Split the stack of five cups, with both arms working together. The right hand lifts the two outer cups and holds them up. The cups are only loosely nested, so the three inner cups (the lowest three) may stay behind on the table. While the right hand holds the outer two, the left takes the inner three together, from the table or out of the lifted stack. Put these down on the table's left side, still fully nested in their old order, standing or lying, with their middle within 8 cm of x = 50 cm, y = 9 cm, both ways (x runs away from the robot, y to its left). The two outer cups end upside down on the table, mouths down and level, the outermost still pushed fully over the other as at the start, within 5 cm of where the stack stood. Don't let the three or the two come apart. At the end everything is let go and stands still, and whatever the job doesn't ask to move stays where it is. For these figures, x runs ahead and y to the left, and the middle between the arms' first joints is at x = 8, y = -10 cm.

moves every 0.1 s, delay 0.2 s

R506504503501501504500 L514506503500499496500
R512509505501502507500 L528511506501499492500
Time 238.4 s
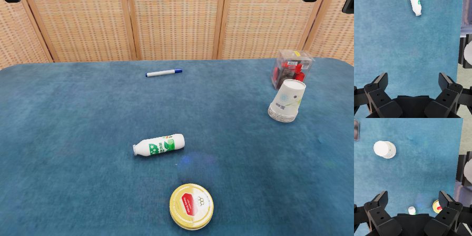C540 R556516329500600498506498400085e562430212 L434516326502600499501499400085e436430209

R514511506501503509500 L534514507501498491500
R516516507501502511500 L541520508500498490500
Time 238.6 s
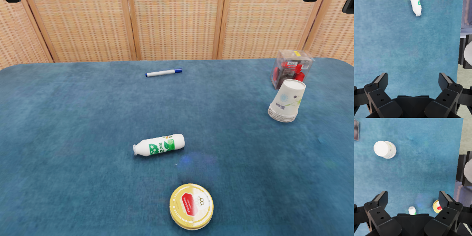C540 R557516330500600499506499400085e563430213 L436516327504600499502499400085e436430209

R517519508501502511500 L544524508500498490500
R517521509501502511500 L548526508499497489500
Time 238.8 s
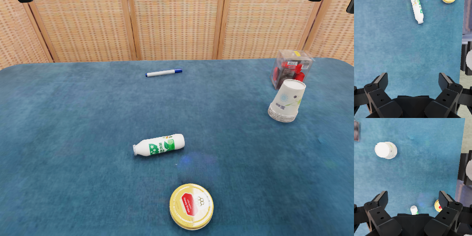C540 R559517331496600500504500400085e563430213 L440516328508600501502500400085e435429210

R513518507500502509500 L538522506499498492500
R514519507500501509500 L538522506499497492500
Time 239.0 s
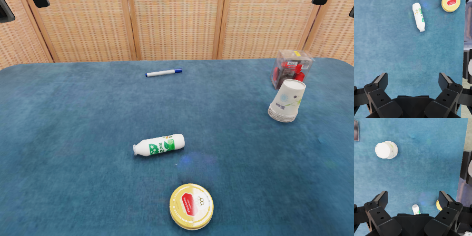C540 R561518332491600500503501400085e564429214 L446519329513599501502501400085e434428212

R515520509501501509500 L539522507499497491500
R517522510501502510500 L545524508500497490500
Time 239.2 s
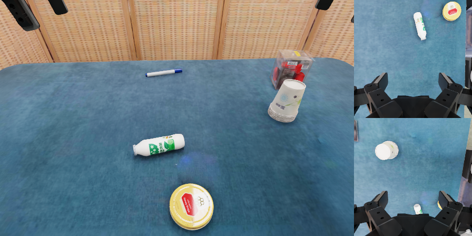C540 R564520333486599501501501400085e565428216 L452521331518598501502501400085e433427214

R515519508501502508500 L536521506499497492500
R516520508501502509500 L538522506499497493500
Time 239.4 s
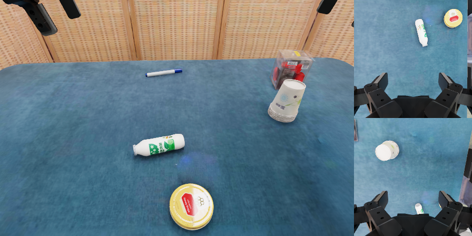C540 R566522334483598501500501400085e566428218 L457523332522597502503502400085e432427217

R516520509501501509500 L539523507499497492500
R518521511501502510500 L545525508500497491500
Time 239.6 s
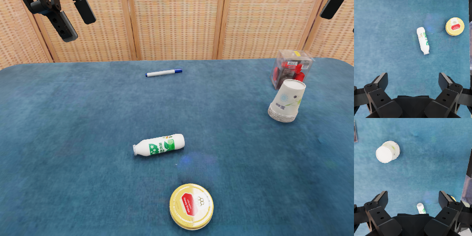C540 R568524335479598502498502400085e566427220 L463526333526596503504502400085e432426220

R515518509501501508500 L536522506499498492500
R516519511501501508500 L537524506499498492500
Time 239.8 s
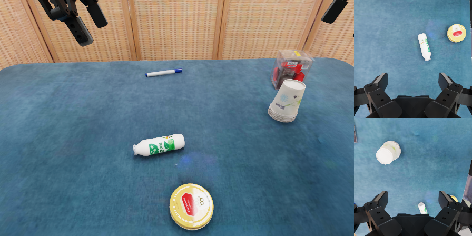C540 R571526336475597503497502400085e567426223 L468528335530595504505502400085e432425223

R516519512501501509500 L538524507500499492500
R518520514501502510500 L542525509500499490500
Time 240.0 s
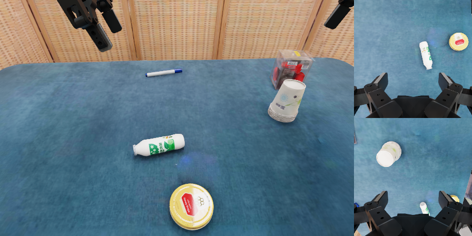C540 R573529337471596504496502400085e568425225 L474530336534594504507502400085e431424227

R516517512501501508500 L534522507500500493500
R516518513500501508500 L535523508500500493500
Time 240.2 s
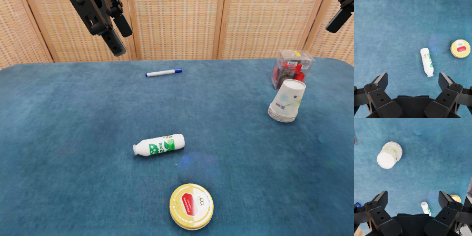C540 R575531338467594505495503400085e569425228 L480533337538592505508502400085e432423230

R515519515501501508500 L537523511500499492500
R516521516501501509500 L543524513501499490500
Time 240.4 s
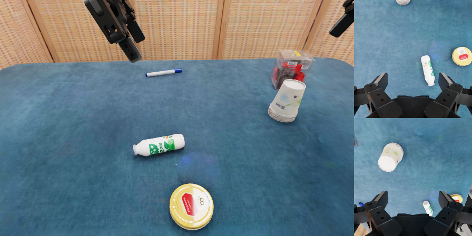C540 R578533339463593506493503400085e570424232 L485535337542591505509502400085e432422234

R514519514501501507500 L535521511500500493500
R515521514500501507500 L535524512500500493500
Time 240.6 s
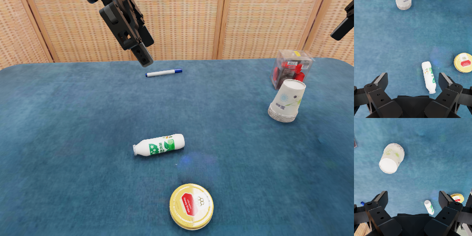C540 R580535340459591507492503400085e571423235 L490538338546588506510502401085e433422238

R516522514500501508500 L537524514500499492500
R517523515501501509500 L542526516501499491500
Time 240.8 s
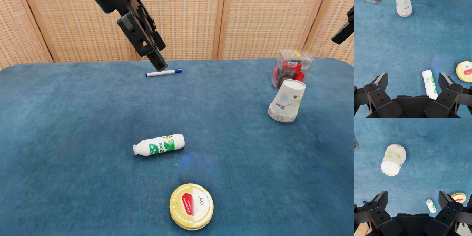C540 R582537341455589507490504401085e572423239 L496540339550586507510502401085e435421243

R515520512500500507500 L533523514501499493500
R515521511500500507500 L535526514501499494500
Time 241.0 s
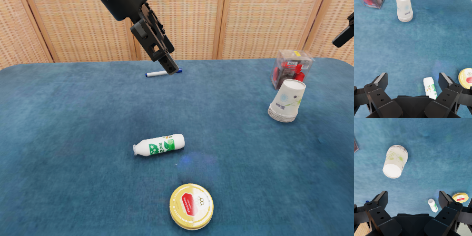C540 R584539343452587509489504401085e572422244 L501542341554584507511501401085e437421248

R513521511500500509500 L537526515501499493500
R513523512500500510500 L542528515501499492500
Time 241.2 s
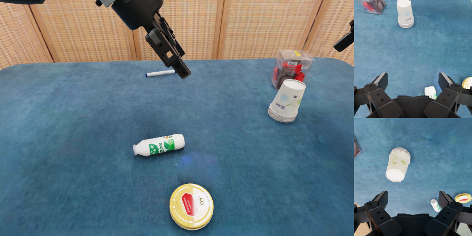C540 R587542344449586511487505401085e573422249 L506545342557581508512501401085e440422252

R512520510499500508500 L534525513501500494500
R513522510499500508500 L536527513501499494500
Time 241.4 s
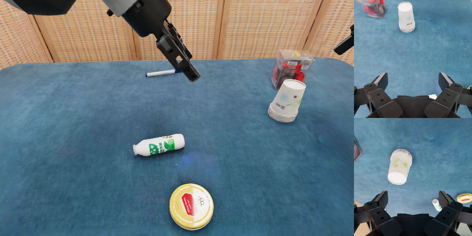C540 R588545345446583512486505401085e573422254 L511547343561579509513501401085e443423257

R512523511499500509500 L538528514502499493500
R513525512500500510500 L543529515502499492500
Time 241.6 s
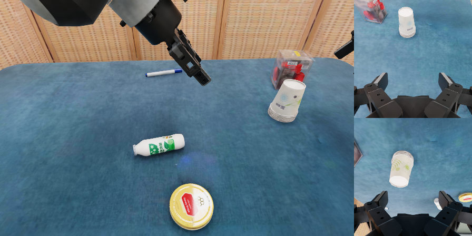C540 R590547346443581513484504401085e573423260 L516550344564576509513501401085e447424261

R512522509500500508500 L536526512501499494500
R513525509500500509500 L537528512501499494500
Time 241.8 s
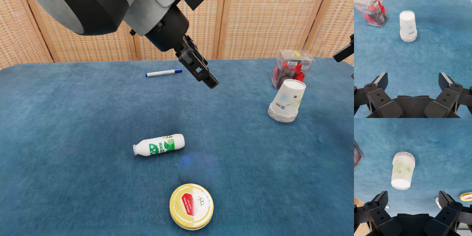C540 R591550348439578514483504402085e573424267 L523553346568572511515501401085e451426267

R513526509500500510500 L539529512501499492500
R513528510501501511500 L544530513501499490500
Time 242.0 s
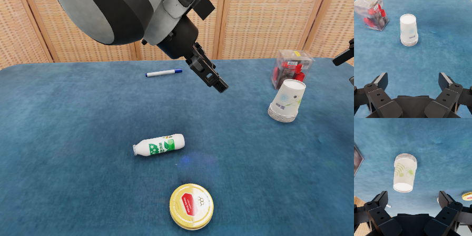C540 R593552349438577514482503402085e573426272 L526555347569571512515501401085e453427270

R512524508501500508500 L537527510501500492500
R509527508501500509500 L538529511501500492500
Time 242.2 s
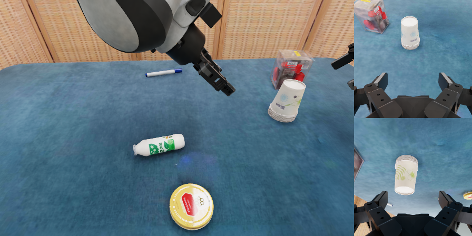C540 R594555350434574515481503402085e573428278 L531558349572568513517501401085e456429274

R506527509501500510500 L539530512501500491500
R504528511501501511500 L542531512501499490500
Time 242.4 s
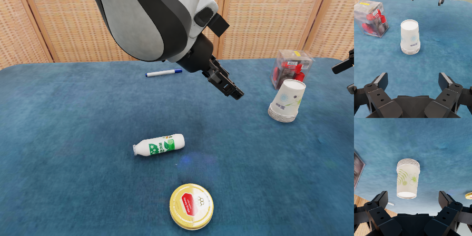C540 R596558351432572516480502402085e574430284 L536561350575565513517501401085e459432278

R504526509501500509500 L536528510501499492500
R502525508501500508500 L532528509501499493500
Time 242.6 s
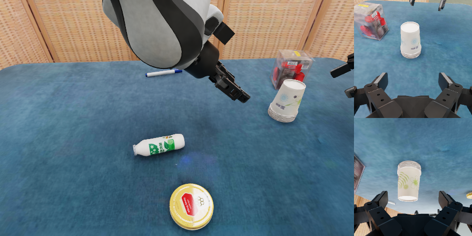C540 R597561352429569517479502402085e575433288 L541564351577562514518500402085e462435281

R500521507502500507500 L528526508502500494500
R498518507502500507500 L525523508502500494500
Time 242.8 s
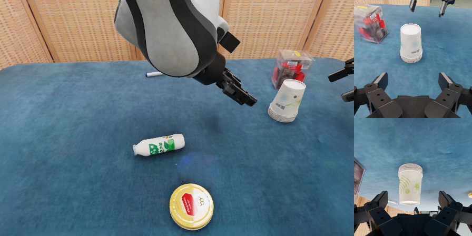C540 R597565352427566517478501403085e576436293 L546568352580559515518500402085e465438285

R498515506502500507500 L522520507502500495500
R499513505502500506500 L519518506501499495500
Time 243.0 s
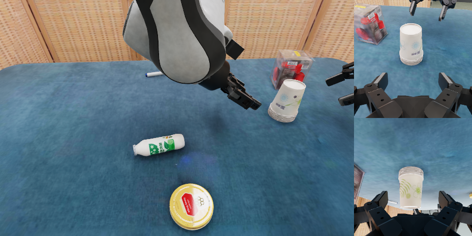C540 R597568353426564518477500403085e577438296 L549570353581557515519500402085e467441288

R499511505502500506500 L517515505501499496500
R499509505502500505500 L515514504501500496500
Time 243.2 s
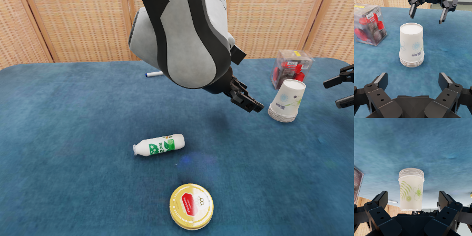C540 R597569353424563518477500403085e578440298 L552573354582555515519500402085e469443290

R499508505502500505500 L514513504501500497500
R499508504502500505500 L513512504501500497500
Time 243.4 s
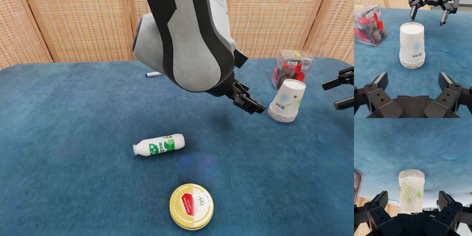C540 R597571353423562518477500403085e579441299 L553574354583554516519499402085e470445291

R499508504502500505500 L513512503501500497500
R499507504502500504500 L511511502501500497500
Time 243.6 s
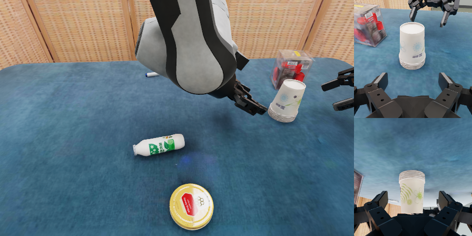C540 R597571354423561519476500403085e579442300 L555575354583553516519499402085e470446292

R499506504502500504500 L509509502
R499504503502500503500 L507508501
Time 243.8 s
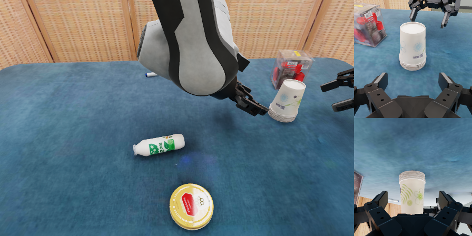C540 R597572354422560519476499403085e580443301 L556576355584552516519499402085e471447293

R499503503502500503500 L506506501
R499502503502500503500 L505505501
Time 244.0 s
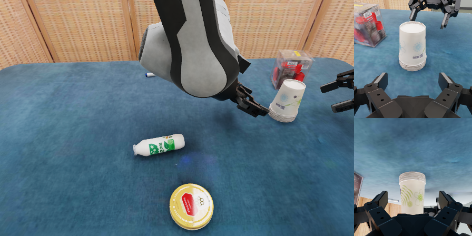C540 R597573354422560519476499403085e580444301 L556577355584552516519499402085e471448293

R499502503502500503500 L505505501
R499502503501500503500 L505505501
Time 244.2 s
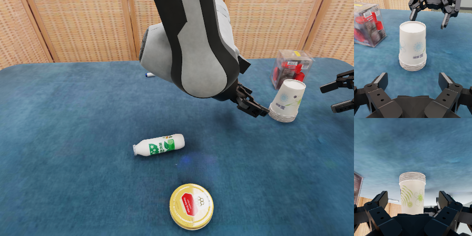C540 R597573354422559519476499403085e580444301 L556577355584551516519499402085e471448293

R498502503501499503500 L505505501
R498502503501499503500 L505505501
R499502503501499503500 L504505500
R499502502 L504505500
R499503502 L503505500
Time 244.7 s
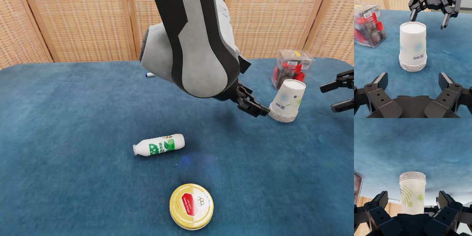C540 R597573354422559519476500403085e580444301 L557577355584551516519499402085e472448293

R499503502 L502503501
R499503502 L501502501
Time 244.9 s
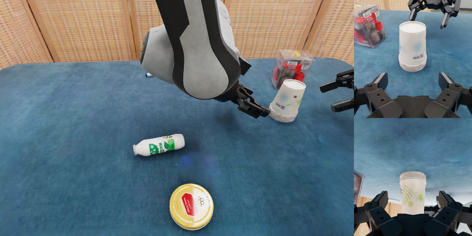C540 R597573354422559519476500403085e580444302 L557577355585551516519499402085e472448294

R499502502
R499502502
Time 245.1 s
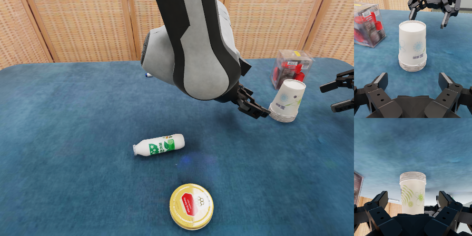C540 R597573354422559519476500403085e580444302 L557578355585551516519499402085e472449294

R499503502
R499502501
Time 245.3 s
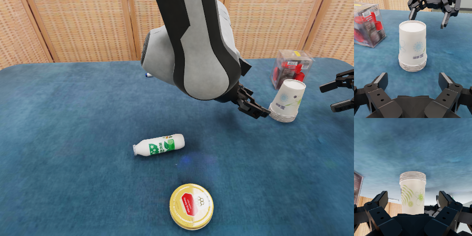C540 R596573354421559519476499403085e580444302 L557578355585551516519499402085e472449294

R499502501
R499501502
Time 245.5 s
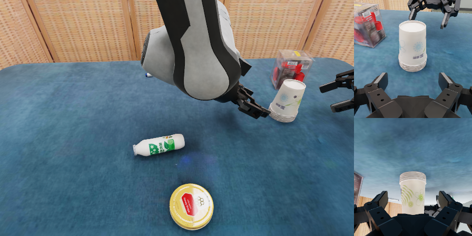C540 R597573354421559519476499403085e580444302 L557578355585551516519500402085e472449294

R500501502
hold
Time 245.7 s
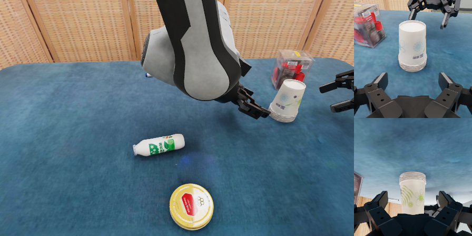C540 R596573354421559519476499403085e580444302 L558578355585550516519500402085e472449294

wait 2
R487509504
R475518508
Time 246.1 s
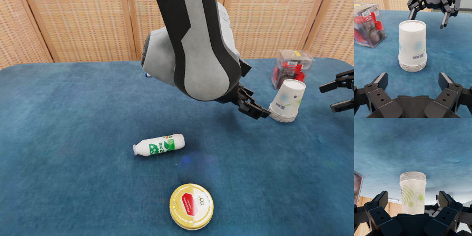C540 R597573354421558519476499403085e581445302 L558578355585550516519500402085e472449294

R475518507
R469521507
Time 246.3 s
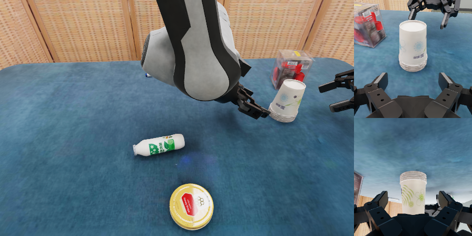C540 R595573355420557519476499403085e581445303 L558578355585550517519500402085e472449294

R470521506
R473519505500501497500
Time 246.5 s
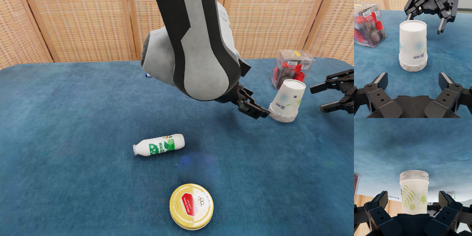C540 R591576357419555519477499403085e580446304 L557578355585550517519500402085e472449294

R474516504500501496500
R477513502500501496500
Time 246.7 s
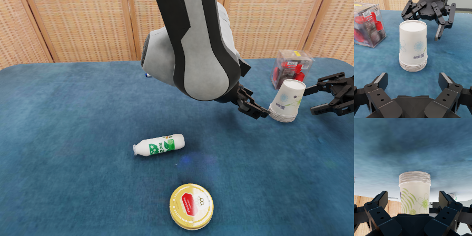C540 R587578358419555519477499403085e579447306 L558578355585550517519500402085e472449294

R480510501500501496500
R483508500500501497500
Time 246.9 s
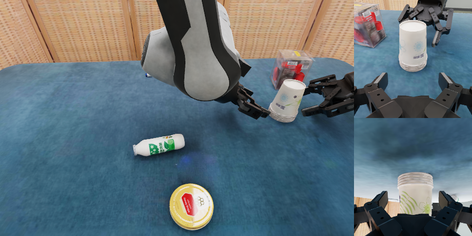C540 R583580359419555519477499403085e578448306 L558578355585550517519500402085e472449294

R487506499500501497500
R489505498500501497500
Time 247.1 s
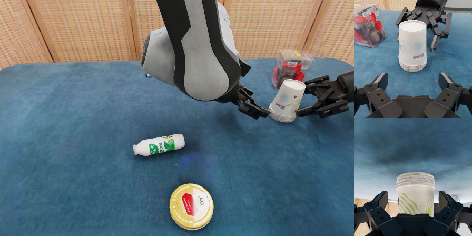C540 R579582360419555519477499403085e577448307 L558578355585550517519500402085e472449294

R490505498500501497500
R490505499500501496500
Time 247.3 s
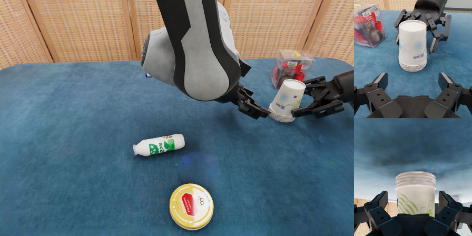C540 R578582360419555519477499403085e576448307 L558578355585550517519500402085e472449294

R489505499500501496500
R489504499500500496500
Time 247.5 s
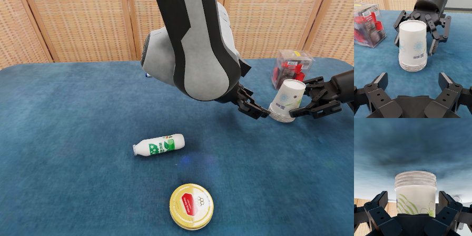C540 R577582360419555519477499403085e576448307 L558578355585550517519500402085e472449294

R491503498500500497500
R494502497500501497500
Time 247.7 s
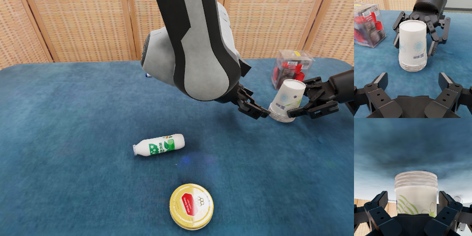C540 R576583361419555519477499403085e576448307 L558578355585550517519500402085e472449294

R496502496500501497500
R498502496500501497500
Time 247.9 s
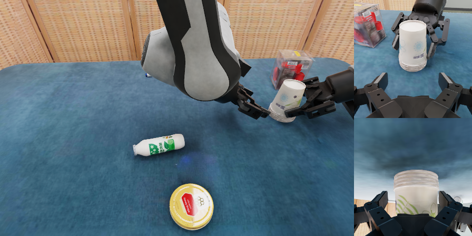C540 R575583361419555519477499403085e575448307 L558578355585550517519500402085e472449294

R498502496500501496500
R498502496500501496500
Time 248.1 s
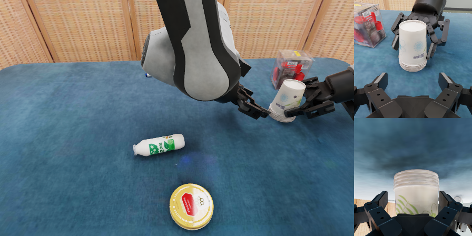C540 R575583361419555519477499403085e575448307 L558578355585550517519500402085e472449294

R498502496500501497500
R497501496500501497500
R497501496500501497500
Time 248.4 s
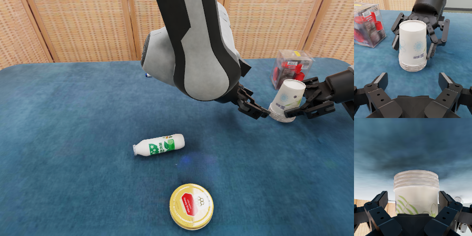C540 R575583361419555519477499403085e575448307 L558578355585550517519500402085e472449294

R497501496500501497500
R497501496500501497500
R497501496500501497500
R497500496
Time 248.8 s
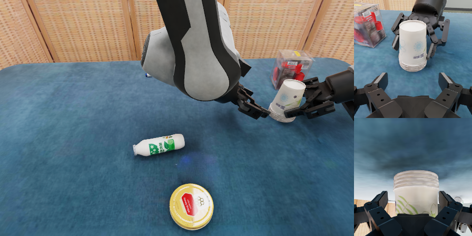C540 R575583361419555519477499403085e575448307 L558578355585550517519500402085e472449294

R497498497
R499497499
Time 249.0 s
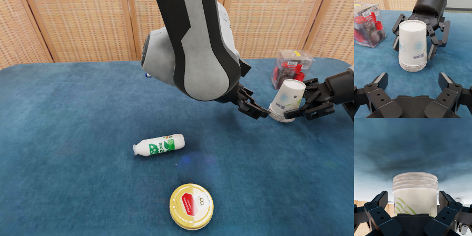C540 R574584360420557519476499403085e575448307 L558578355585550517519500402085e472449294

R500496500
R502497500
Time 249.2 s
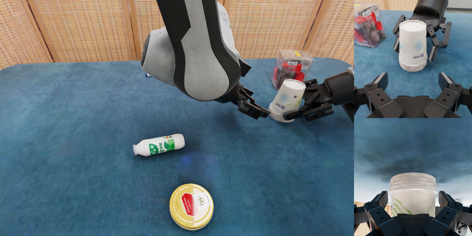C540 R574584360420557519476500403085e574447307 L558578355585550517519500402085e472449294

R502499500
R502500500
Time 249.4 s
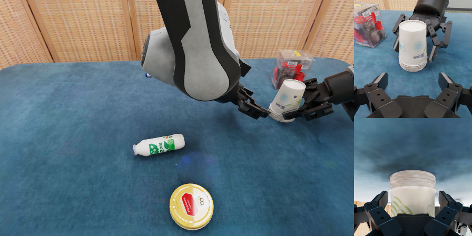C540 R574584360420557520476500403085e574447306 L558578355585550517519500402085e472449294

R502501500
R502501500
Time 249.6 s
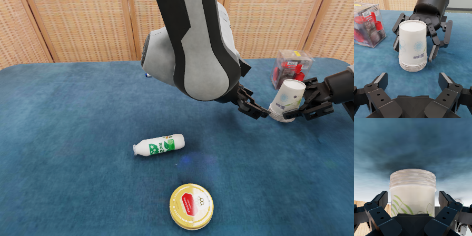C540 R573583360421557520476500403085e574446306 L558578355585550517519500402085e472449294

R502500501
R502500501
R502500501
R502500501
R502500501
R502500501500500500460
R502500501500500500460
R502500501500500500460
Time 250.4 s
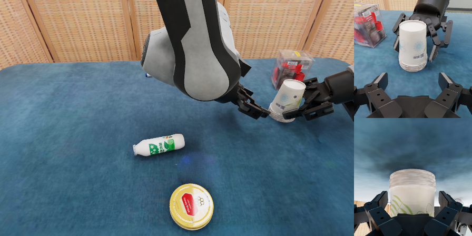C540 R574583360421557520476500403083e574446306 L558578355585550517519500402085e472449294

R502500501500499500469
R501501501500499500470
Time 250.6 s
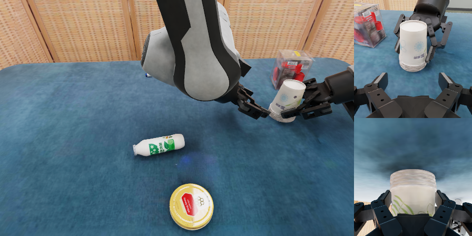C540 R574583360421557520476500403071e574446306 L558578355585550517519500402085e472449294

R501501501500499500470
R501501501500499500470
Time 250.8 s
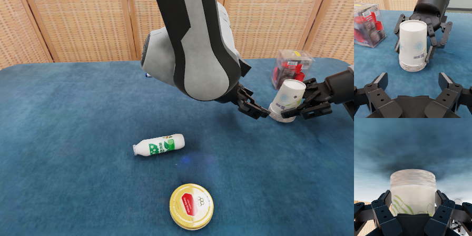C540 R574583360421557520476500403070e574446306 L558578355585550517519500402085e472449294

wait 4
R500497497
R500493493
R499484490
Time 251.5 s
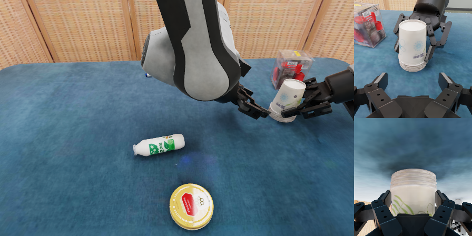C540 R574583360421557520476501403070e574446306 L558578355585550517519500402085e472449294

R498475488
R497463489
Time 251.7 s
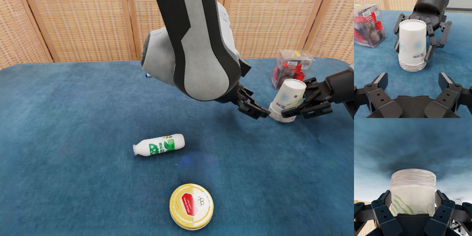C540 R574583360421558520476501403070e574446306 L558578355585550517519500402085e472449294

R495454490
R494446492
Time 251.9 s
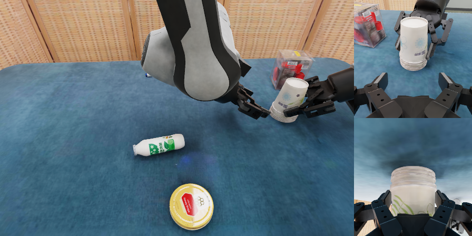C540 R575581359421558520477502403070e574445304 L558578355585550517519500402085e472449294

R493441492498502502490
R495439491497502502490
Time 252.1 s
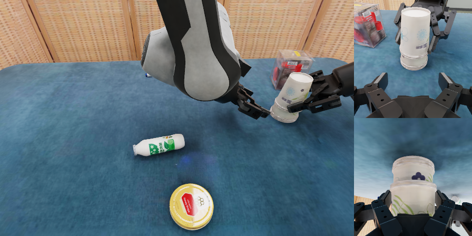C540 R576576359421558520478503403070e574441301 L558578355585550517519500402085e472449294

R498439489497502503490
R512442484497501503490
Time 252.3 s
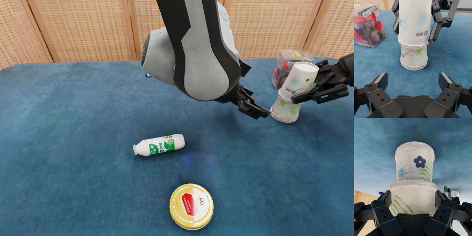C540 R576569360421559520477503403070e573437295 L558578355585550517519500402085e472449294

R526445480498501503490
R522461482498502503490
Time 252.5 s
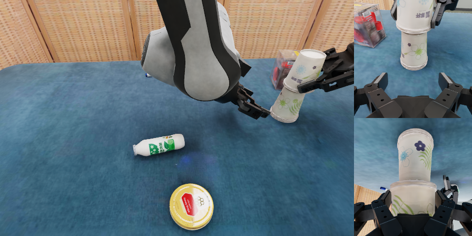C540 R577561359422559520477503403070e573433289 L558578355585550517519500402085e472449294

R514475486497502503490
R503488491497501503490
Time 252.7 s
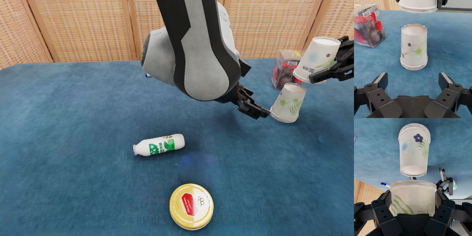C540 R581554358422559520478503403070e574431284 L558578355585550517519500402085e472449294

R495495493496500503490
R493498494496500502490
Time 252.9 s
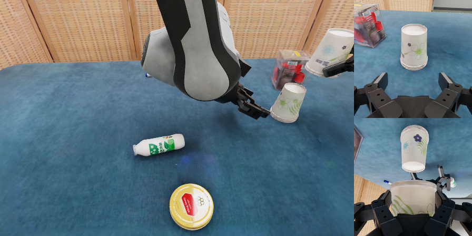C540 R585550357422558522476504403070e574429281 L558578355585550517519500402085e472449294

R493498495496500502490
R494498495496500502490
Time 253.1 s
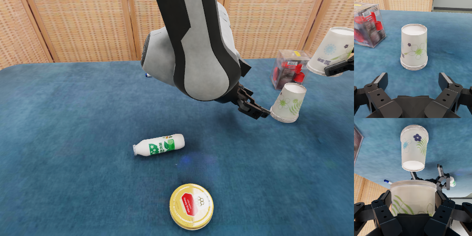C540 R585549356422558522476504403070e575429281 L558578355585550517519500402085e472449294

R494498495496500502490
R494498495496500502490
R494498495496500502490
R494498495496500502490
R494498496497500502490
R495498497
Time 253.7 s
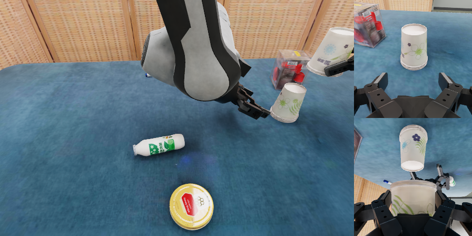C540 R584550356421558521476502403070e575429281 L558578355585550517519500402085e472449294

R497498498
R499498498
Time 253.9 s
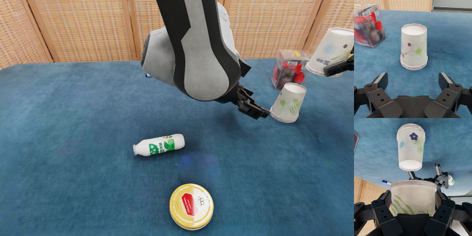C540 R584549356421558520476501403070e574429281 L558578355585550517519500402085e472449294

R499498498
R499498498
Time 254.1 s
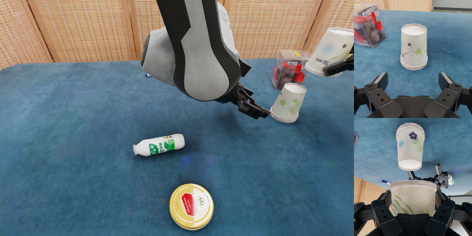C540 R583549355421558520476500403070e574429281 L558578355585550517519500402085e472449294

R499498498
R499498498
R499498498
R500498498
R500498499
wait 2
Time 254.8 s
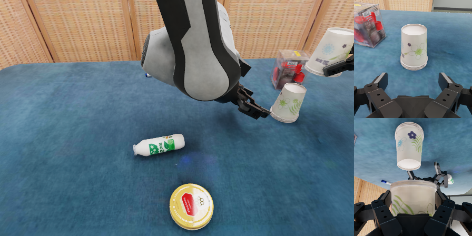C540 R583549355421558519476500403070e574429280 L558578355585550517519500402085e472449294

hold
hold
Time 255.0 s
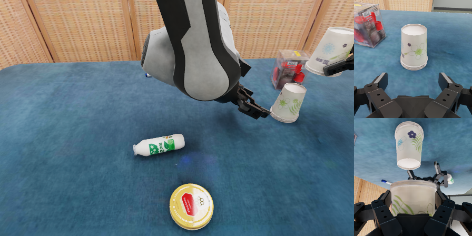C540 R583549355421557520476500403070e574429280 L558578355585550517519500402085e472449294

hold
hold
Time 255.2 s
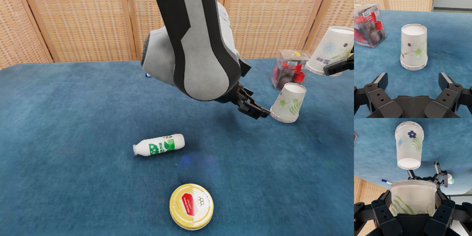C540 R583549355421557520476500403070e574429280 L557578355585550517519500402085e472449294

hold
L514506502
L527513503
L528514504
L537520507
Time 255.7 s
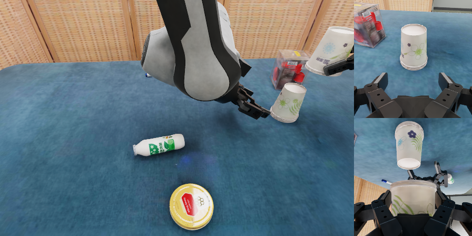C540 R583549355420557520476500403070e574429280 L558578355585550516519500402085e473449294

L539524510
L536525512
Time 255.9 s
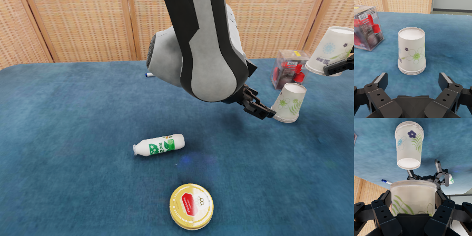C540 R583549355421557520476500403070e574429280 L562578355586549516519500402085e474450294

L535524512
L531522512
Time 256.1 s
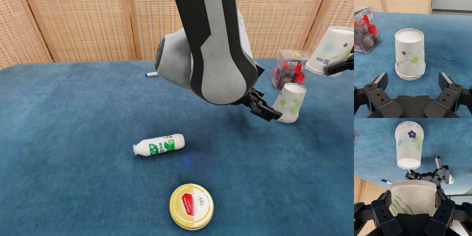C540 R583549355421557520476500403070e574429280 L566579355586549516518499402085e476453295

L527520512
L524518512
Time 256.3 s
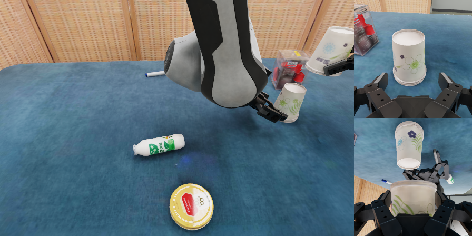C540 R583549355421557520476500403070e574429280 L571581355586549515518499402085e479456296

L519515511
L516514510
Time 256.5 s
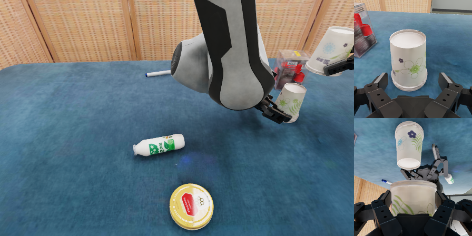C540 R583549355421557520476500403070e574429280 L574582356586549515518499402085e480458296

L515513509
L515513509
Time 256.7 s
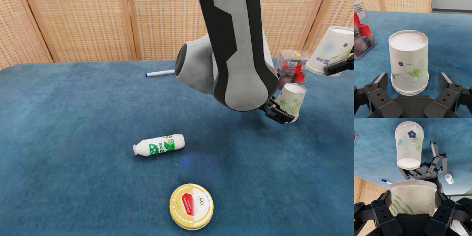C540 R583549355421557520476500403070e574429280 L576583357586549515518499402085e482459297

L516513508
L516513508
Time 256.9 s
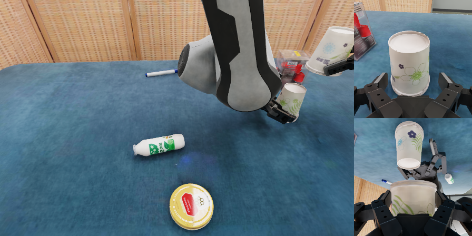C540 R583549355421557520476500403070e574429280 L577583357586549515518499402085e482460297

L513512507
L510512507
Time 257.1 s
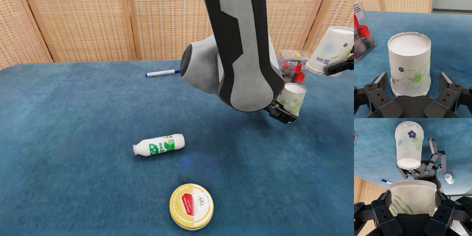C540 R583549355421557520476500403070e574429280 L578584358586549516518499402085e483461297

L507511507
L506511507
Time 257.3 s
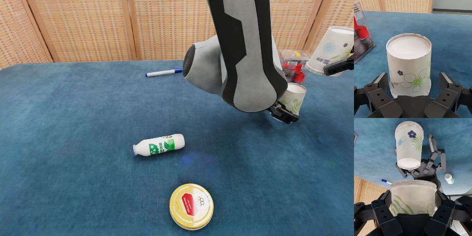C540 R583549355421557520476500403070e574429280 L580584358586549515518499402085e483462297

L505511506
L505510506
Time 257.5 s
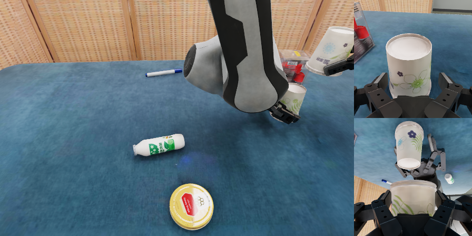C540 R583549355421557520476500403070e574429280 L580584358586549516518499402085e484462297

L505510506
L505510506
L505510506
L505510506
L505509505
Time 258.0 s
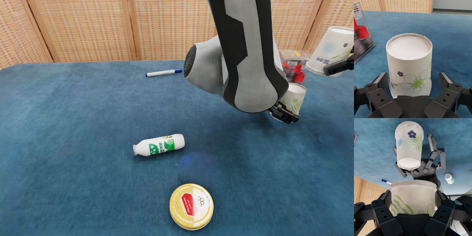C540 R583549355421557520476500403070e574429280 L580584358586549516518499402085e484462297

L504507504
L502504503
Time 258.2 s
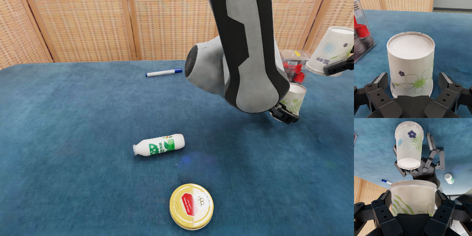C540 R583549355421557520476500403070e574429280 L580585359585550516519500402085e484463297

L501501502
hold
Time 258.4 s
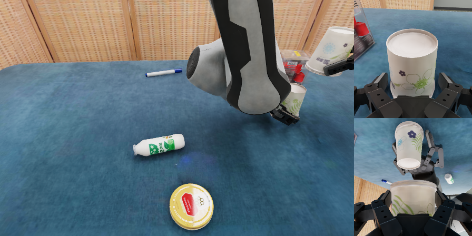C540 R583549355421557520476500403070e575429280 L581587359585550516519500402085e485464298

L499498500
L499498499
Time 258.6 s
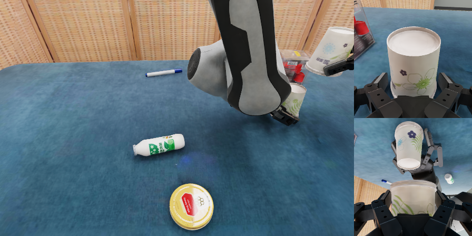C540 R583549355420557520476500403070e575429280 L581587360585550517519500402085e485465298

L499498499
L498498498
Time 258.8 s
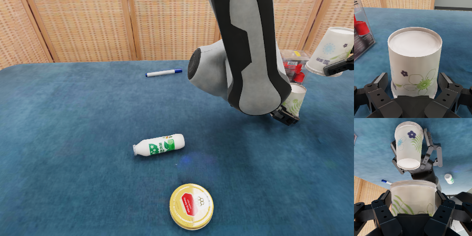C540 R583549355420557520476500403070e575429280 L582587360585550517519500402085e485465298

L498498498
L498498498
L498498498
L498498498
L498498499500500500460
L498498499500500500460
L498498499500500500460
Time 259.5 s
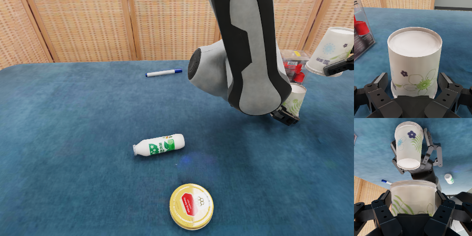C540 R583549355420557520476500403070e575429280 L582587360585550517519500402083e485465298

L498498499500500500467
L498498499500500500469
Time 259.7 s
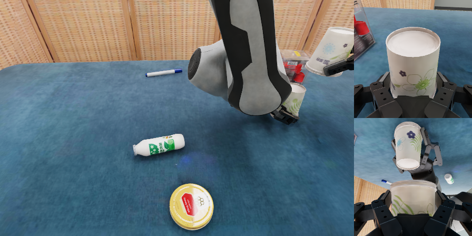C540 R583549355420557520476500403070e575429280 L582587360585550517519500402071e485465298

L498498499500500500469
L498498499500500500469
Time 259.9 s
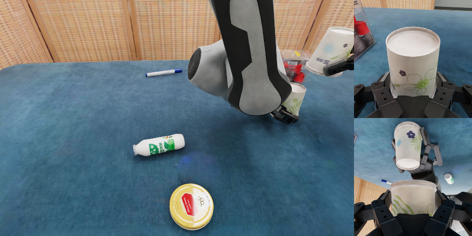C540 R583549355420557520476500403070e575429280 L582587360585550517519500402071e485465298

L498498499
L498498498
L498498498
L498498498
L498494498
L498490498
L496483498
L494477498
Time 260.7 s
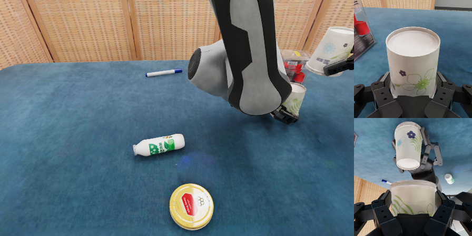C540 R583549355421557520476500403070e575429280 L582587360585550517520500402071e485465298

L480475498
L467474497
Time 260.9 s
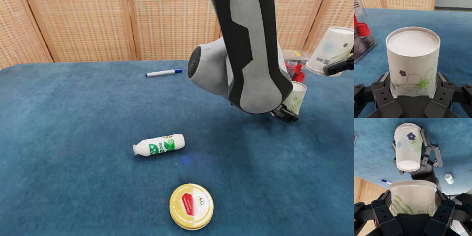C540 R583549355421557520476500403070e575429280 L581585360585550517520500402071e484464298

L463478496
L456481495
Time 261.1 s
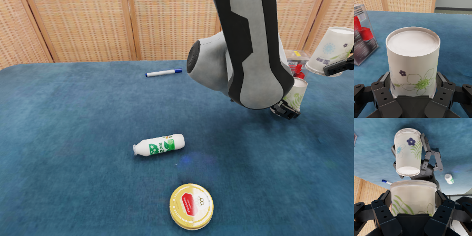C540 R583549355421557520476500403070e575429280 L580582360585550518520500402071e483461297

L453483492
L451484491500503498490
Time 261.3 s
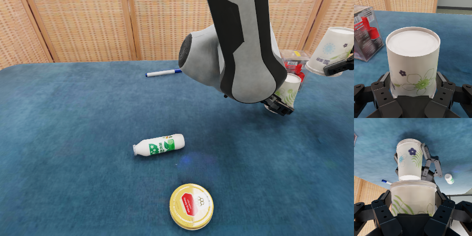C540 R583549355421557520476500403070e575429280 L574580361584551519522500402071e480458296

L461487491500504498490
L460488491501504498490
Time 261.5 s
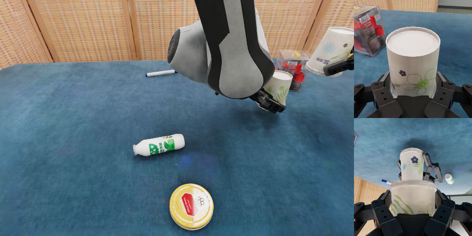C540 R583549355421557520476500403070e575429280 L568578361583552519523500403071e477454296

L459488491502504498490
L454488491502504498490
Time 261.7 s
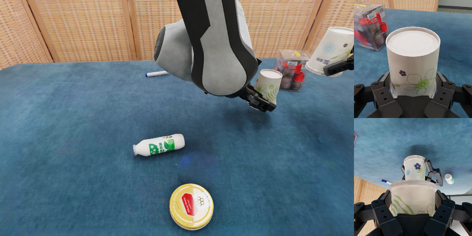C540 R583549355421557520476500403070e575429280 L560577360583552519523499403071e473450295

L463489492502504497490
R499501500 L461489492502504497490
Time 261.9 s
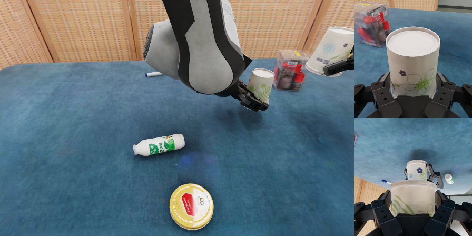C540 R583549355421557520476500403070e575429280 L556577359583552519523499403071e471449294

R498502501 L459489492502504497490
R496503502 L455490492501504498490
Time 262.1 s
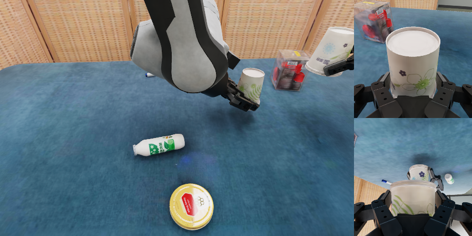C540 R583549355421557520476500403070e575429280 L550576359583552519523499403071e469446294

R496503502 L463490493501504498490
R495504503 L462490493502504498490
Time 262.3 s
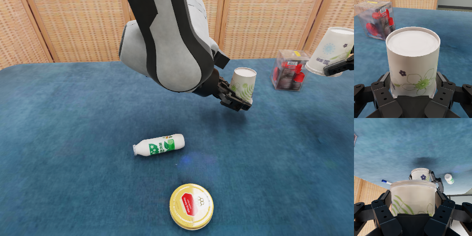C540 R583549355421557520476500403070e575429280 L544576358583552519523499403071e466445293

R494504504 L460490493502504497490
R493505505 L456491492502504497490
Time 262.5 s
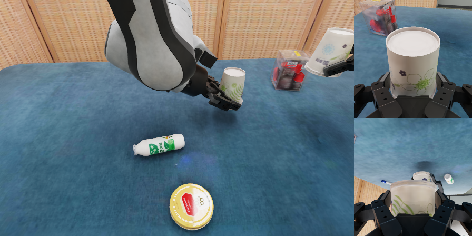C540 R583549355420557519476499403070e574429280 L538575358583552519523499403071e464443293

R494504505 L464492493501504497490
R493505506 L462492493501503497490
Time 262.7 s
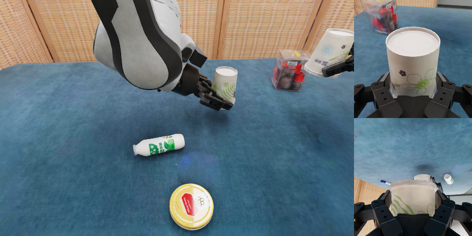C540 R582550355420557519476499403070e574429281 L532575358583552519522499403071e461441292

R493506507 L461491493502503498490
R492507508 L456492492502504498490
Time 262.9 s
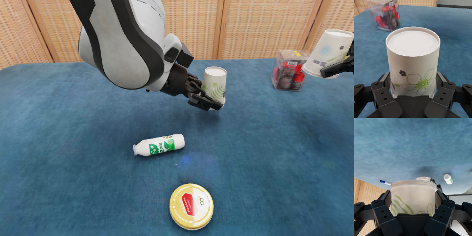C540 R582550355420557518477499403070e574429281 L526575357583552519522499403071e459440292

R493507508 L465492492502504497490
R493508508 L463492493502503497490
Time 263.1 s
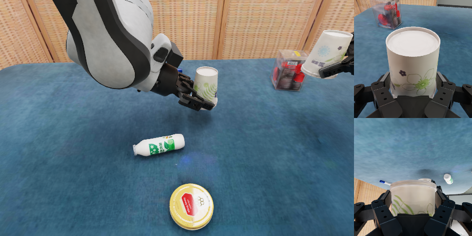C540 R581551355420557518477498403070e574429282 L520575357583552519523499403071e456439291

R493510508 L461493493502503497490
R492511508 L456493492501504497490
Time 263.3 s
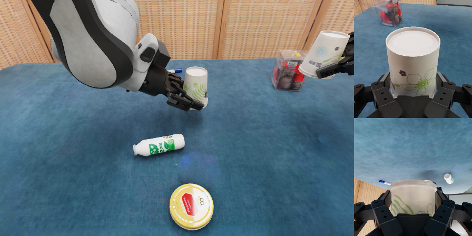C540 R580551356420557518477498403070e574430282 L514574356583552519522499403071e454438291

R494509507 L465493493501504497490
R493510507 L463493494502503497490
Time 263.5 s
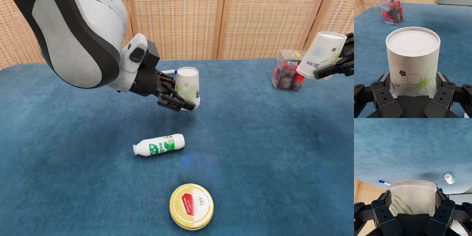C540 R579552356420557518477498403070e574430283 L508574356583552519522499403071e452437291

R493510507 L462494493502503497490
R493511508502501498490 L458495492502503498490
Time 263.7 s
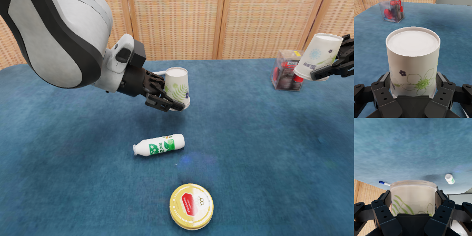C540 R578553357420557518477498403070e574430284 L502574356583552518522499403071e449437291

R494510507 L466495493501503498490
R494511507 L464495494501503497490
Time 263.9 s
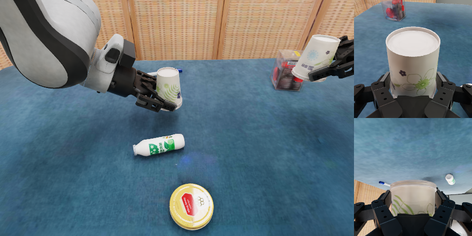C540 R577554357420557518477498403070e574431284 L496574355583552519522499403071e447436291

R494512507502501498490 L463495493502504497490
R494512507503501499490 L457497493502504497490
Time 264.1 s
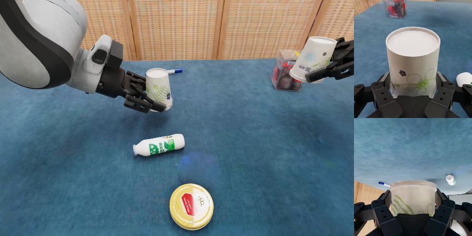C540 R576555357420557518477498403070e573431285 L490575355583552519523499403071e445436291

R495511506503501499490 L465497494502503497490
R496512506502501498490 L464499494501503497490
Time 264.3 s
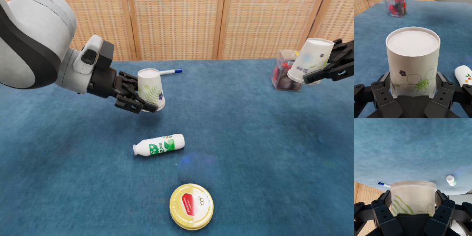C540 R576556358420557518477498403070e573431286 L484575354583552518522499402071e443436291

R497512506502501498490 L463501493501503497490
R496512507502501498490 L461503493501504498490
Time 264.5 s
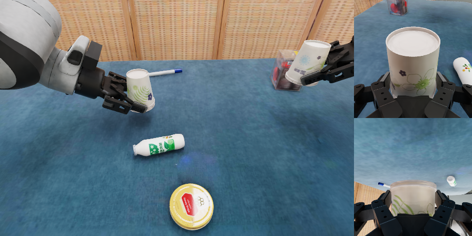C540 R575557358419556518477498403070e573432287 L478575354583552519522499403071e441436291

R497511507502501498490 L466504494501503498490
R497511507502501498490 L470508495501503498490
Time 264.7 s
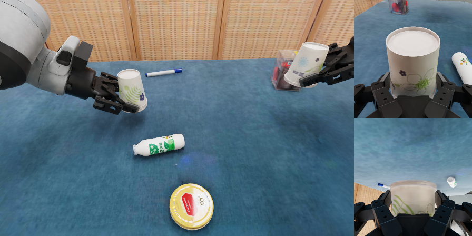C540 R575558358419557518477498403070e573432288 L473575353583552519522499403071e439436291

R498510506502501498490 L476510495501504497490
R499510506502501498490 L481512495501504497490
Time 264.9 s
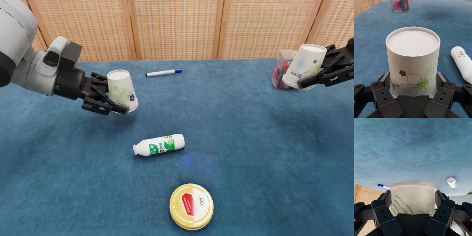C540 R574559358419557518477498403070e573433289 L467575353583552519523500403071e436436291

R499509505502501498490 L483512497501504497490
R499508505502501498490 L485512499501504498490
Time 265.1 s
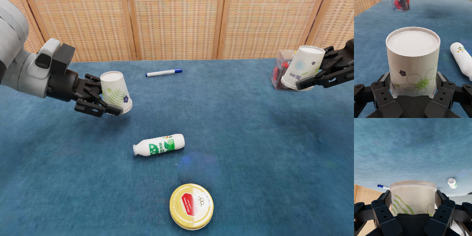C540 R574560358419557517477498403070e573433289 L463576352583552520523500403071e435436292

R499507505502501498490 L488510500501504498490
R499506506502502498490 L489508500500504498490
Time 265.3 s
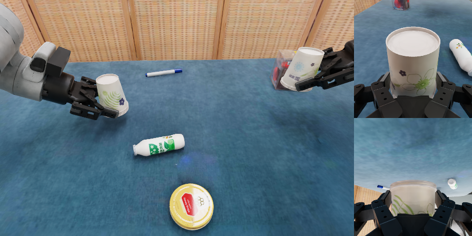C540 R574561358419557517477498403070e573434290 L460578351583552520523500403071e434438294

R500506506503502498490 L490507500500504498490
R500506505503501498490 L490507500501504498490
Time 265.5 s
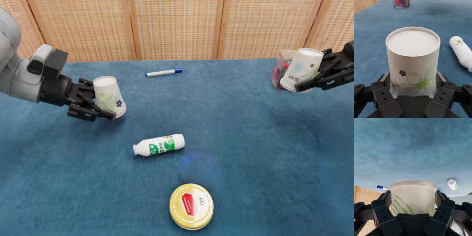C540 R574562358419557517477498403070e573434291 L459579351583552520523500403071e434438294

R499506505502501498490 L490507500501504497490
R499505505 L492506499501504497490
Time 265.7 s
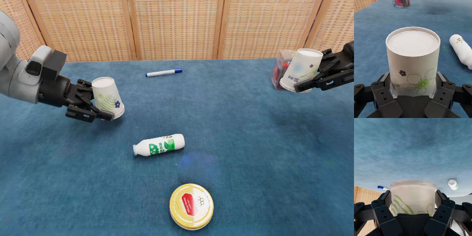C540 R574562359420557518477498403070e573434291 L458579351583552519523500403071e433439295

R499504505 L494505499501504497490
R500504505 L496504499501504498490
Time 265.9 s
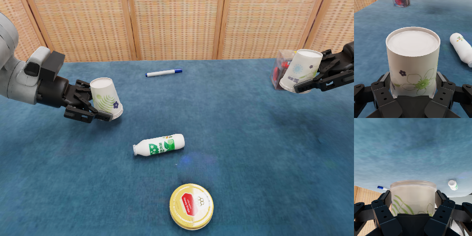C540 R574562359420557518477498403070e573434291 L457580351583552520523500403071e433439296

R500503505502502498490 L498503500501504498490
R500503505502502498490 L499502500501504498490
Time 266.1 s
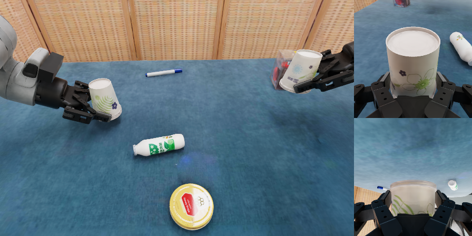C540 R574563359419557517477498403070e573434291 L456580351583552520523500403071e432440296

R500503505 L499502500500504498490
R499503504 L499502499500504498490
R499503504 L499503499500504498490
R499503503 L499503499500504498490
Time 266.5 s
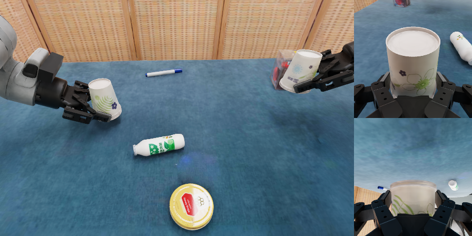C540 R574563359420557518477498403070e573434291 L456580351583552520523500403071e432440296

R499503502 L499503499500504498490
R499503501 L499502499500504498490
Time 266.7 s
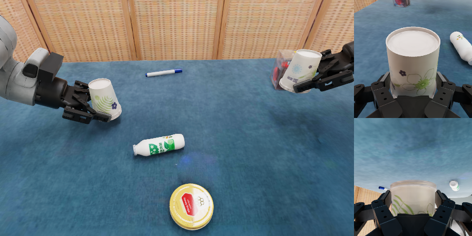C540 R574563359420557519476499403070e573434291 L456580351583552520523500403071e432440296

R498503501 L499502499500504498490
R498502501 L499502499500504498490
R498502501 L499502499500504498490
R499502501 L499502499500504498490
R499502501 L498503500500503498490
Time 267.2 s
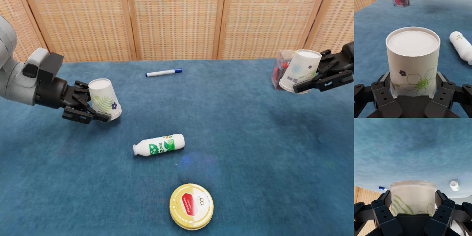C540 R574563360420557519476499403070e573434291 L456580351583552519522500402071e432440296

R499502501 L498503501
R499502501 L499503501
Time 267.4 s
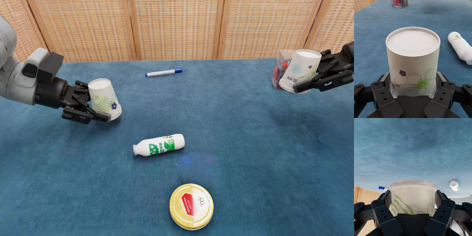C540 R574563360420557519476499403070e573434291 L456580351584551517521500402071e432440297

R499502501
R498502501
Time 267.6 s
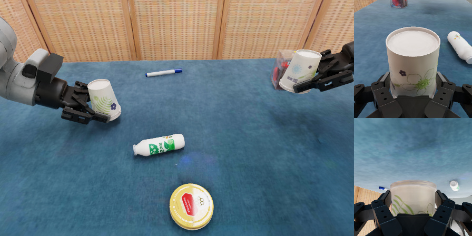C540 R574563360420557519476499403070e573434291 L455581351585551517520499402071e432441298

R497502500
R497501499
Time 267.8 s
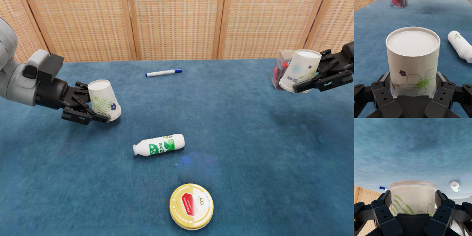C540 R574563360421558519476500403070e573434291 L455581351585550517520499402071e432441298

R498501498
R499500498
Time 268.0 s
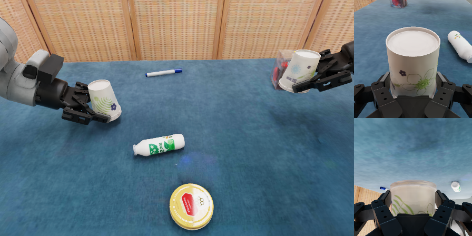C540 R574563360421558520476500403070e573434291 L456581351585550516520499402071e432442298

R499500498
R499500498
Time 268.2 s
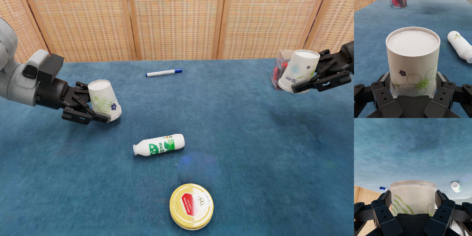C540 R574563360421558519476500403070e573434291 L456581351585550516519499402071e432442298

R499514498 L499503499
R499529498 L500507499
R499541498 L500510499
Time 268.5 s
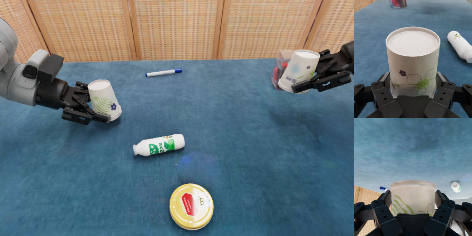C540 R574564360421558520476500403070e573435292 L456581351585550516519500402071e432442298

R499546498 L500512500
R501543499 L500512502
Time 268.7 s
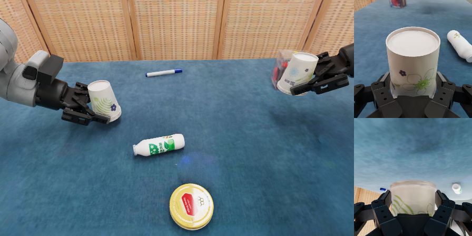C540 R573568360421558520475501403070e573436295 L455582351585550516519500402071e432442299

R504535502 L501510503
R506527505 L502508504
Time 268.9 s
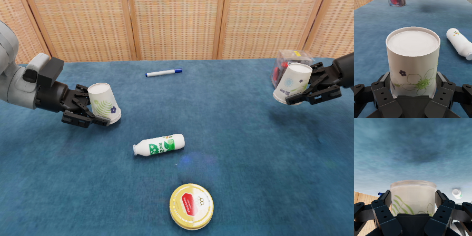C540 R572575359421558520476500403070e573440299 L455584350585550515518499402071e432443300

R506520506 L502506504
R506515506 L503505504
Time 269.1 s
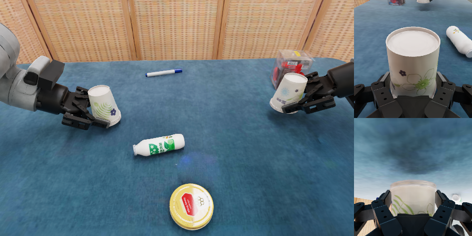C540 R572579358421558519476500403070e573442302 L455585350585551515518499402071e432444301

R505509506 L503503505
R504508506 L503503505
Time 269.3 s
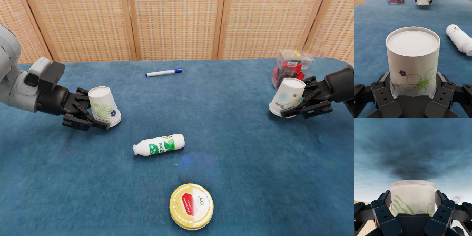C540 R572582358421558519476499403070e574444304 L455586350585551515518499402071e432445302

R504507505 L503503505
R504508505 L503503505
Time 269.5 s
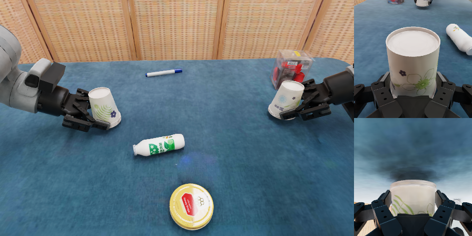C540 R572584358421558519476499403070e574445305 L455586350585551514517499402071e432445302

R504507505 L503503505
R504507505 L504503505
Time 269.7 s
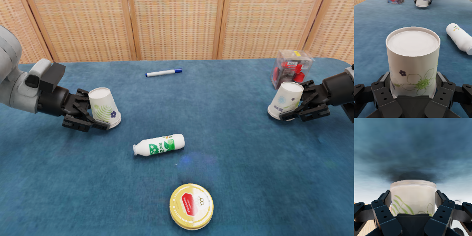C540 R572585359421558519476500403070e574446306 L455586350585551514517499402071e432445302

R504506505 L504502505
R504504504501500501515 L504502505501497499514
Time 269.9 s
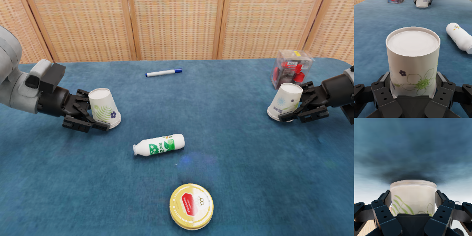C540 R572586359421558519476500403070e574447307 L455587350585551514517499401071e432446303

R504502504501500501515 L503501505501497499514
R504501504501500501515 L503501505501497499514
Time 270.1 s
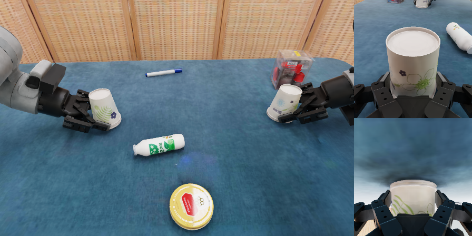C540 R572587359421558519476500403070e574448307 L455587350585551514517499401071e432446303

R504500504501500501507 L503501505501498500509
R504500505 L503500505
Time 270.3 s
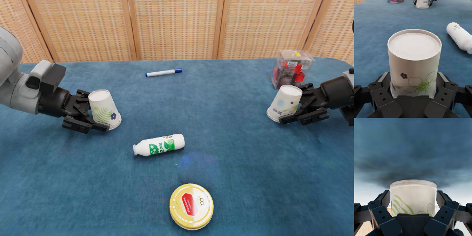C540 R572587359421558519476500403081e575448307 L455587350585550515517499402080e432446303

R503499505 L504500505
R503499504 L504501504
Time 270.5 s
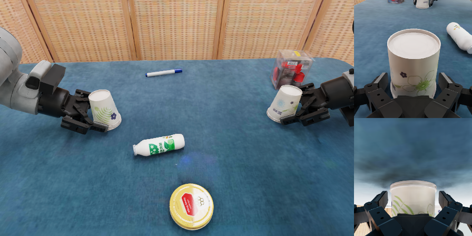C540 R573587359421558519476500403085e575448308 L455587350585550515518499402085e432446303

R503499504 L504501504
R503499504 L504501504
R503499504 L503501504
R503499504 L503501504
R503499504 L503501503
R503499503 L502501503
R502499502 L501501503
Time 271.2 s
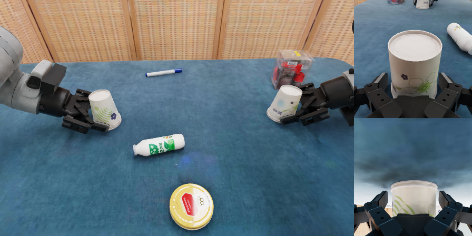C540 R573587359421558519476500403085e575448308 L455587350585550515518499402085e432446303

L501501503
L501501503
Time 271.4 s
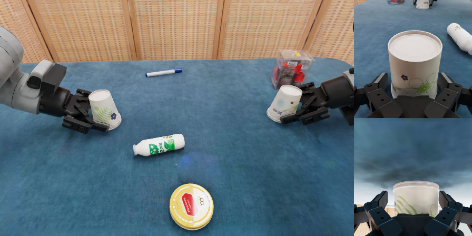C540 R573587360421558520476500403085e575448308 L455587350585550515518499402085e432446303

L501501503
L501501503
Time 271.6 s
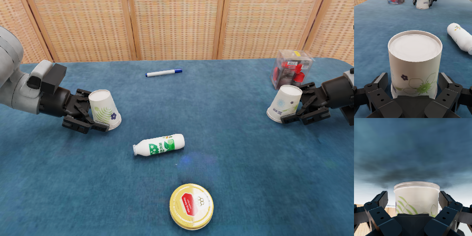C540 R574587360421558520476501403085e576448308 L455587350585550515518499402085e432446303

L501501502
hold
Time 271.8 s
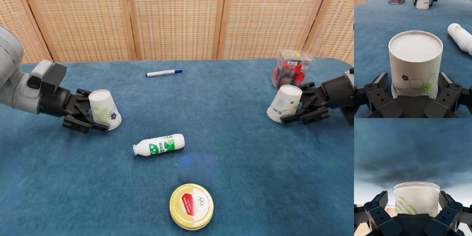C540 R574587360421558520476501403085e576449308 L455587351585550515518499402085e432446303

hold
L499502500
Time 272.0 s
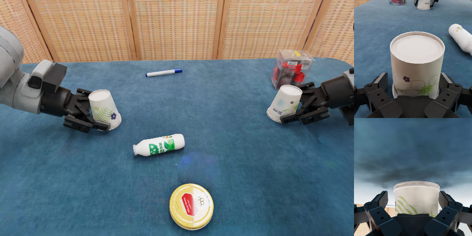C540 R573587360421558520476500403085e576449308 L456587351585550516519500402085e432446303

hold
hold
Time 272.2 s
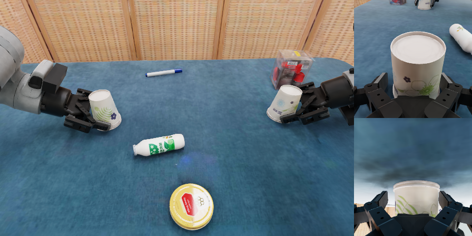C540 R573587360421557520476500403085e576449308 L456587351585550516519500402085e432446303

hold
R508496497 L493496498
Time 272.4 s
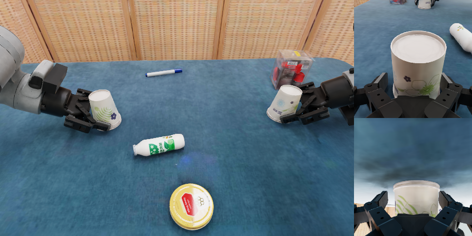C540 R573587360420557520476500403085e576449308 L455587351585550516519500402085e432446303

R515492495 L486492497
R528483492 L473483494
R538475490 L462474491
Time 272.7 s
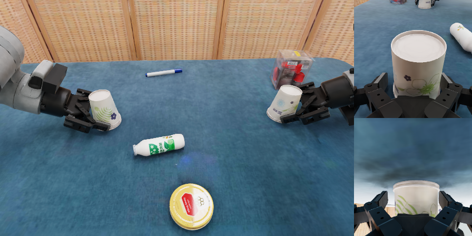C540 R574587360420557520476500403085e576449308 L455587351585550517520500402085e432446303

R548463487 L450460489
R553453486 L445448488
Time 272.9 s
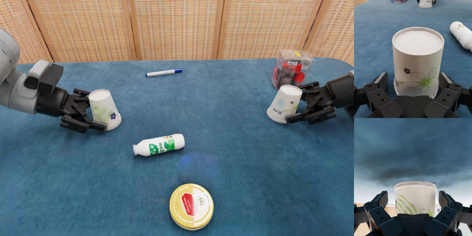C540 R577586359420557519477500403085e577448307 L452587351584551517520500402085e430445302

R538460490 L461454490499500497500
R521471496 L480465491498499497500
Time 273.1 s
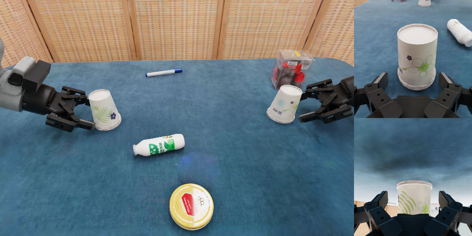C540 R585582357420557518478501402085e580447305 L444584350584552517519501402085e428444300

R504484500 L498478491497500497500
R494493501 L508487490496502497500
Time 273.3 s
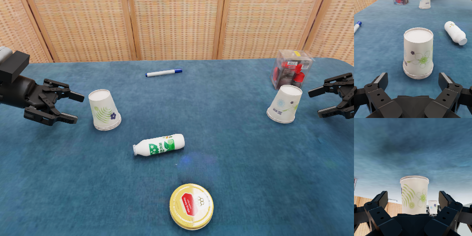C540 R593577355420557520477502403085e582445303 L436578349584552519520503402085e425441297

R492497501497501500500 L509491490496502497500
R493497501497501500500 L508492491496502498500
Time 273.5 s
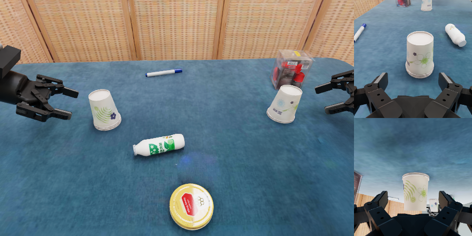C540 R594575355420557521477503403085e583444301 L434576349584551520521503402085e424439295

R494497500497501500500 L507492492496502498500
R494497500497501500500 L506492492496502498500
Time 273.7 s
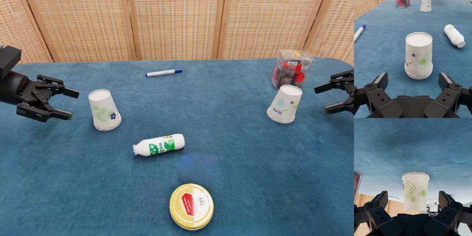C540 R594574355420557520477503403085e583444301 L435576349584551520521503402085e424439295

R495497500497501500500 L506492493496502498500
R495497500 L506492493496502498500
R495497501 L506492493497502498500
R495497501 L506492493497502498500
R495497501 L506492493497502498500
R495497501 L506492493497502498500
R495497501 L506492493497502498500
R495497501 L505492494497501499500
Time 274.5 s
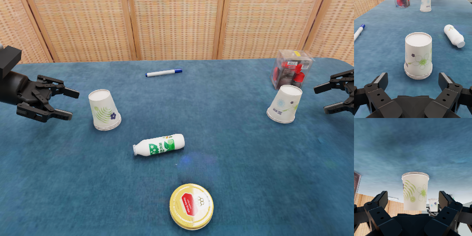C540 R594575355420557520477502403085e582444301 L435576349584551519521503402085e424439295

R496497500 L503493496
R498497500 L501494497
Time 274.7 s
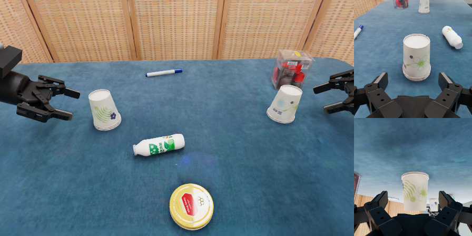C540 R593575355420557520477501403085e582444301 L436575348585550518519502402085e424439295

R499497499 L499496498
R500498499 L498497498
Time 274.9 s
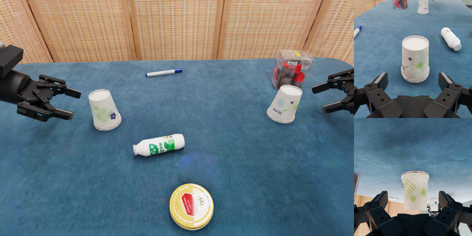C540 R592574355420557519477500403085e582444301 L437575348585550517519501402085e424439294

R500499498 L498498498
R500499498 L499498498
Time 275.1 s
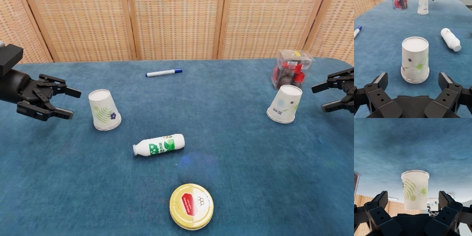C540 R592574356420557519477499403085e582444301 L437574348585550517519501402085e425439294

R500499498 L499498498
R500499498 L499498498
R500499498 L499498499
R500499498 L499498499
L500498499
hold
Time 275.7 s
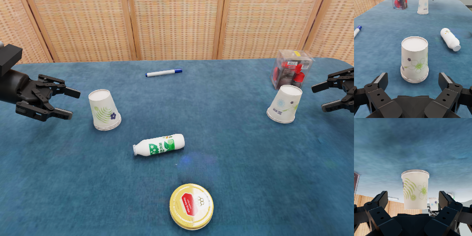C540 R592574356420557519477499403085e582444301 L436574347585550517519500402085e425439294

R502501499
R502502500
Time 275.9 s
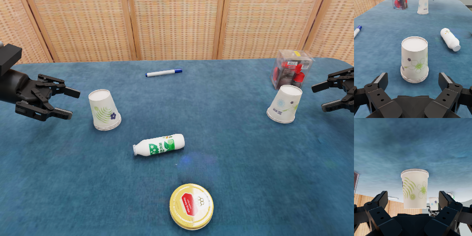C540 R592573355420557519476500403085e582443301 L436574347585550517519500402085e425438294

R502502500
hold
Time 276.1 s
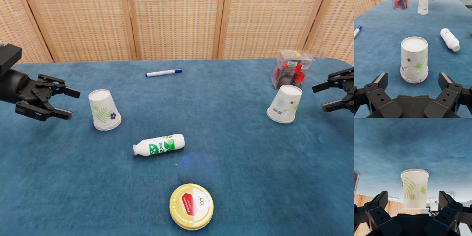C540 R592573355420557519476500403085e581443300 L437574347585550517519500402085e425438293

hold
hold
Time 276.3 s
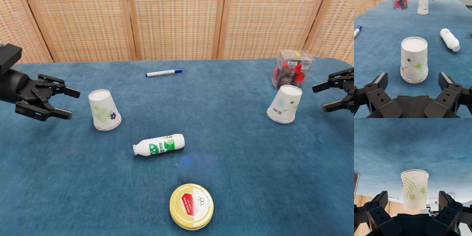C540 R592573355421558519476500403085e581443300 L437574347585550517519500402085e425438293

hold
hold
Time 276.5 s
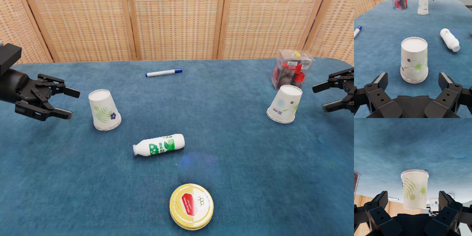C540 R592574355421558519476500403085e581443300 L436574347585550517519500402085e425438293

hold
hold
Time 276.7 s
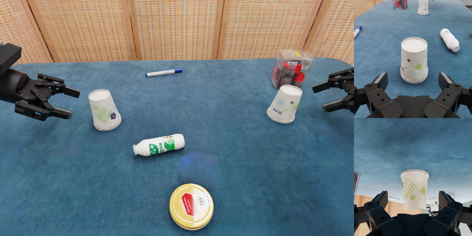C540 R592574355421558519476500403085e581443300 L436574347585550517520500402085e425438293

hold
hold
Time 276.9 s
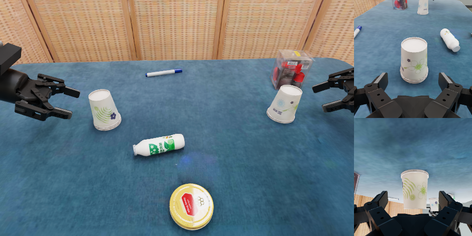C540 R592574355421558519476500403085e581443300 L436574347585550517520500402085e425438293

hold
hold
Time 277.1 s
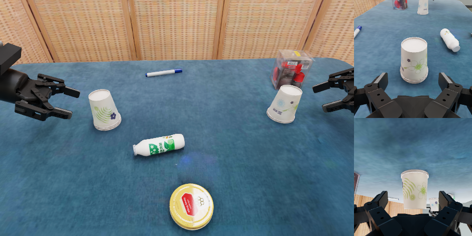C540 R592574355421558520476500403085e582443300 L436574347585550517520500402085e425438293

hold
hold
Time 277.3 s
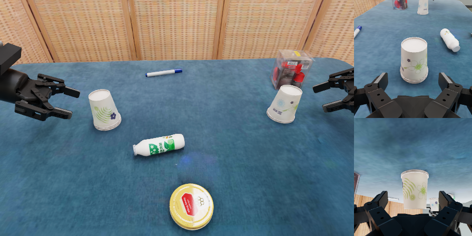C540 R592574355421558520476500403085e582443300 L436574347585550517520500402085e425438293

done
